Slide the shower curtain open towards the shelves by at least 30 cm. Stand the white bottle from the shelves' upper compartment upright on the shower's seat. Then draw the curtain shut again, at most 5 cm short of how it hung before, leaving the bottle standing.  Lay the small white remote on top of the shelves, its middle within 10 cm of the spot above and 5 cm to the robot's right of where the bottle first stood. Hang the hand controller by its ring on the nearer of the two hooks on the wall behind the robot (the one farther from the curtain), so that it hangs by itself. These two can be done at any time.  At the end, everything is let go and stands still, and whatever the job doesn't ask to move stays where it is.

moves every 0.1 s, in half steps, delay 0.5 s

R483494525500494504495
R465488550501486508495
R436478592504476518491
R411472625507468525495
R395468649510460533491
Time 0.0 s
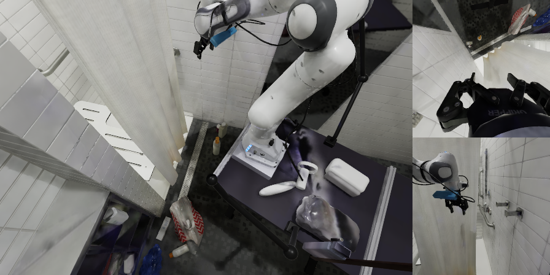C562 R500676461491599510431501428084e571568365

R390468662514456536495
R390464662518454540491
R394462661521454543495
R398458650525454548491
R406454640528454549495
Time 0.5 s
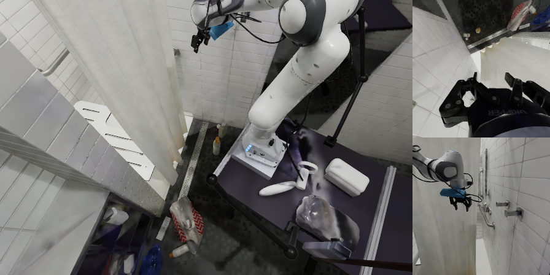C562 R492672471480598509440495420074e566568371

R421454622525458548500
R428454610525460548500
R439458590523466542500
R445464574521472537500
R461474550515480524500
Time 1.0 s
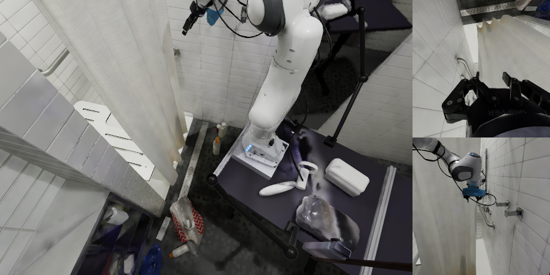C562 R473665496450586510466491407061e552572386

R472482530508488514500
R481486517506492508500
R484486509503494507500
R490488507502496505500
R492490506502496505500
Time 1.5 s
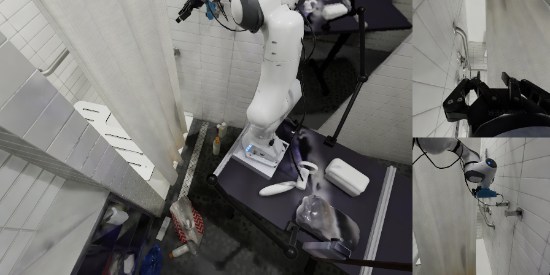C562 R463658512427568508487497401059e544579398

R496494506
R497496503
hold
hold
hold
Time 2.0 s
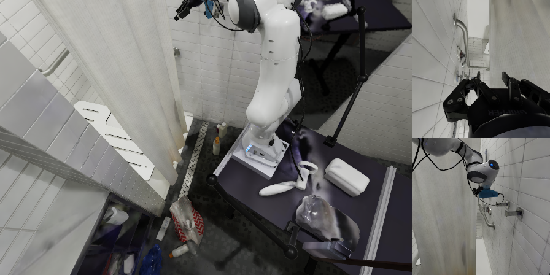C562 R461657515425566507490499401059e543580401

hold
hold
hold
R478500499499490503500
R453500497500478504500
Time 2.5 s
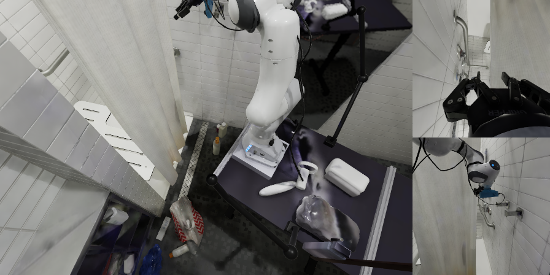C562 R460656515424564507491500400059e543581402

R432502499499468507500
R422504506499464507500
R428508510501468508500
R436508513501472508500
R458506514502482505460
R477502512501490502460
R489500509500496500460
R496496506500498500460
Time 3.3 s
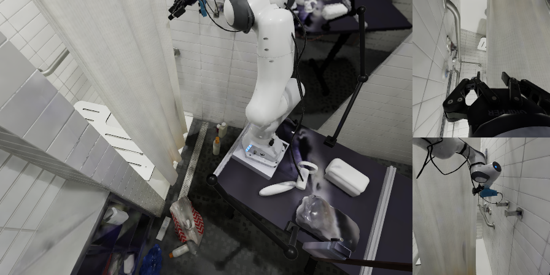C562 R451655513421561493507499400059e540585407

R499496503500500500464
R498498501500500500474
R499500498500500500483
R499502498499500498493
R500502500499500498494
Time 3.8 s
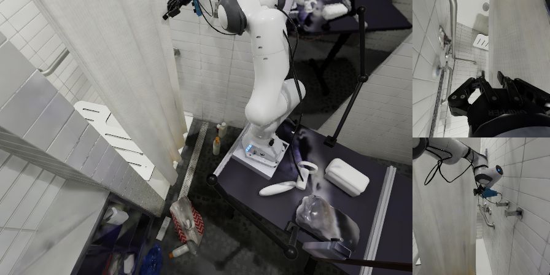C562 R444657514420559486517500401032e536591413

R500502500499500498494
R500502500500500500494
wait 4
R494502476
R488502453
R478502407
R472502368
R467502331
R468502309
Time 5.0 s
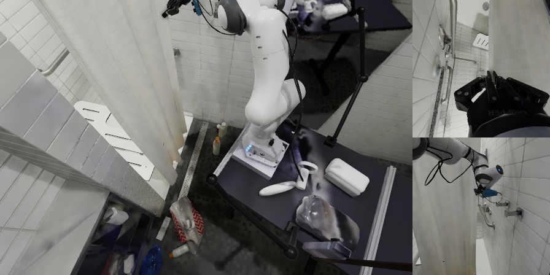C562 R444656514420559486517500402007e536591413

R474502297
R481500294
R486500296
R490500299
R489500302
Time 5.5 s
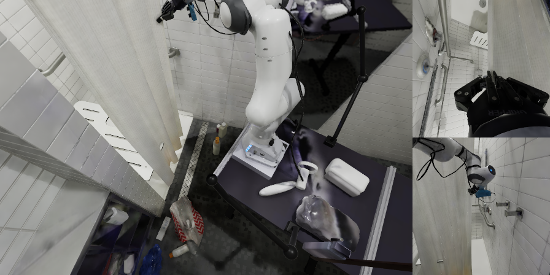C562 R437656500420558485518499402007e538585406

R491500305
R491498307
R491498312
R492498313
R492498318
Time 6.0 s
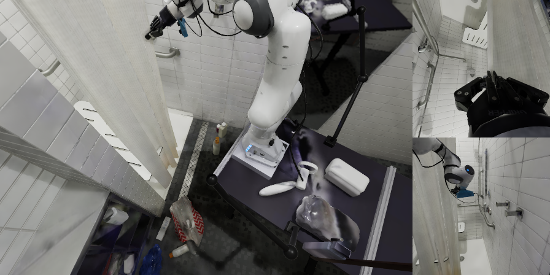C562 R426656463420558484518499402007e544574387

R493498326
R495496334
R499496358
R502496381
R508496414
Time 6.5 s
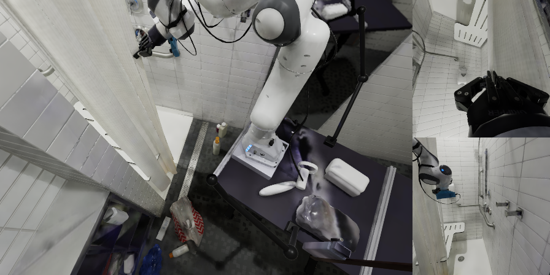C562 R419656433420558484519499402007e550570375

R511496436
R516496462
R520496480
R522496490
R524496494
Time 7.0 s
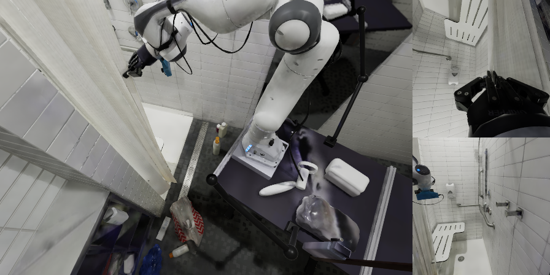C562 R413657405420558484519499402007e553569367

R521496493
R515496495
R508496499502500499528
R503496503502500499528
R499496507500500500527
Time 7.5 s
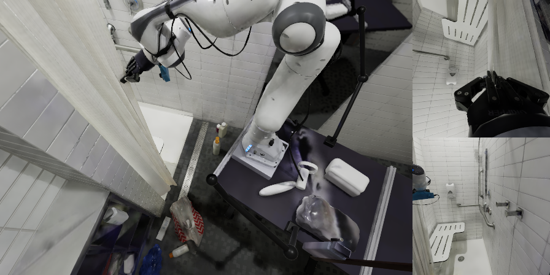C562 R413657399420559485518499402007e554569365

R499500507500500500524
R499506507499500498514
R497510503499500498505
R496510502
R496508500
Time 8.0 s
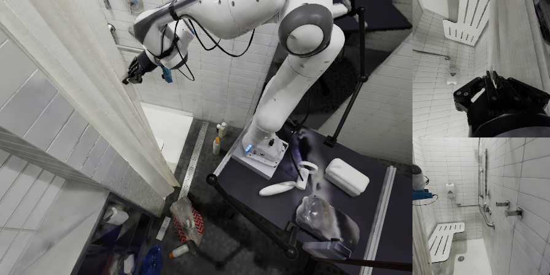C562 R415656397420558486517500402015e557568364

R496508500
R496506502
R496504502
R496500502
R496498500
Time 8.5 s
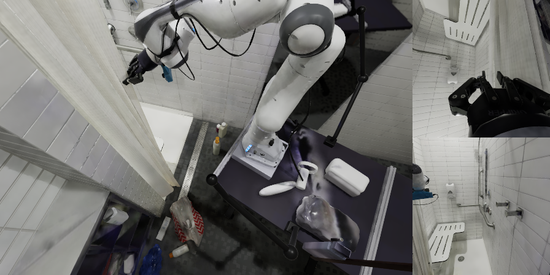C562 R415655398420558486517500401034e557568364

R494496501
R494496501
R496496500
hold
hold
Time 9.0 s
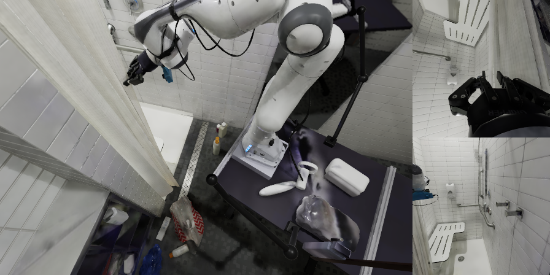C562 R415656398420559486517500401034e557568364

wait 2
R528500505
R557500510
R601516516499500492500
R639528517496500486500
R643566511490506467500
R633602505484510450500
R610628493484516439500
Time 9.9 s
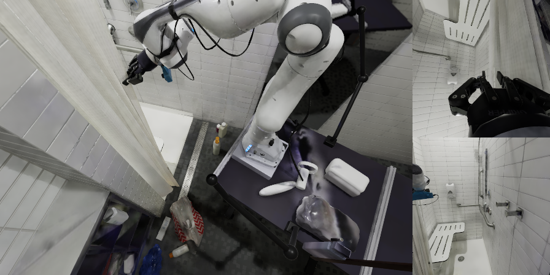C562 R415656399420559486517500401034e557568364

R589644489486522434500
R573644481491526434500
R560640478494528437500
R551626473501530443509
R546612471506530449509
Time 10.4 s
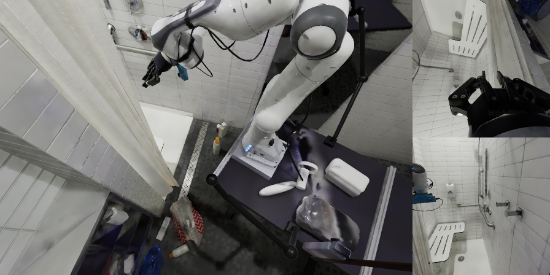C562 R434668404432572487513494401034e564568362

R542592462511530460512
R540576456515530469500
R537560446518530477509
R537548440522530481500
R536538432524528489508
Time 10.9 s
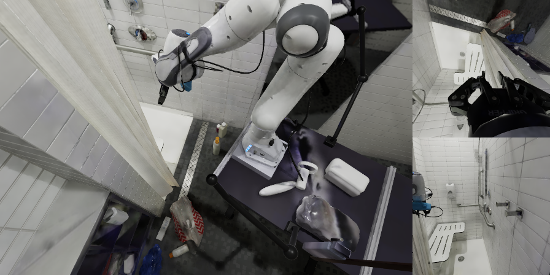C562 R447693399467594491495488401039e556568364

R533532426526526495500
R528526420527524501509
R524522415526522504505
R518520411526520508510
R513520411524520509505
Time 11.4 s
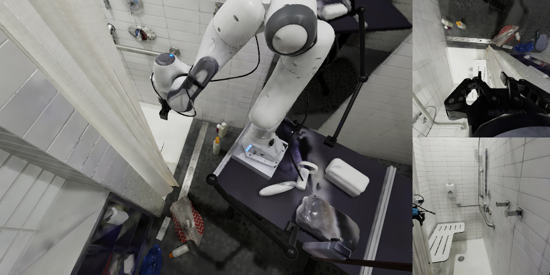C562 R452706388487599505477502403053e549569365

R504522406525518511509
R491524401524518515500
R470532382522514521508
R452542366519514524500
R434558354514510527508
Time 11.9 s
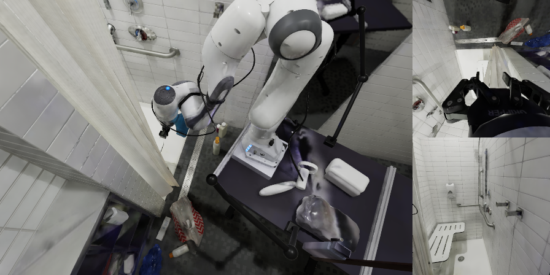C562 R455711370487596524466518408065e547570362

R420570348510508528505
R408584351506506528508
R400596358503506527500
R395602365501504528500
R389604368501504528500
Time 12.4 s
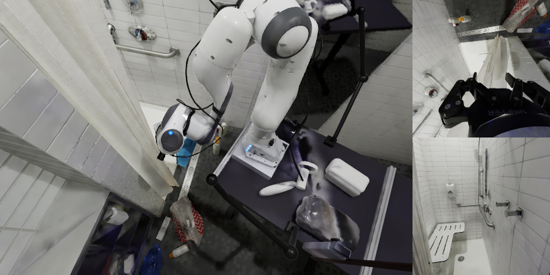C562 R451715348475588540457527414076e536574364

R386602371501504528500
R384598370501502528500
R382594371501502528500
R378592372501504528500
R379588374500504529500
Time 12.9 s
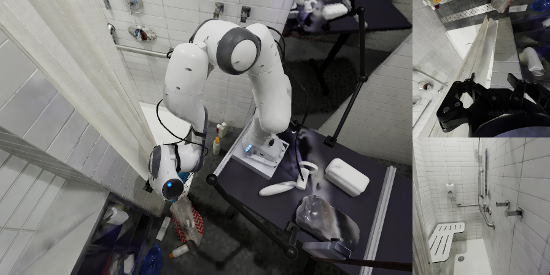C562 R435727320456579543452520414085e509590360

R377586375500506529500
R388576390500508524500
R398566403499508522500
R419550424499508518500
R431538443499508513500
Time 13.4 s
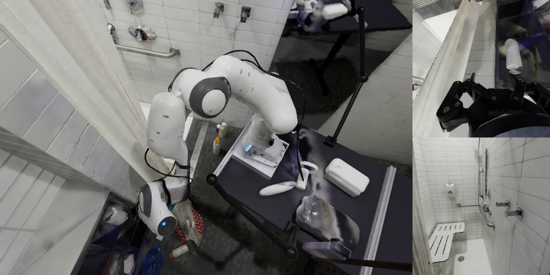C562 R414744295441570541451510413085e494616344

R453522468501506508500
R468508486503504503500
R479498498
R486492504
R491490504
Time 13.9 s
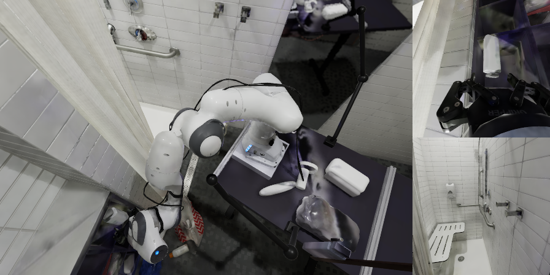C562 R398756275432561541449501414085e492641327

R495492504
R499494503
hold
R505502502
R505504502
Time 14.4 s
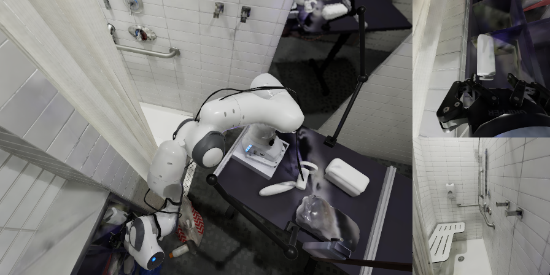C562 R393759271431559542448498415085e494650323

R505504502
hold
hold
hold
hold
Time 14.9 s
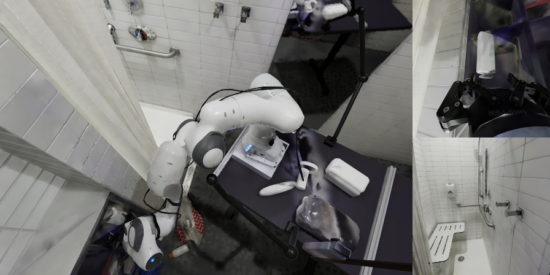C562 R392758272430558543448500415085e494651323

R490508507500502500500
R479518516500504500500
R471528524
R465536529500506500500
R459538531
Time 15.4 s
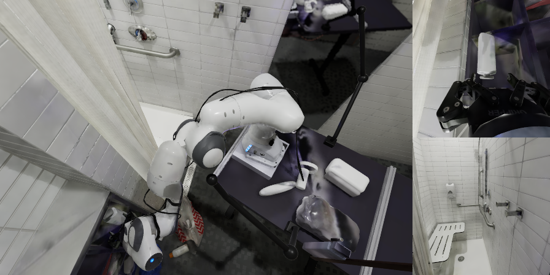C562 R392758272431559543447501415085e494651323

R455536531
R452530530
R449524527
R449520523
R450518520496496500500
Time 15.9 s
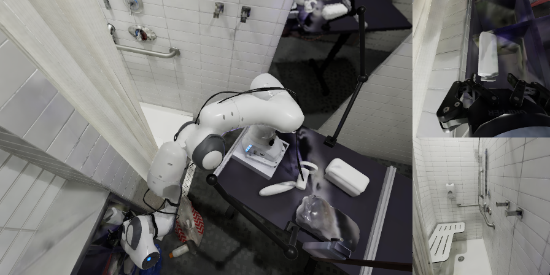C562 R389761275433559545445501417085e494655323

R456516515496496500500
R463516510496496500500
R473512503496496500500
R482510499496496502500
R489508494496496502500
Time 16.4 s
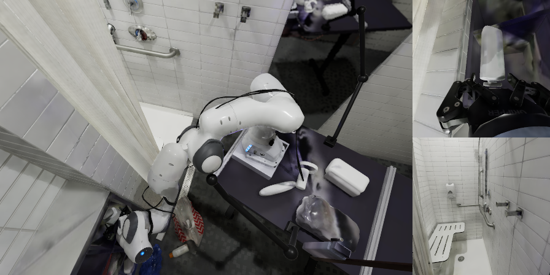C562 R382765282434558548443502418085e495664324

R491506491496496502500
R491506491496494502500
R492504492496494502500
R493504494496496502460
R495502498498498501460
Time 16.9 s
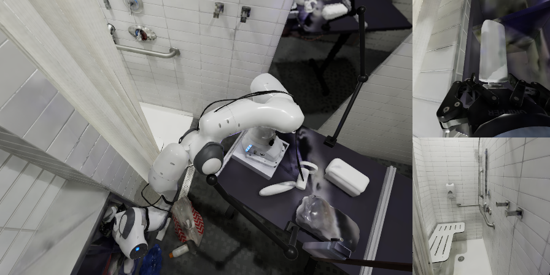C562 R378766284435558548442502418085e496669324

R496500500498498501460
R498500501500500500460
R498500501500500500460
R500500500500500500460
hold
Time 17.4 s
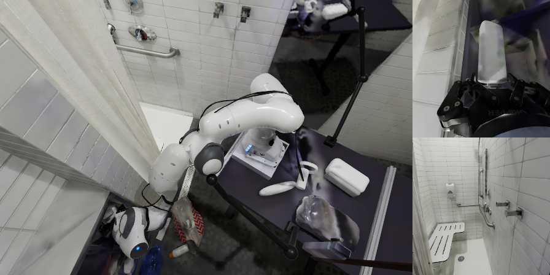C562 R378767283434559546444501417079e496669324

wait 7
R500490500
R500480500
R500474500
R500468500
R514456492
R527444482
R558420463
R585400449
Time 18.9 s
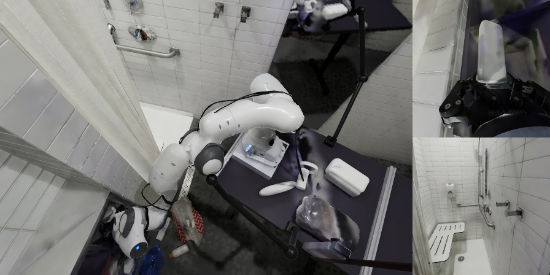C562 R377767283433559546444501417075e496669324

R598360459503498503490
R604328474506492504490
R596296504506486504490e512240538
R588276531506482504490e528228560
R582268558507478501490
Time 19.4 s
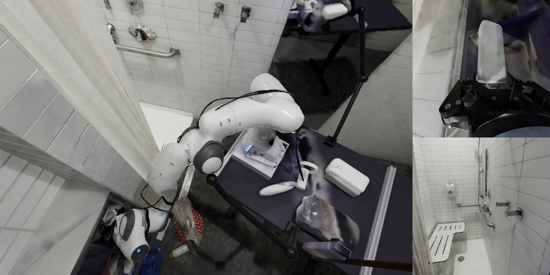C562 R381765278434561544445500417075e495662324

R583274570506474499490
R585282574506470499490
R585282568508466499490
R583280559508462499490
R580278552510460498490
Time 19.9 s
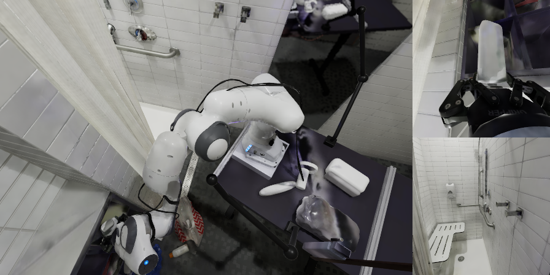C562 R393738267430561538451498413075e496633325

R577278547510458498490
R574278544512456497490
R571284537512450497490
R568288531512446497490
R564314526513448499490
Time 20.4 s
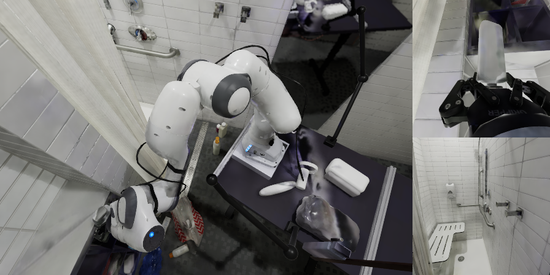C562 R400702274426563524467497406075e507599339

R560340522514448498490
R556378517514454498490
R553406512513456499490
R549432511513460499490
R547448512512462501490
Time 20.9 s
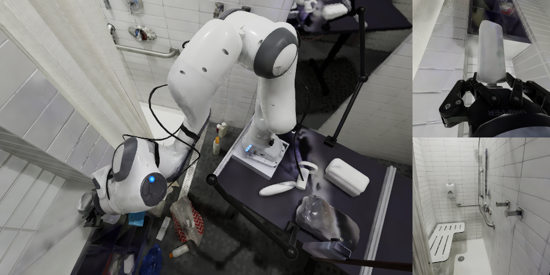C562 R406663276426567501496497400075e529578352

R547460517512464501490
R546468519510466502490
R547476523508468503490
R552482523508468503490
R558492527507468506490
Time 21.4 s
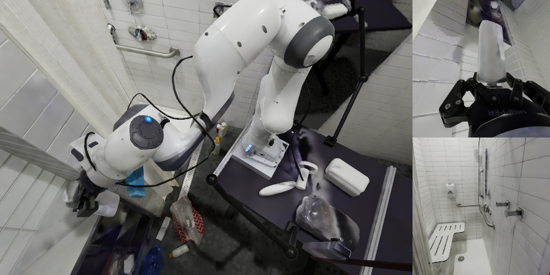C562 R411641277431570481524496403075e545571354

R564500531505466507490
R572514545505468507490
R578524553503468507490
R587540569503470507490
R595550581501472508490
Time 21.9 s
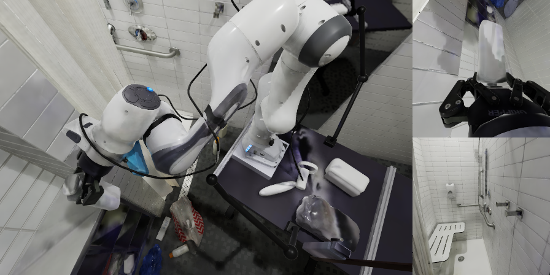C562 R414635280437570467542495409075e553569355

R603566594500476509490
R610576605500478509490
R613588612499480512490
R614592616499482512490
R611596617498484510490
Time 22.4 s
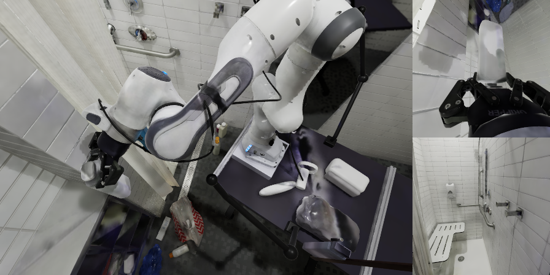C562 R421639291441568456556494417075e560568359

R604594616496486511490
R595594611496486511490e558516566
R585592604494486511490e550514548
R570590600492488512490
R559592603492492512490
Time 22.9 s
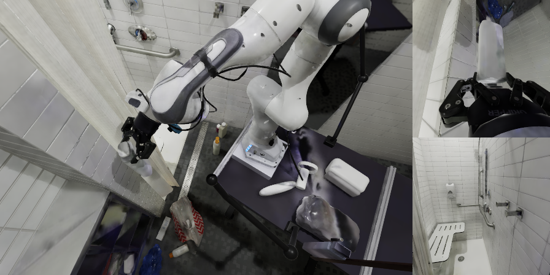C562 R434658315442565451561496421075e567568371

R544594605492496512490
R532602608494498511490
R515610609495500509490
R503618610497502508490
R486626611498504505490
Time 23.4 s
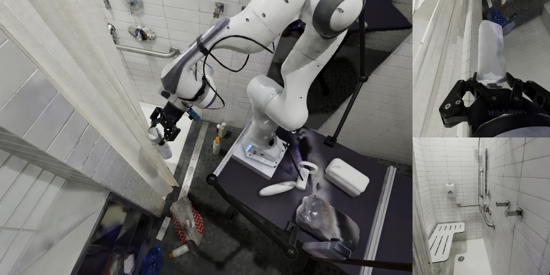C562 R448681343441564451561497421075e571570380

R469634612502506504490
R453642611503508501490
R445652607504508498490
R435662601503508497490e255640451
R429666592500508496490e283660478
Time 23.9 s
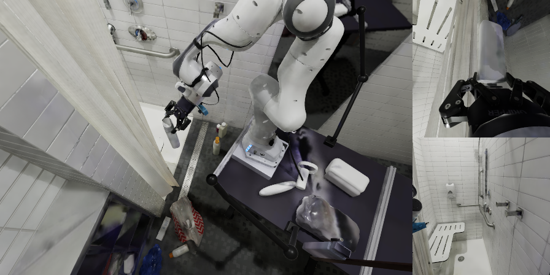C562 R454701368435560453556496417075e558570377

R419668579496510495490
R412664574495514498490
R404662564491516500490
R396658557489518500490
R390656548487520501490e414672523
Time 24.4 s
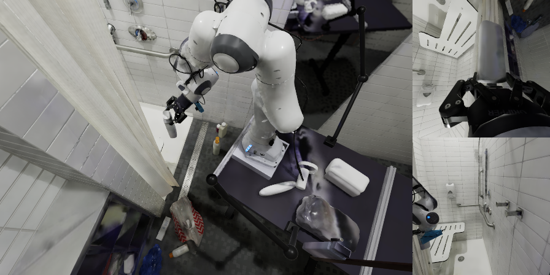C562 R446724395429561465545501411075e520583364

R384654545486522504490e432674524
R381658537488524503490
R381662533488524503490
R380664525488526503490
R380660520488526503490
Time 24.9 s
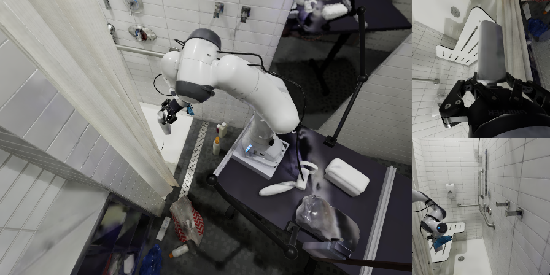C562 R430752414426563477533505406075e493612365

R394644512488522503490
R407626506489520505490e515640568
R426600502489516505490e521610572
R439574505490514507490
R456540509492512508490
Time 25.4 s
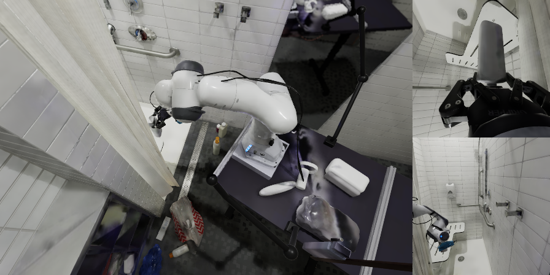C562 R409778424422561489517505402075e484642368

R470518507494508507490
R482506499493504505490
R489502494493504503490
R492500492493504503490
R494500492493504503490
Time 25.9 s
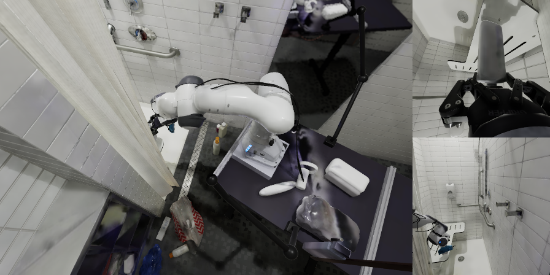C562 R395799425421561496508503400075e485664375

R497498493495502502490
R498498496
hold
R501496497
R501496497
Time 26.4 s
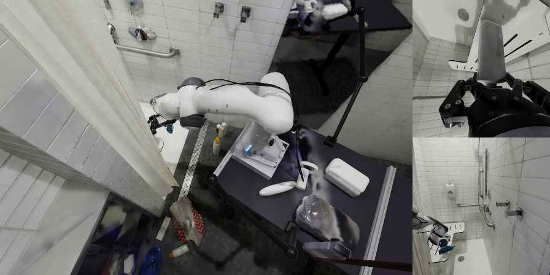C562 R393801426420559497506502400075e486668377

R503496497
R501496497
R501496497
R502496499
R504498500
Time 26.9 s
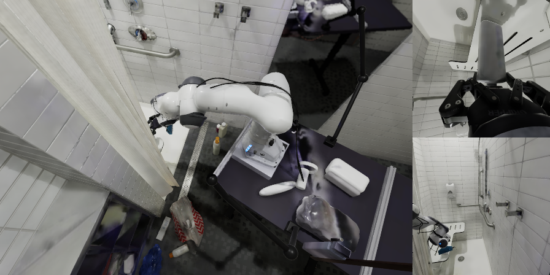C562 R392801426419558497504500400075e487668379

R504498500
R504500500
R504500498
hold
hold
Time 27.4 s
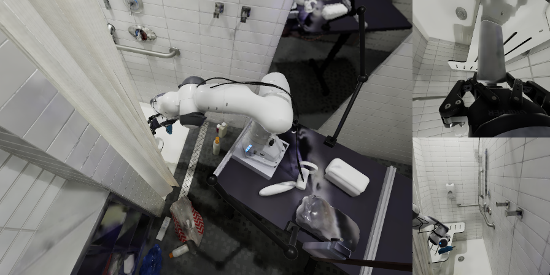C562 R392801426419558496505501400075e487668379

hold
hold
hold
R498516496
R497530493
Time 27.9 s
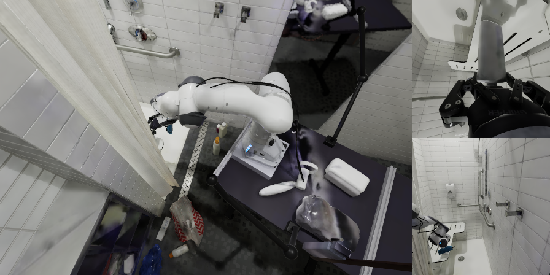C562 R392801426419559496505501400075e487668379

R497542493
R497554497e522554530
R494552501e524556535
R492544508
R491530515
R492524512
R493520505
R494520501
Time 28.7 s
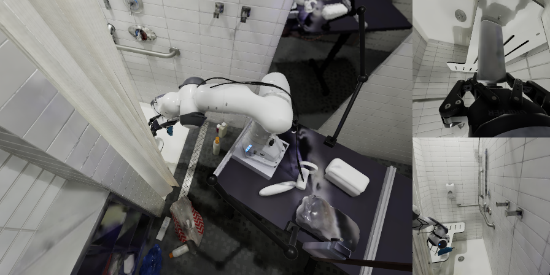C562 R393804423420559496506500400075e487670379

R496520500
R496520502
R496516500500500500514
R494510501501500502510
R498510501500500500510
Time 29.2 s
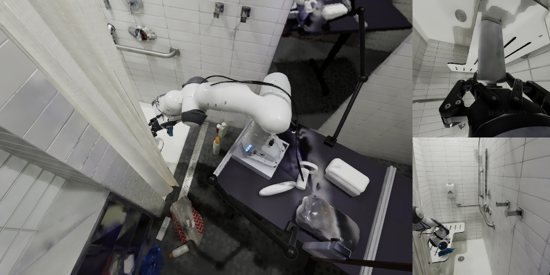C562 R393806424419558496505500400075e489673383

R502510499500500500506
R504508500
R504504500
hold
hold
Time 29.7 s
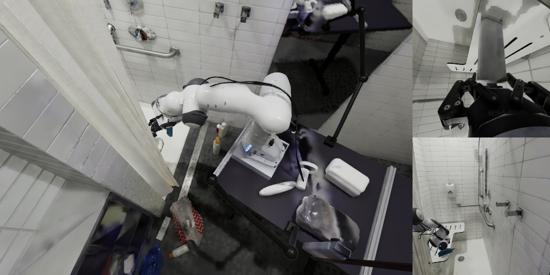C562 R392808424419558496505501400082e490675383

hold
hold
hold
hold
hold
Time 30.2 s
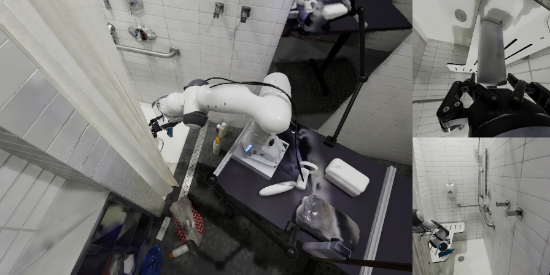C562 R392809425419558496506501400084e490676383

hold
hold
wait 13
R511492500
R520484500
R542468501
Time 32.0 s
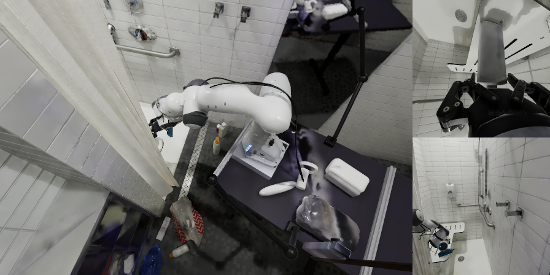C562 R392809425419558496505501400084e490676383

R557452501
R585426500502504495500
R607404499501508488500
R617376488499522474500
R619354478498534461500
R614338467495546454500e503286413
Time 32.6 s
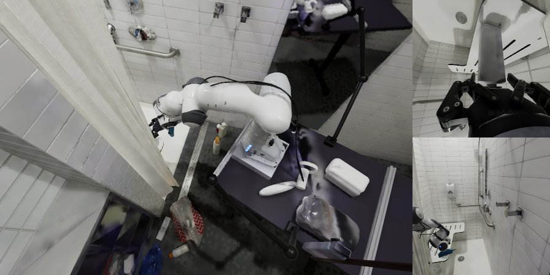C562 R396807425419559496504500400084e489671383

R605326456492552451500e521298408
R593316448484548459500
R582312448477544468500
R566310456466530487492
R551308462458518499492e618314575
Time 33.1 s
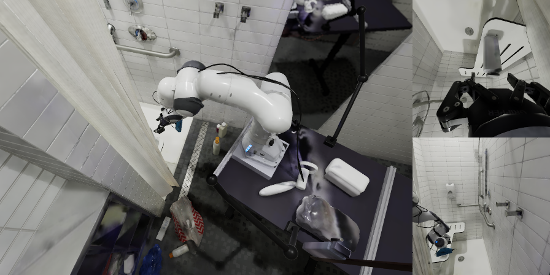C562 R413792428429570507490500400084e486646379

R535306469455502513489e642322588
R523300472457492521500
R516292467464484527492
R510288458469478533500
R510284454482474534493
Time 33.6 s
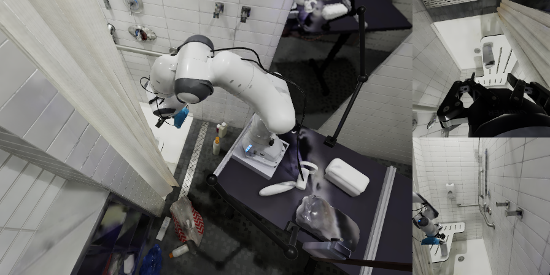C562 R429761418451586515462494408079e494612370

R510284454492472532500
R508282455507474530493
R505282456515474528500
R500282456527478525500
R497284460535480524500
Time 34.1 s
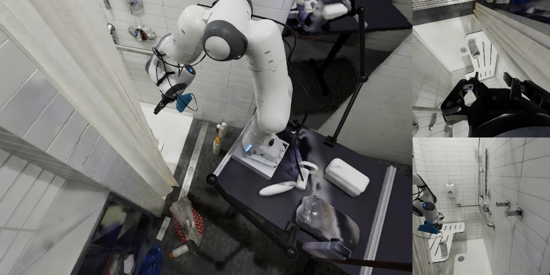C562 R433727414442581493467469411067e519585380

R491298460544486520500
R485310461548492516500
R479342463547496512500
R472366466544498511500
R477412482532500508500
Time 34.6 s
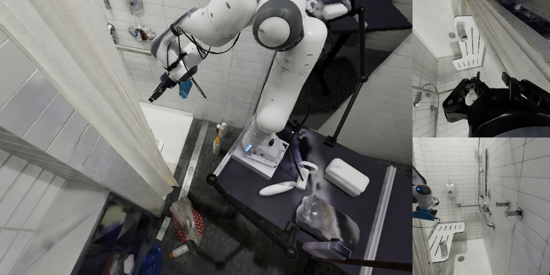C562 R434690406430571488485469406060e547570371

R479448496521500504500
R482472508512500501500
R481480513509500500500
R481480513507500501500
R479478512507500501500
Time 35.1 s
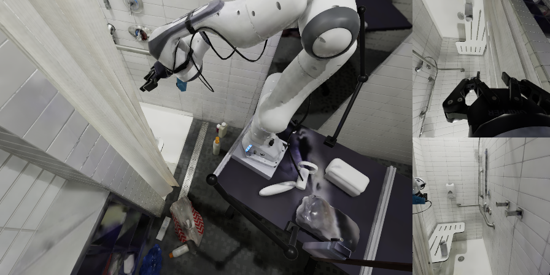C562 R432661398424566502491493401060e568568361

R480480509505500502500
R482484508
R485492506
R492498506
R495504504
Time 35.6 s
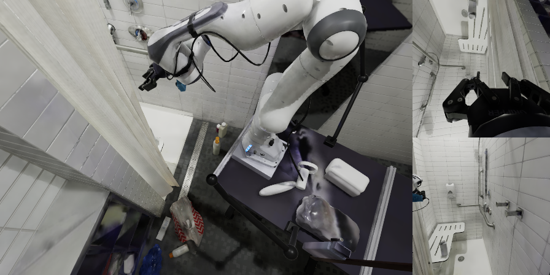C562 R432658397424565506491498400060e570568360

R497506503
R498504501
hold
hold
hold
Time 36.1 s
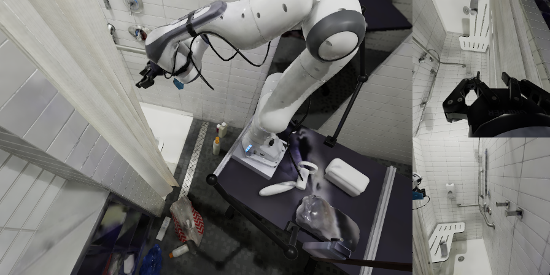C562 R430656398424564507491500400060e569568360

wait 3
R479498498501488502500
R455498496500476504500
R432500495499466507500
R418502501498460510500
R420504507499464512500
R426504506499468512500
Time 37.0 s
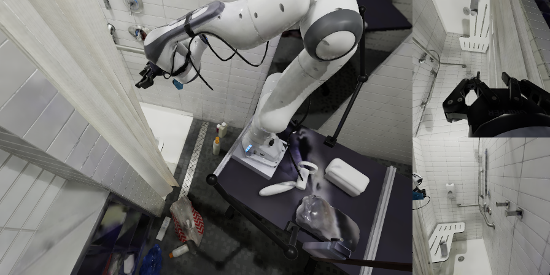C562 R429656398424564507491500400060e567568360

R449502503498478510460
R467500499498486505460
R483498497498492505460
R491496495498494505460
R495496493497494503463
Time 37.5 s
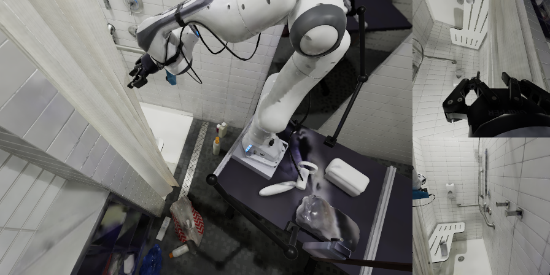C562 R419656397422562493510501400060e561568363

R496496495497494503473
R497496497497496503482
R499498498499498503492
R499498498501498502494
R500498500501498502494
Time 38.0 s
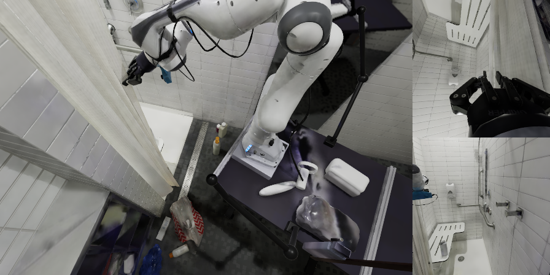C562 R414657398421560489515501401023e556568365

R500498500502500499494
hold
hold
hold
hold
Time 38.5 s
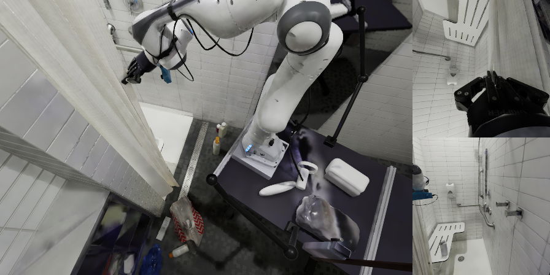C562 R414656397420559486517499401007e556568366

R507498521
R515498544
R528498588
R540498625
R547498656
R550498673
R548498678
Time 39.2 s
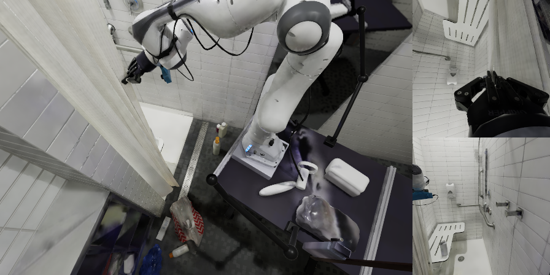C562 R414656398420559486517499401007e556568366

R546498679
R543498678
R540500679
R539500682
R539500682
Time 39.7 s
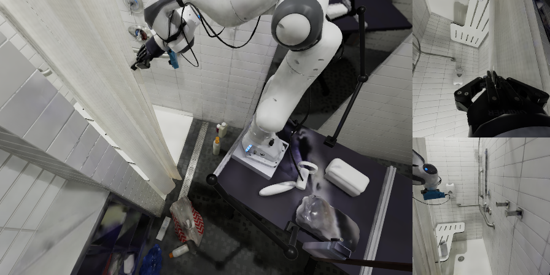C562 R421656421421559486517500401007e556569370

R540500684
R538500684
R539500686
R538500689
R537502683
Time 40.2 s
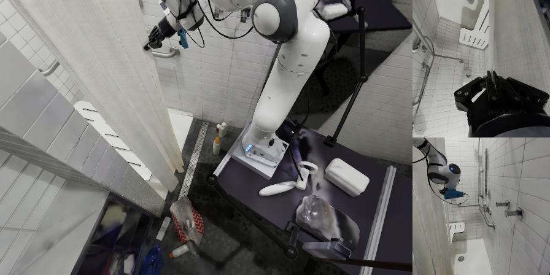C562 R430656453421559487516499401007e550571379

R535502679
R530502657
R526502637
R516502606
R511502585
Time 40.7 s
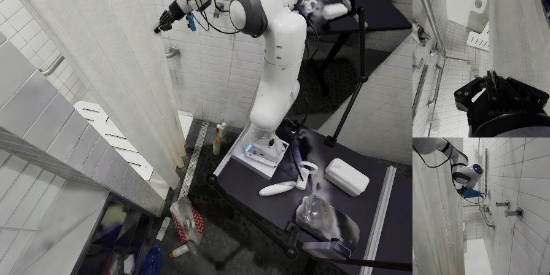C562 R439656485421559487516500401007e541577393

R505504557
R501504537
R502504523
R503504516
R506502515
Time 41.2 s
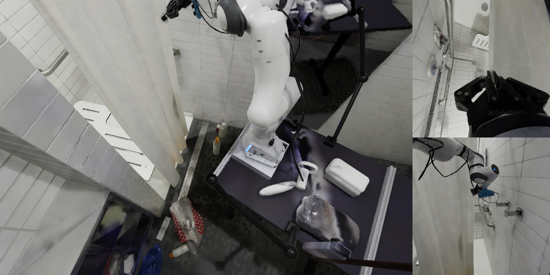C562 R445656509421559487517500401007e535587407

R508504514
R507502512496500502527
R508502508496500502527
R506504504496500502527
R502502495496500502517
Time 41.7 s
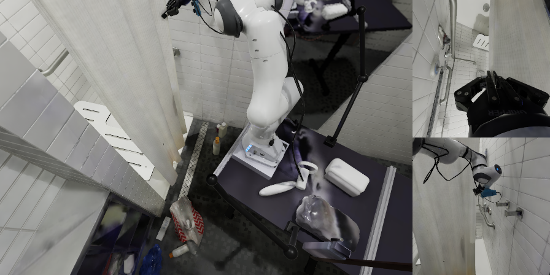C562 R444656513421560487517501402007e533591411

R495502489496500502508
R493500488
R493498490
R497498493
R499498494
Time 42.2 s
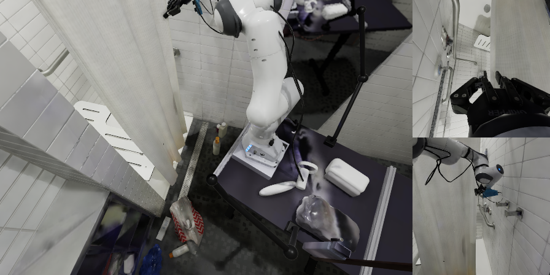C562 R446656516421560487517501401030e534592412

R500498496
R500500496
R502500495
R503498497
R501498497
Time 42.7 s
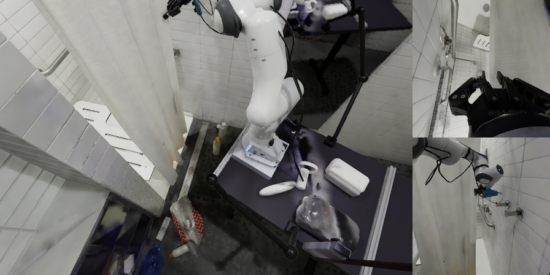C562 R445657515421559486518501402034e533592413

R501496497
R501496497
R501496497
hold
hold
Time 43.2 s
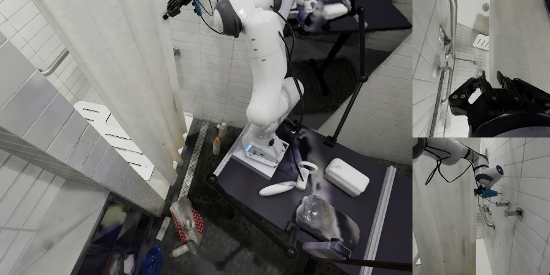C562 R445657515420559486517500401034e533592413

hold
hold
hold
hold
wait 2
R528502503500508496500
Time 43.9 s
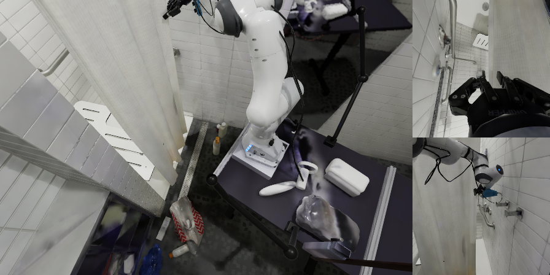C562 R445656514420559486517499401034e534591412

R554502504501514493500
R595504488503524483500
R626502468505530472500
R622504409508522455500
R603504356512512442500
R574506316515500439500
R558510300515492439500
R553514297514488442500
R554516306514484443500
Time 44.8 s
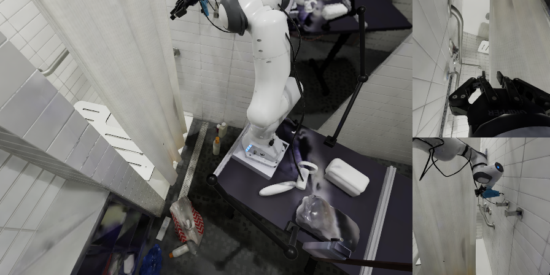C562 R457658515425566496505501400034e538585405

R553516313515482450505
R551514318516480452505
R552512322516480456506
R556512324516478458500
R559512327515476460505
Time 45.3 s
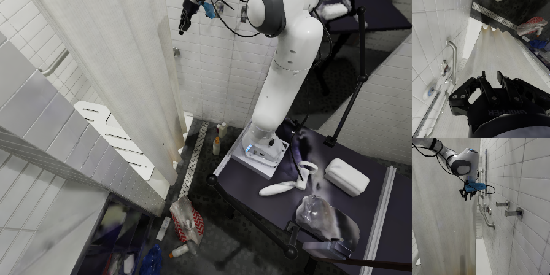C562 R469661483459591501510506401034e553571382

R563512330514474463500
R567510335517474469506
R569508339517472473500
R574506341518470477505
R577504342519468479500
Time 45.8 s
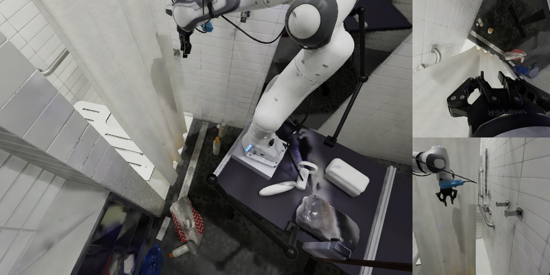C562 R475665446488599506528509404041e571568368

R580502344519466483505
R581500346520464485500
R583498347517462490505
R584496345516462491500
R590492347513460494505e637586533
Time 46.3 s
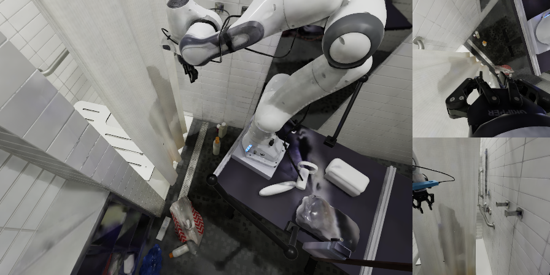C562 R483669411505599514550510414048e586571356

R592490348513458494500e629588559
R598486350509454496505
R603482352509452496500
R610476358507450497505
R616472361505450496500
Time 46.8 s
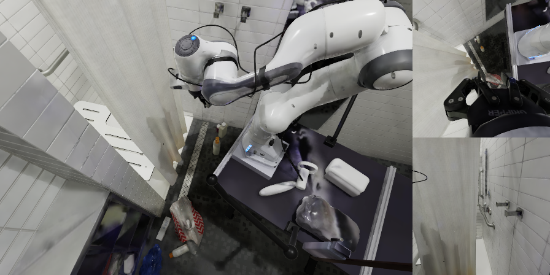C562 R497672380509596526573512432055e607581351

R624466369502448495500
R628460374501446493500
R636452377500444491500
R641444379500442489500
R648440384499442487500
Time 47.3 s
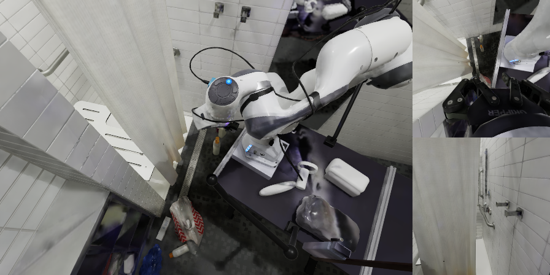C562 R515672350503594534591511460062e625595366

R652436389499440487500
R655432396499438487500
R659430399499438487500
R662426407499438487500
R666426409501438487500e448448512
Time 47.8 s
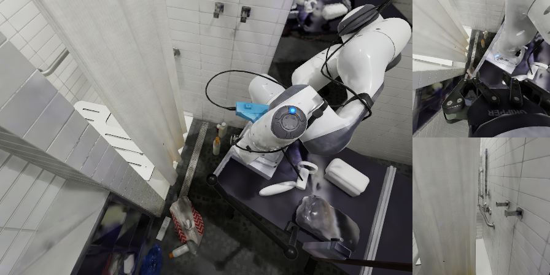C562 R539668326494594533600508496063e628604388

R659426419503442488500e448440497
R653430426505444487500
R633436439508452488500
R614442447508460488500
R577456466509474490500
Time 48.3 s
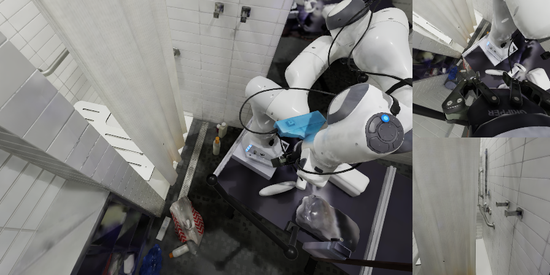C562 R566658308485596524594506533063e622605400

R548468479509484490500
R528476490509492491500
R519482494508494492500
R517482495508496492500
R518482496507496495500
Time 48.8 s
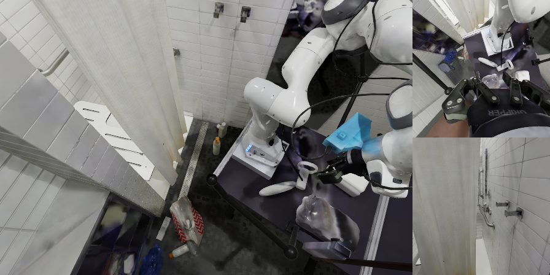C562 R590649296480597517580506560063e617600402

R515482495507498495500
R508488494
R502492495
R497498497
R496500500
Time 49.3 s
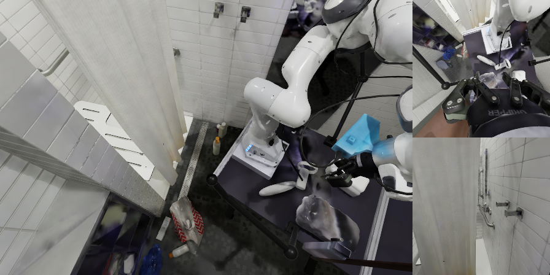C562 R593648295481597518577503564063e615597400

hold
hold
hold
hold
hold
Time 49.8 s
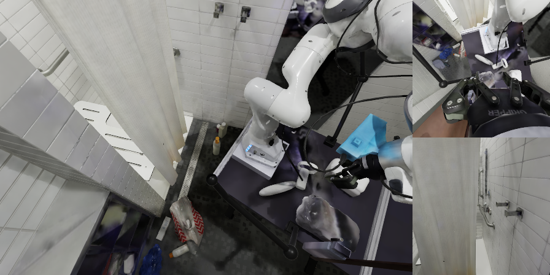C562 R595646294484597521577499564063e614594398

hold
hold
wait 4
R498502501
hold
hold
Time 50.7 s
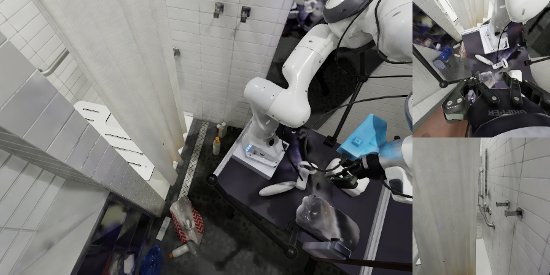C562 R595646294483596520577500564063e614595398

hold
R486514502505490502500
R471526504510482502500
R449552507518468505500
R433572506524458509500
R426602500526446510500
R425624498529438511500
R440650492528434514500
R454666490524432515500
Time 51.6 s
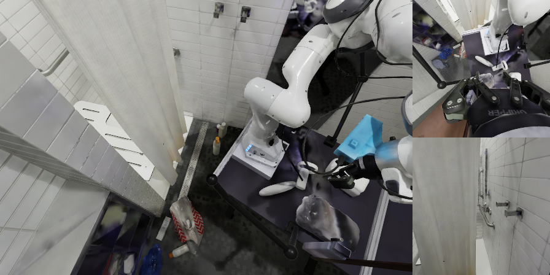C562 R593648296482596523573498568063e615595398

R481678487521434517500
R498682486515436520500e464448444
R526680495508434518500e466456454
R546678506503434516500
R571664537491434510500
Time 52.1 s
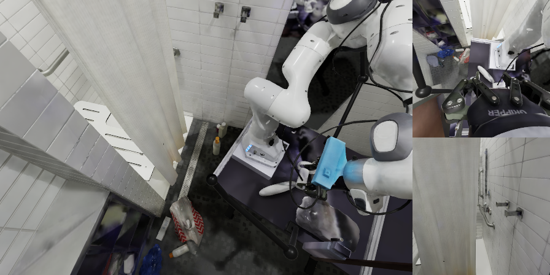C562 R578668297465589530548489587063e614592394

R586650561483432505500
R582630573478440501500
R573618575477448497500
R547596551480466494500
R530580528485480491500
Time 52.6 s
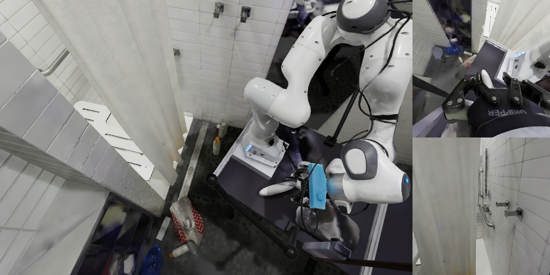C562 R577701297442579519511485598063e612588389

R523552512493492488500
R524532505496500486500
R530520504498502486500
R534516507498502486500
R535516509499500487500
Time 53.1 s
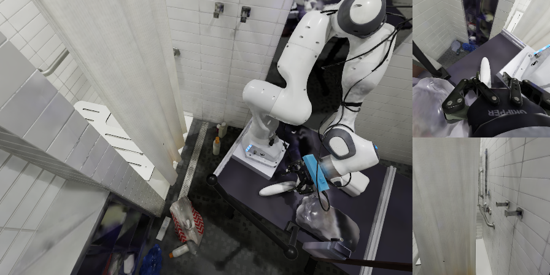C562 R586723308435576490477494597063e610590397

R535514509497500488500
R528512509498502490500
R521508508499502494500
R511504506
R505500502
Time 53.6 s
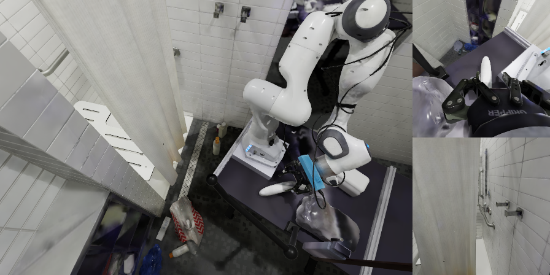C562 R585727307436576487475495597063e612591395

hold
hold
R498498496
R498498496
R498498496
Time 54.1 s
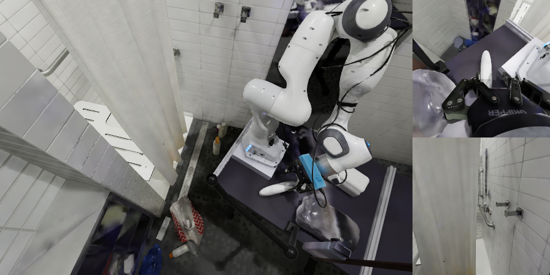C562 R589728309440579487475497597063e611589394

R498498496
R498498496
R498498496
R498498496
R490520493
R484544489498502501500
R478566486
R474576481
R479568481
R484556483
R492540486
R497530488
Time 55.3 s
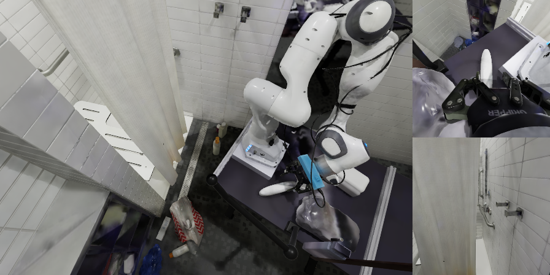C562 R589732309440579487475497597063e614590391

R500520491
R503510492
R503506492
R505502491
R505502491503498497460
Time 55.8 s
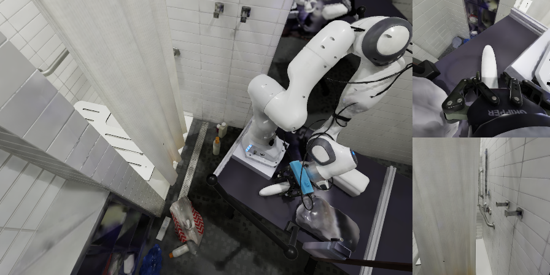C562 R584743307439578488478498597063e625597382

R505502491503498497460
R504502494502498499460
R503502497502498499460
R503498501502498499460
R503496501500498500460
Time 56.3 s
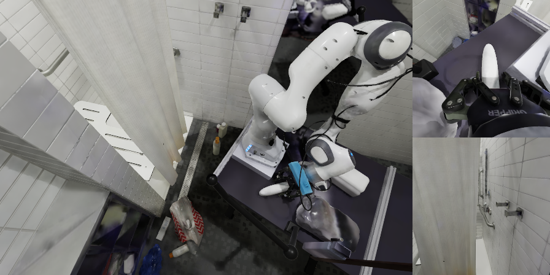C562 R584745307439578487477498597062e627599381

R503498501500500500460
hold
hold
hold
hold
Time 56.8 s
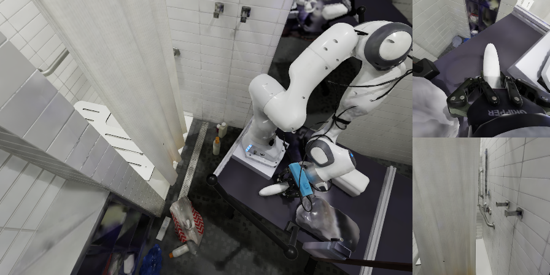C562 R584745306439578487477498597042e627599380

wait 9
R496498502
R496498502
R495498502
R495498502
R495498502
R496498502
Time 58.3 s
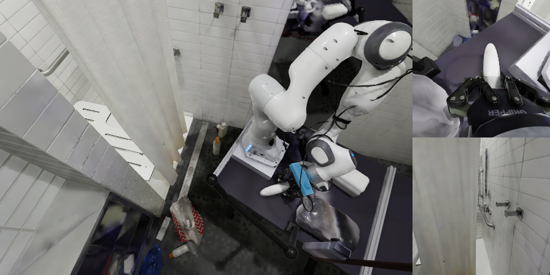C562 R585745306440579487476498597042e627599380

hold
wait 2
R496480502
R496460500
R494434501
R495418504
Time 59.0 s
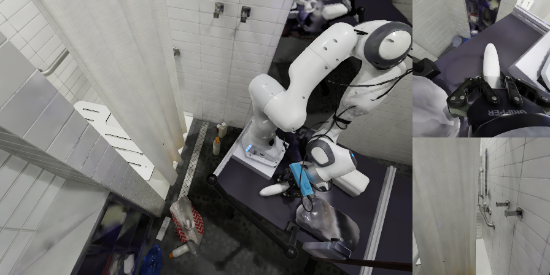C562 R585745306439578487477498597042e626598381

R495406504505498498490
R495402502508498499490
R491386491512500501490
R489372476512502503490
R488352457512502508490
R487332440509502511490
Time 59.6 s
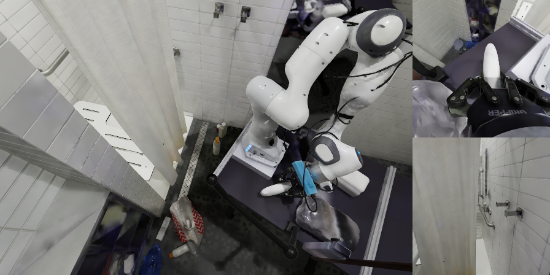C562 R584734304438578486478500598042e620595388

R481318427506502515490
R477310423505504515490e503516523
R464308424501504517490e511514510
R456310425500506515490
R444316427498506514490
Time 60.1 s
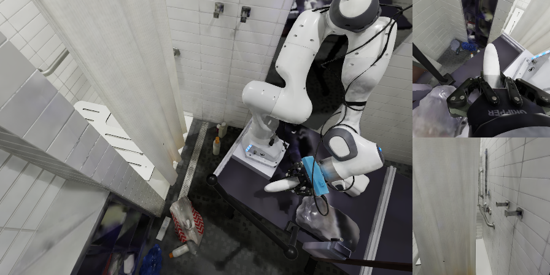C562 R583712302438579495481491598042e605587398

R432318425497506512490
R415322426494506511490
R405326428494506511490
R388338429491508510490
R379348429491508509490
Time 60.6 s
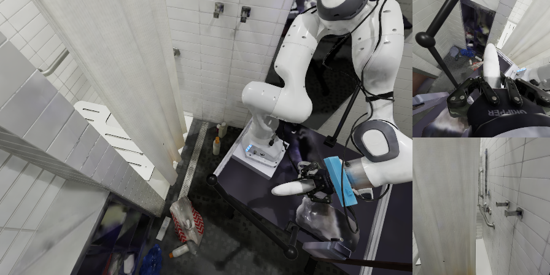C562 R579679291434575500485487598042e603588402

R362368430492510506490
R350386427491512504490
R337416419494512501490
R328440412495512498490
R320470409496512495490
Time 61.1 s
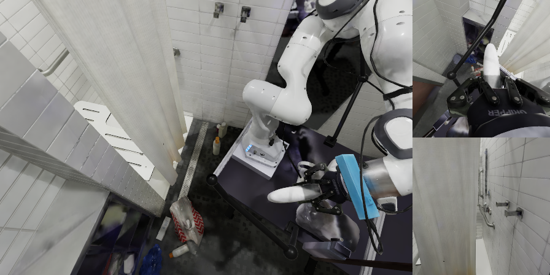C562 R563649278432574500489490599042e605587397

R315490409498512495490
R314508411499512492490
R313518414500512491490
R312528421500514489490
R312536426498514490490
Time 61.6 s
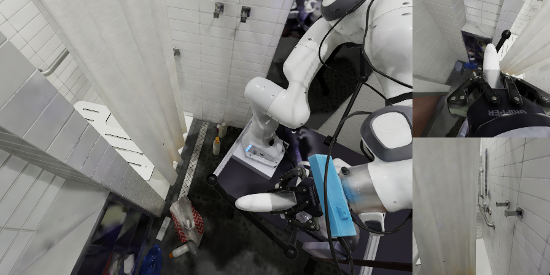C562 R536633269433574503499495600042e605582384

R313542434496514491490
R313548438494514492490
R314550449493514490490
R312550456491514491490
R312552465491514491490
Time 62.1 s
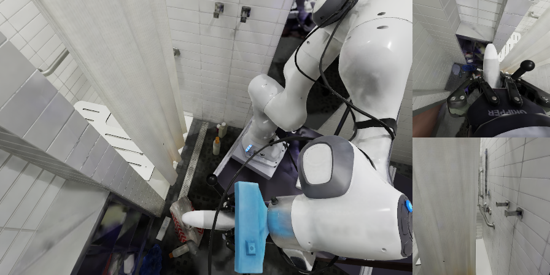C562 R503636260439579511509493599042e589572363

R310554475490514491490
R312558485490516491490
R312562491490516493490
R315568497489514496490
R317572502490514498490
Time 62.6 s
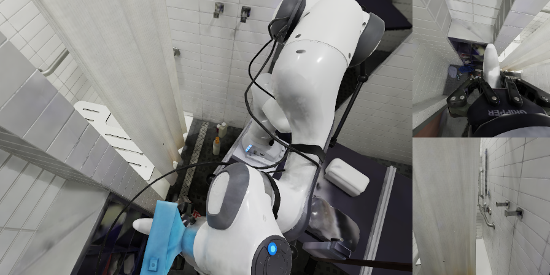C562 R470648256447583518518490598042e560570348

R320580503490512502490
R322586502490510507490
R325596501491508510490
R332602500490508513490
R337610498490508517490
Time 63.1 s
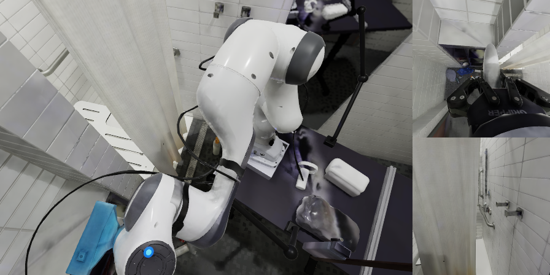C562 R438662259455587522527489596042e533578341

R343614495491508519490
R345618496493508523490
R346620498493508525490
R345616505493506525490
R344614514493504525490
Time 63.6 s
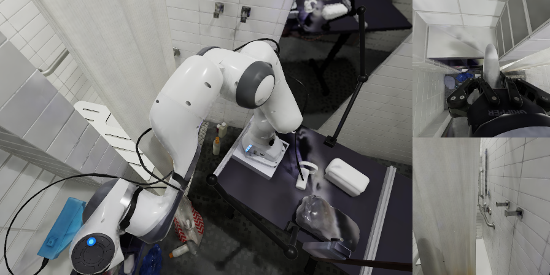C562 R410682265457587525533490594042e513593337

R350590527491502519490
R355568538492502517490
R372542537492500512490
R387524532493498510490
R416508517493496510490
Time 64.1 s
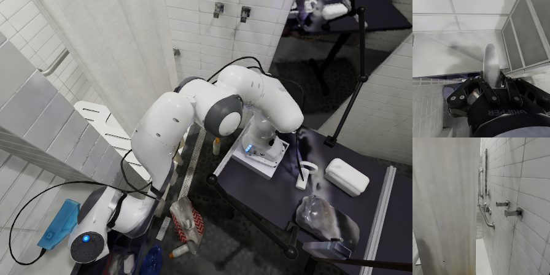C562 R386708270450582527538492592042e500614331

R442498506492496508490
R459490496492496506490
R469486494492498506490
R473484492492498506490
R477486493492498506490
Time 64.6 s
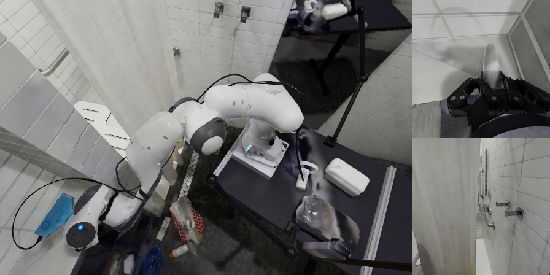C562 R368722279447580529540494591042e492634329

R482490495493498503490
R488496499
R495500502
R499504503
hold
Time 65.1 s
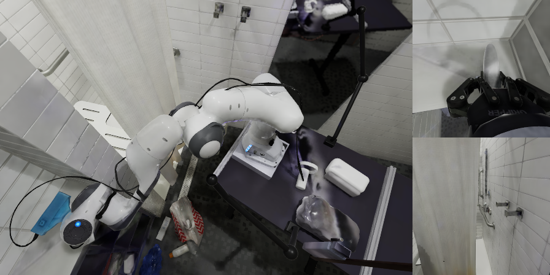C562 R363722279445579527540496592042e491639329

hold
hold
hold
hold
hold
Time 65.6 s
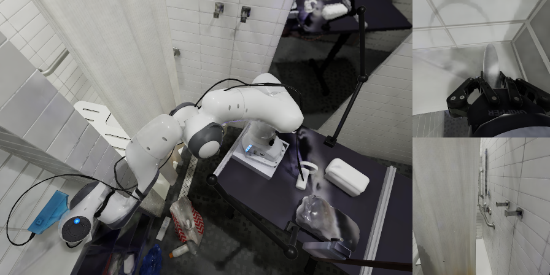C562 R361722279444579525539499592042e491640329

hold
R499512503
R495526504
R491536504
R486540504
R486532502
R486524498
R487512495
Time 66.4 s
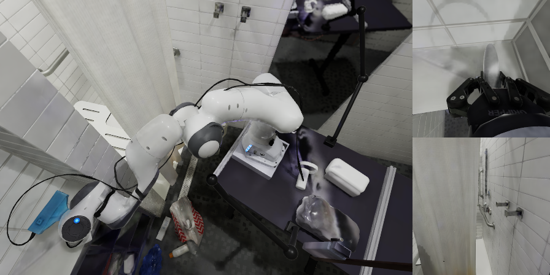C562 R362722279444579524539499592042e491641330

R490504493
R493498490
R496498491
R498498490501500502524
R496498491501500502524
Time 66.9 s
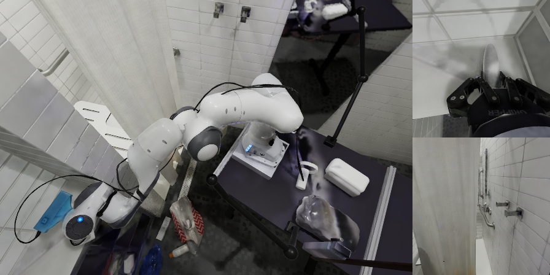C562 R361729280445580525539498592042e491646330

R497498493501500502524
R499500498503500501517
R501502502503500501508
R501502506
R501500506
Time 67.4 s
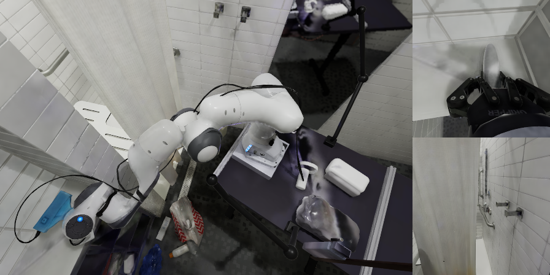C562 R360729280445580524539499592046e491648329

R501500506
hold
hold
hold
hold
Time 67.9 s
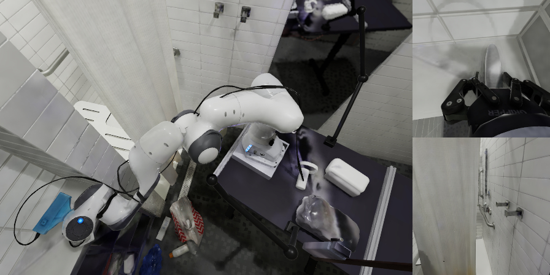C562 R360729279444579524538499592066e491649328

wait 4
R512480497
R523462492
R547422483
R566388477
R599396487498508501500
R628416503495514504500
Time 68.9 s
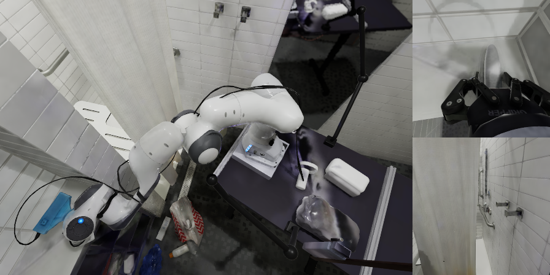C562 R360729279444579525538499592066e491648328

R659456528493522503500
R677486549491526504500
R695508571486530504500
R706520584484532503500
R707512599481534502500
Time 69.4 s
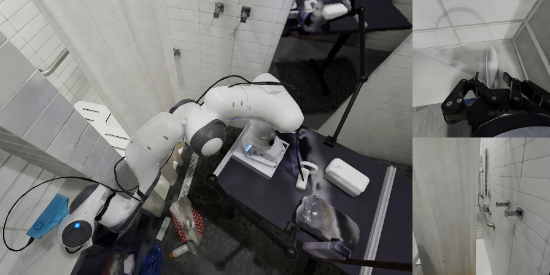C562 R367716274444579524541502591066e493632329

R704498605478536501500
R693476611476536500500
R684464615475536498500
R679454618475536493500
R676448617475538489500
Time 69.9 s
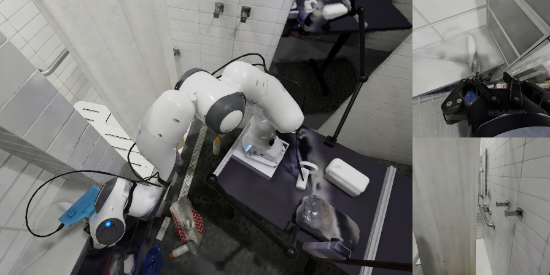C562 R395715281448580529560509580066e503605334

R674440611475538487500
R671434604476538486500
R673428594479538487500
R673426585481536487500
R675422576485536485500
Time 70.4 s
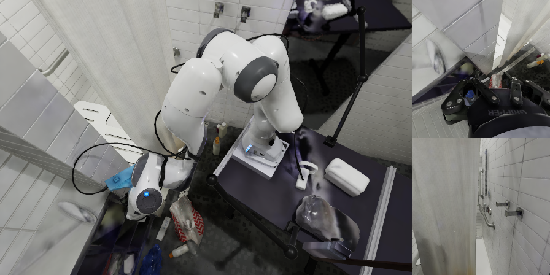C562 R427715303459585532579516559066e520585343

R676420573489536485500
R679418563494536485500
R680418552495534485500
R686424534500532485500
R686428525502530486500
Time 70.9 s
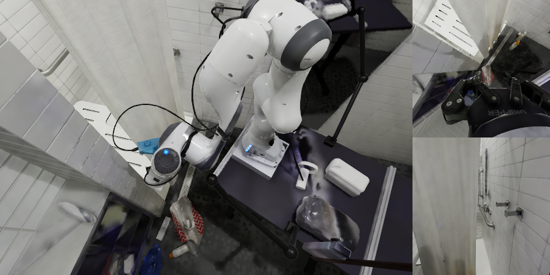C562 R458706323480594530595511528066e546571354

R685438508506528489505
R684446495507528490505
R682458476511524495500
R679468465514520498500
R674482454517516499500
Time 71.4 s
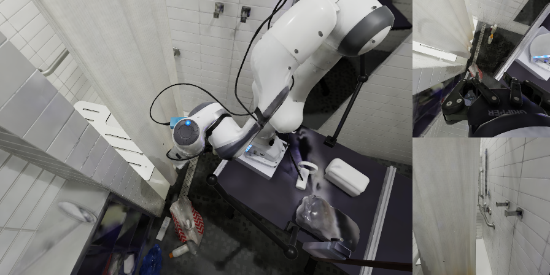C562 R492694334504596528600497498066e579570364

R669492447518512501500
R664504441517510503500
R662512437517508503500
R662522437516506506500
R663528439514504507500
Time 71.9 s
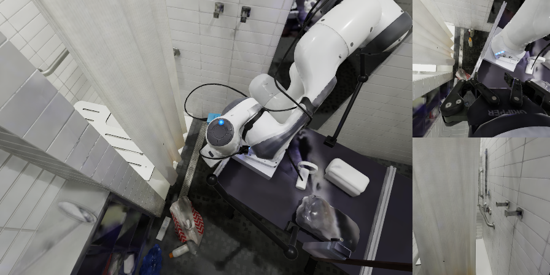C562 R529687330521593530596486478071e602578377

R666536446509504509500
R670544449504504509500
R669556462497506512500
R670566473492506517500
R665578493487508519500
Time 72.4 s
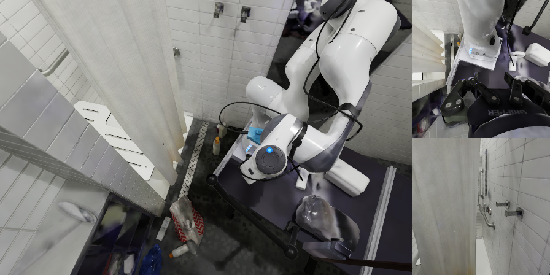C562 R565691318525590536594487468071e607584388

R661588508481508521500
R636598521478508520500e495534563
R613606529478506519500e498530551
R571598523483504516500
R540588517488502512500
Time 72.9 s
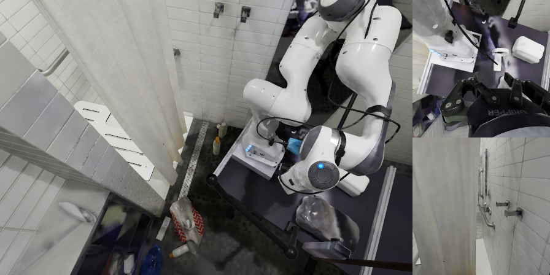C562 R595700312524591533592490461071e605586395

R521558508492500508500
R512534503
R513518501
R513512501
R514512502
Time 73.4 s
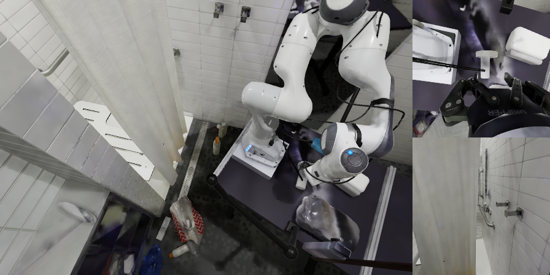C562 R618717316517597520590493456071e604591405

R514510502503494501500
R516508502
R514504498
R508502499
hold
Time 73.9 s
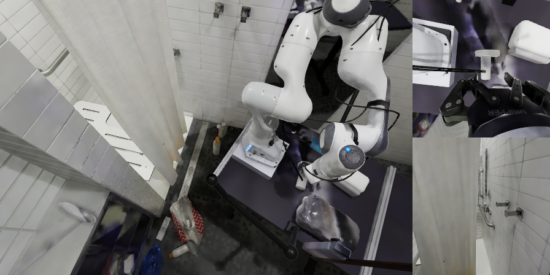C562 R619722316515597517589494455071e605592405

hold
R494500501
R494500501
R494500501
R494500501
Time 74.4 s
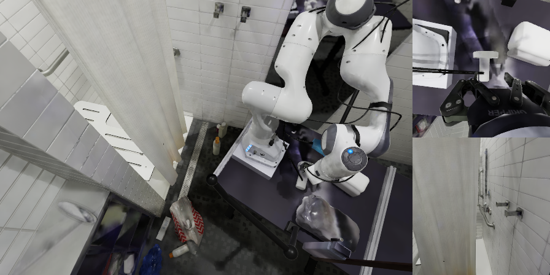C562 R621723316515597518590495456071e606591402

R496500500
R496500500
hold
hold
R499518512
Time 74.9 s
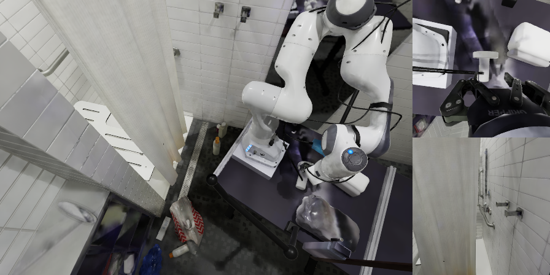C562 R621723316515597518590495457071e606590402

R501536526
R500558529
R501572528
R501578513
R502580499502504495500
R507566486501504493500
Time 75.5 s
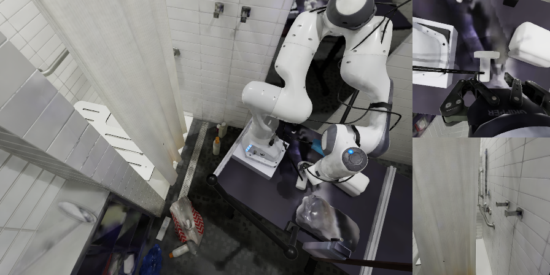C562 R620724317513597518590496457071e607591402

R510554478501504493500
R512538477499504494500
R510530478498502495500
R511520484
R510512489
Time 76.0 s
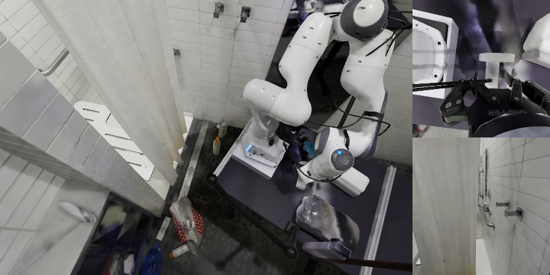C562 R618738321511598518591498458071e614593397

R509508491e509510500
R510506493
R510504493497502497460
R509502491497502497460
R508502492497502497460
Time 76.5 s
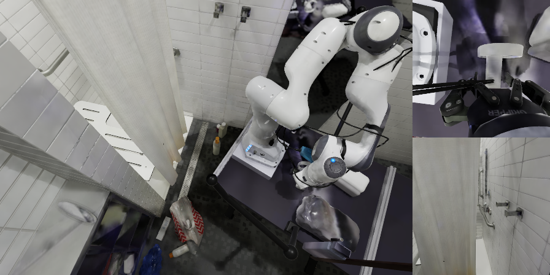C562 R617744319513597520590497457071e622596388

R504502494497502499460
R500502496498502501460
R499502498500500500460
R499502498500500500460
R499502498500500500460
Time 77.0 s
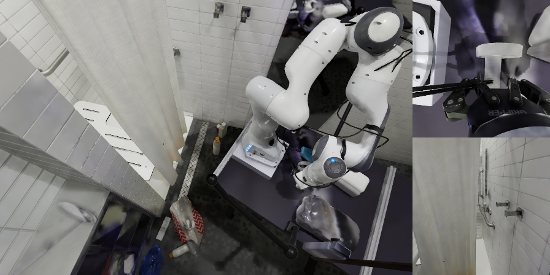C562 R618744318514597519590495457054e622597388

hold
hold
hold
hold
hold
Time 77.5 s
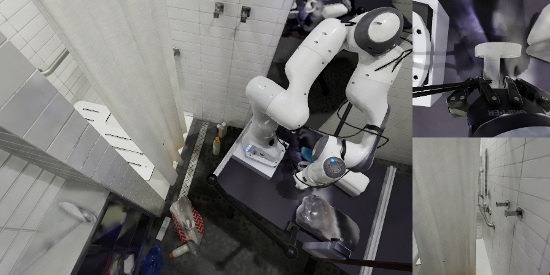C562 R619744318515597518590495457042e622597389

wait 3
R499480498
R501458497
R502426495
R503404501
R505386515
R501382528508504499490
R486370528513504499490
R469362524516502502490
R427362508519502505490
R393364499522502506490
R361378498525502507490
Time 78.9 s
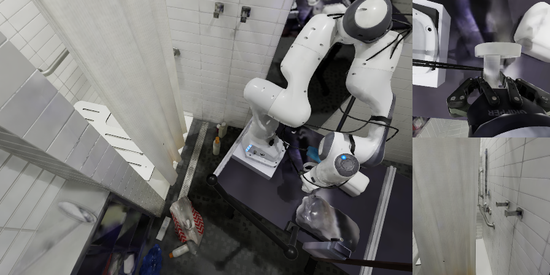C562 R620730311514598514591493458042e614592395

R348390502526502504490e511490475
R337406511524502500490
R332416520521502497490
R330430536517502495490
R331440548515502494490
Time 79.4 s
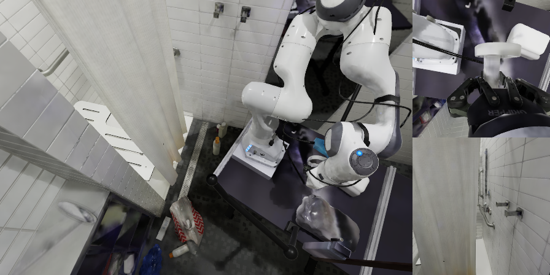C562 R611706310513597521591497459042e603590404

R332448565509504491490
R334456575507504490490
R339466591504504489490
R344472602501504488490
R353476617501504487490
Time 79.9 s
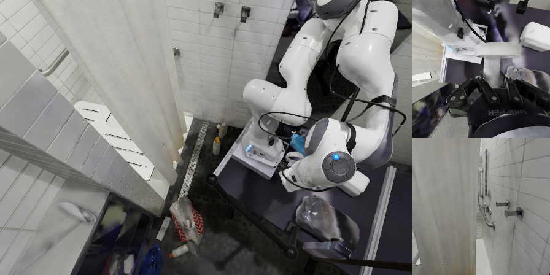C562 R579689307511595528590502457042e607589398

R360480628498504486490
R378482644498502486490
R393484654498500486490
R419486669498498486490e510498467
R439486678500498485490e514502472
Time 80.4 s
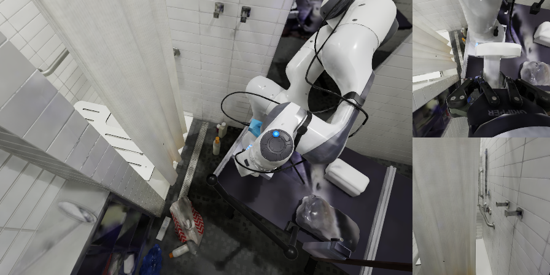C562 R546681317514596526589499455042e610587390

R465486688501496487490
R486486692501496488490
R509490693500494489490
R524494693499494492490
R538500691499494492490
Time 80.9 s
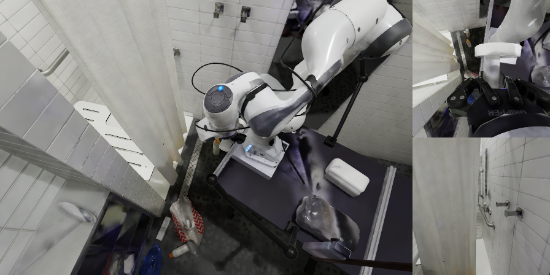C562 R521676342519596521589493454042e613586382

R546506688498494495490
R555512684498494495490
R558516680498494495490
R559518677496492495490
R554520677495492498490
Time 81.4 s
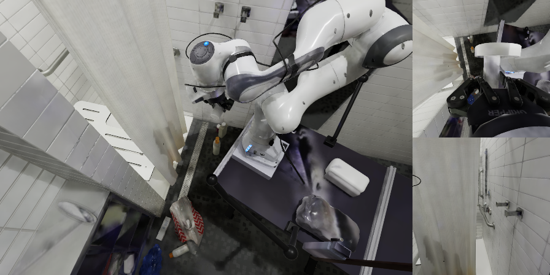C562 R515672378520596521589491456042e619590376

R552522676495492498490
R550524677495492498490
R549524680497492497490
R550526681498492495490
R550526683497492493490
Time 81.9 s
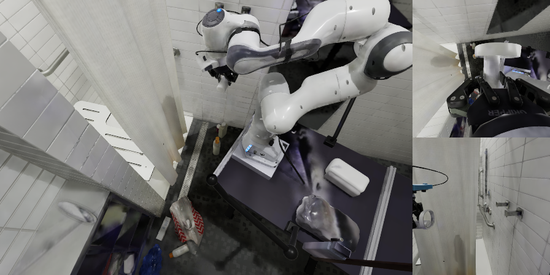C562 R523671413519596521590491458042e626595370

R551526685496492491490e425436557
R549526686498492490490e416434568
R545524686499492487490
R539524673501492487490
R535522659500492485490
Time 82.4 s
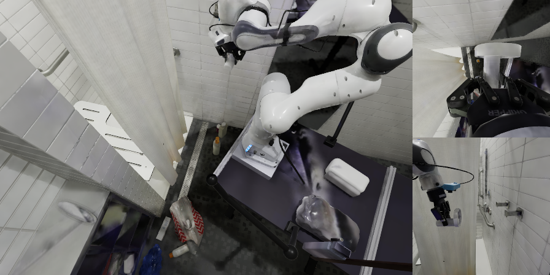C562 R532671446512597520592496461042e625595370

R529522634500494485490
R525520611500494485490
R516520572501496487490
R510520542501496487490
R504522520500498489490
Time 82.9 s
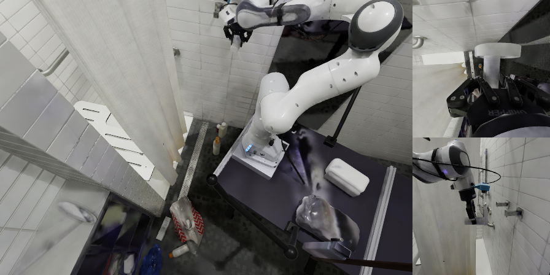C562 R541671478509598519593499464042e617589378

R502524510500498489490
R501526506498496490490
R500528504498496490490
R500522504499498492490
R501514506501498493490
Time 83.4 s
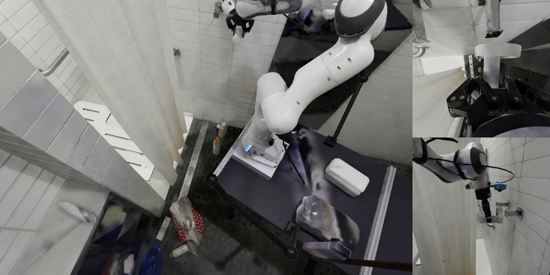C562 R545670493510598519594497465042e611586387

R502504505
R504500505
hold
hold
hold
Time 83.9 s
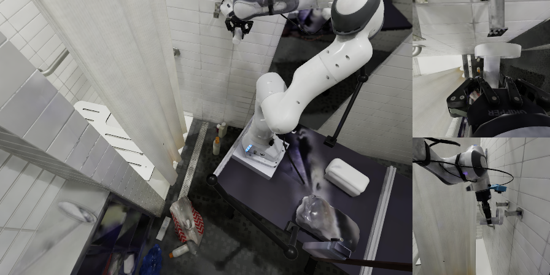C562 R545673494513598518594494466042e608585389

hold
hold
hold
hold
hold
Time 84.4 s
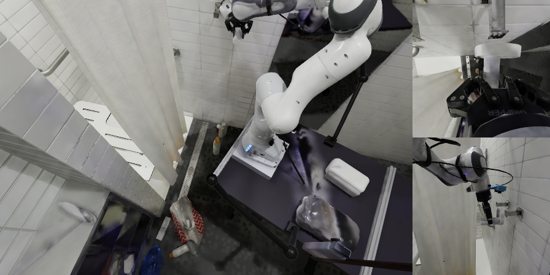C562 R545674495515597519594492467042e607584389

hold
R502504510
R508506523
R511506535
R510504543
R508500547
R507496550
R508496549
R509494551
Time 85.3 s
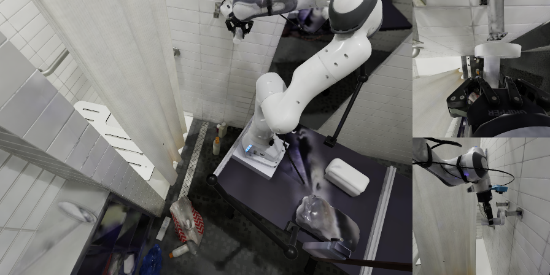C562 R546674496514597519594493466042e607585390

R509502546508498492490
R510510542517498490490
R507516536523500488490
R509520531527502486490
R509518525530502484490
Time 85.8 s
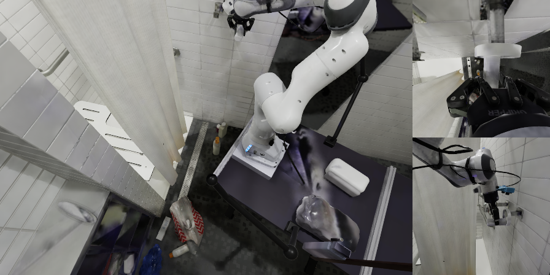C562 R549675504513597519594494466042e606586394

R509512520534504483490
R511510515536504482490
R516510511535504480490
R518510507535504480490
R518510507534504483490
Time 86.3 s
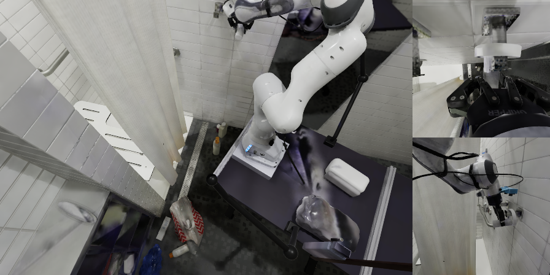C562 R550678512516594531594495467042e605587396

R516508502525504487490
R515506495513506490490e445468485
R512506493506506493490e457476486
R511504491502504495490
R510504493
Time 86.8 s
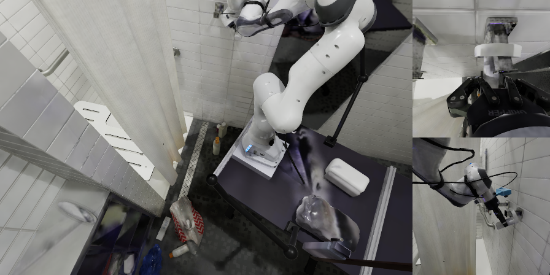C562 R551679517523583551594495466042e600583395

R508504494
R508504494
R507504495
R505504496
R503502497
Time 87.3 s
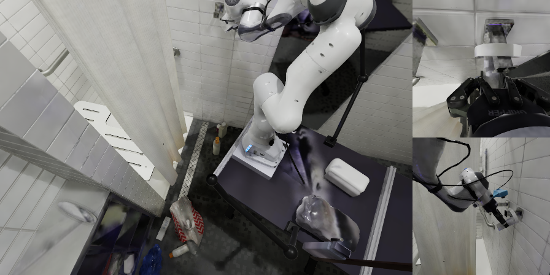C562 R552680517527578557593494465042e595580393

R501502497
hold
hold
hold
hold
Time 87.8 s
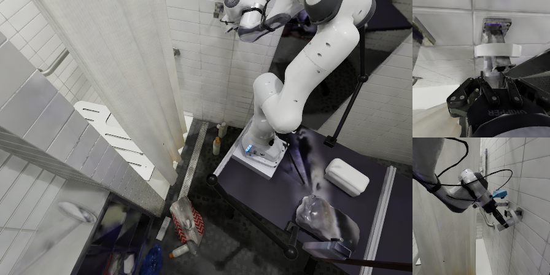C562 R552680517529577558593493464042e593578393

hold
hold
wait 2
R501502497500500500530
R501502497500500500530
R501502497500500500530
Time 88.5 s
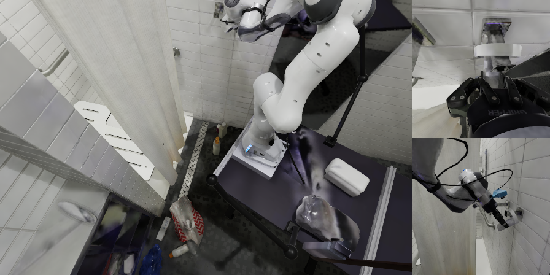C562 R552680517528577557593493463042e592578392

R498498501500500500522
R493492505502498499513
R492490508
R492490508
R492490508
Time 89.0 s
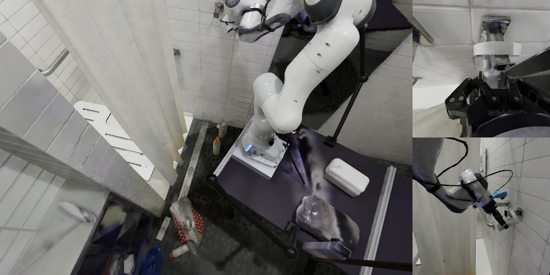C562 R553681516529577557593493463054e593578392

R496492506
R498494505
R500498504
hold
hold
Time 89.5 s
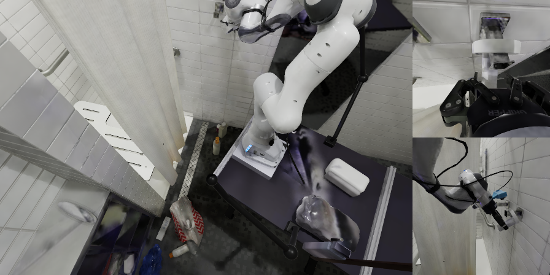C562 R553681516529577556593493463072e593578392

R493484490
R488466477
R482444453
R480436430
R477438414
R475444404495502502500
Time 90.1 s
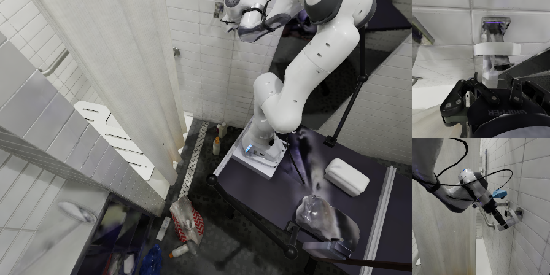C562 R552680516528577557593493463072e593578391

R479454409495502502500
R484464415493502503500
R494484437493502503500
R502502455493500503500
R506514469495500502500
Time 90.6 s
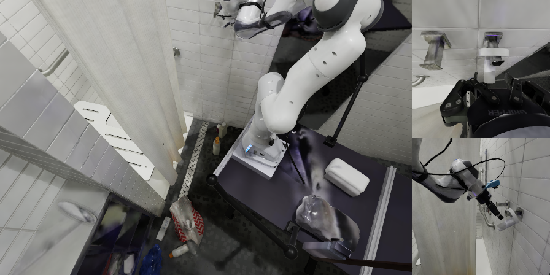C562 R547667510529575559593493464072e595577384

R507520475494502501500
R506520480
R505518481
R504514485
R504510489
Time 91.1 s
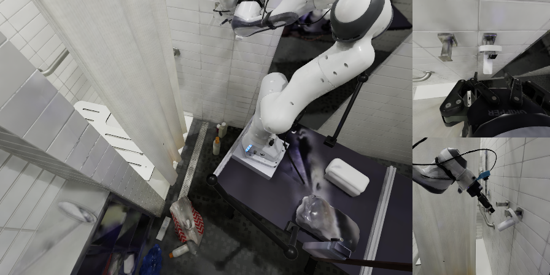C562 R543658500528576559593494464072e603578377

R503504497
hold
hold
hold
hold
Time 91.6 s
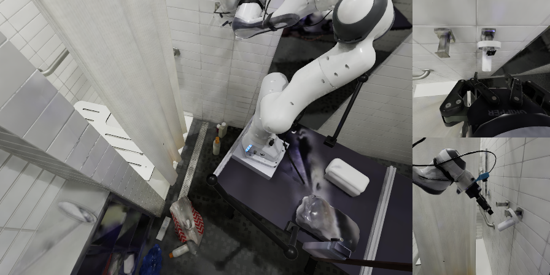C562 R544660498528577557593493463072e604579376

hold
hold
hold
hold
hold
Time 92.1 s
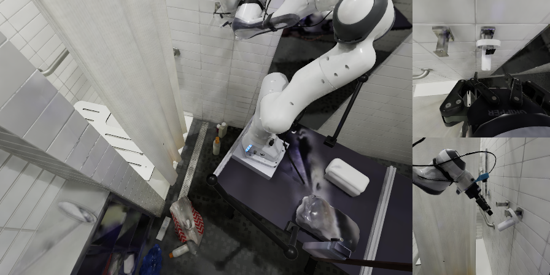C562 R544661497528577557593493463072e604579376

hold
hold
hold
hold
hold
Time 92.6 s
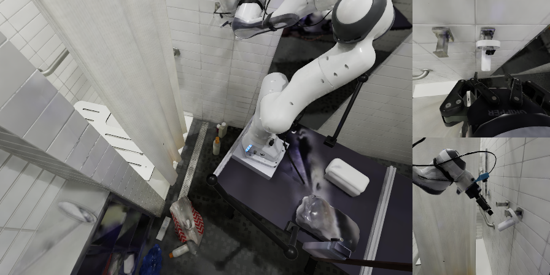C562 R544661498529577557592493463072e603579376

done
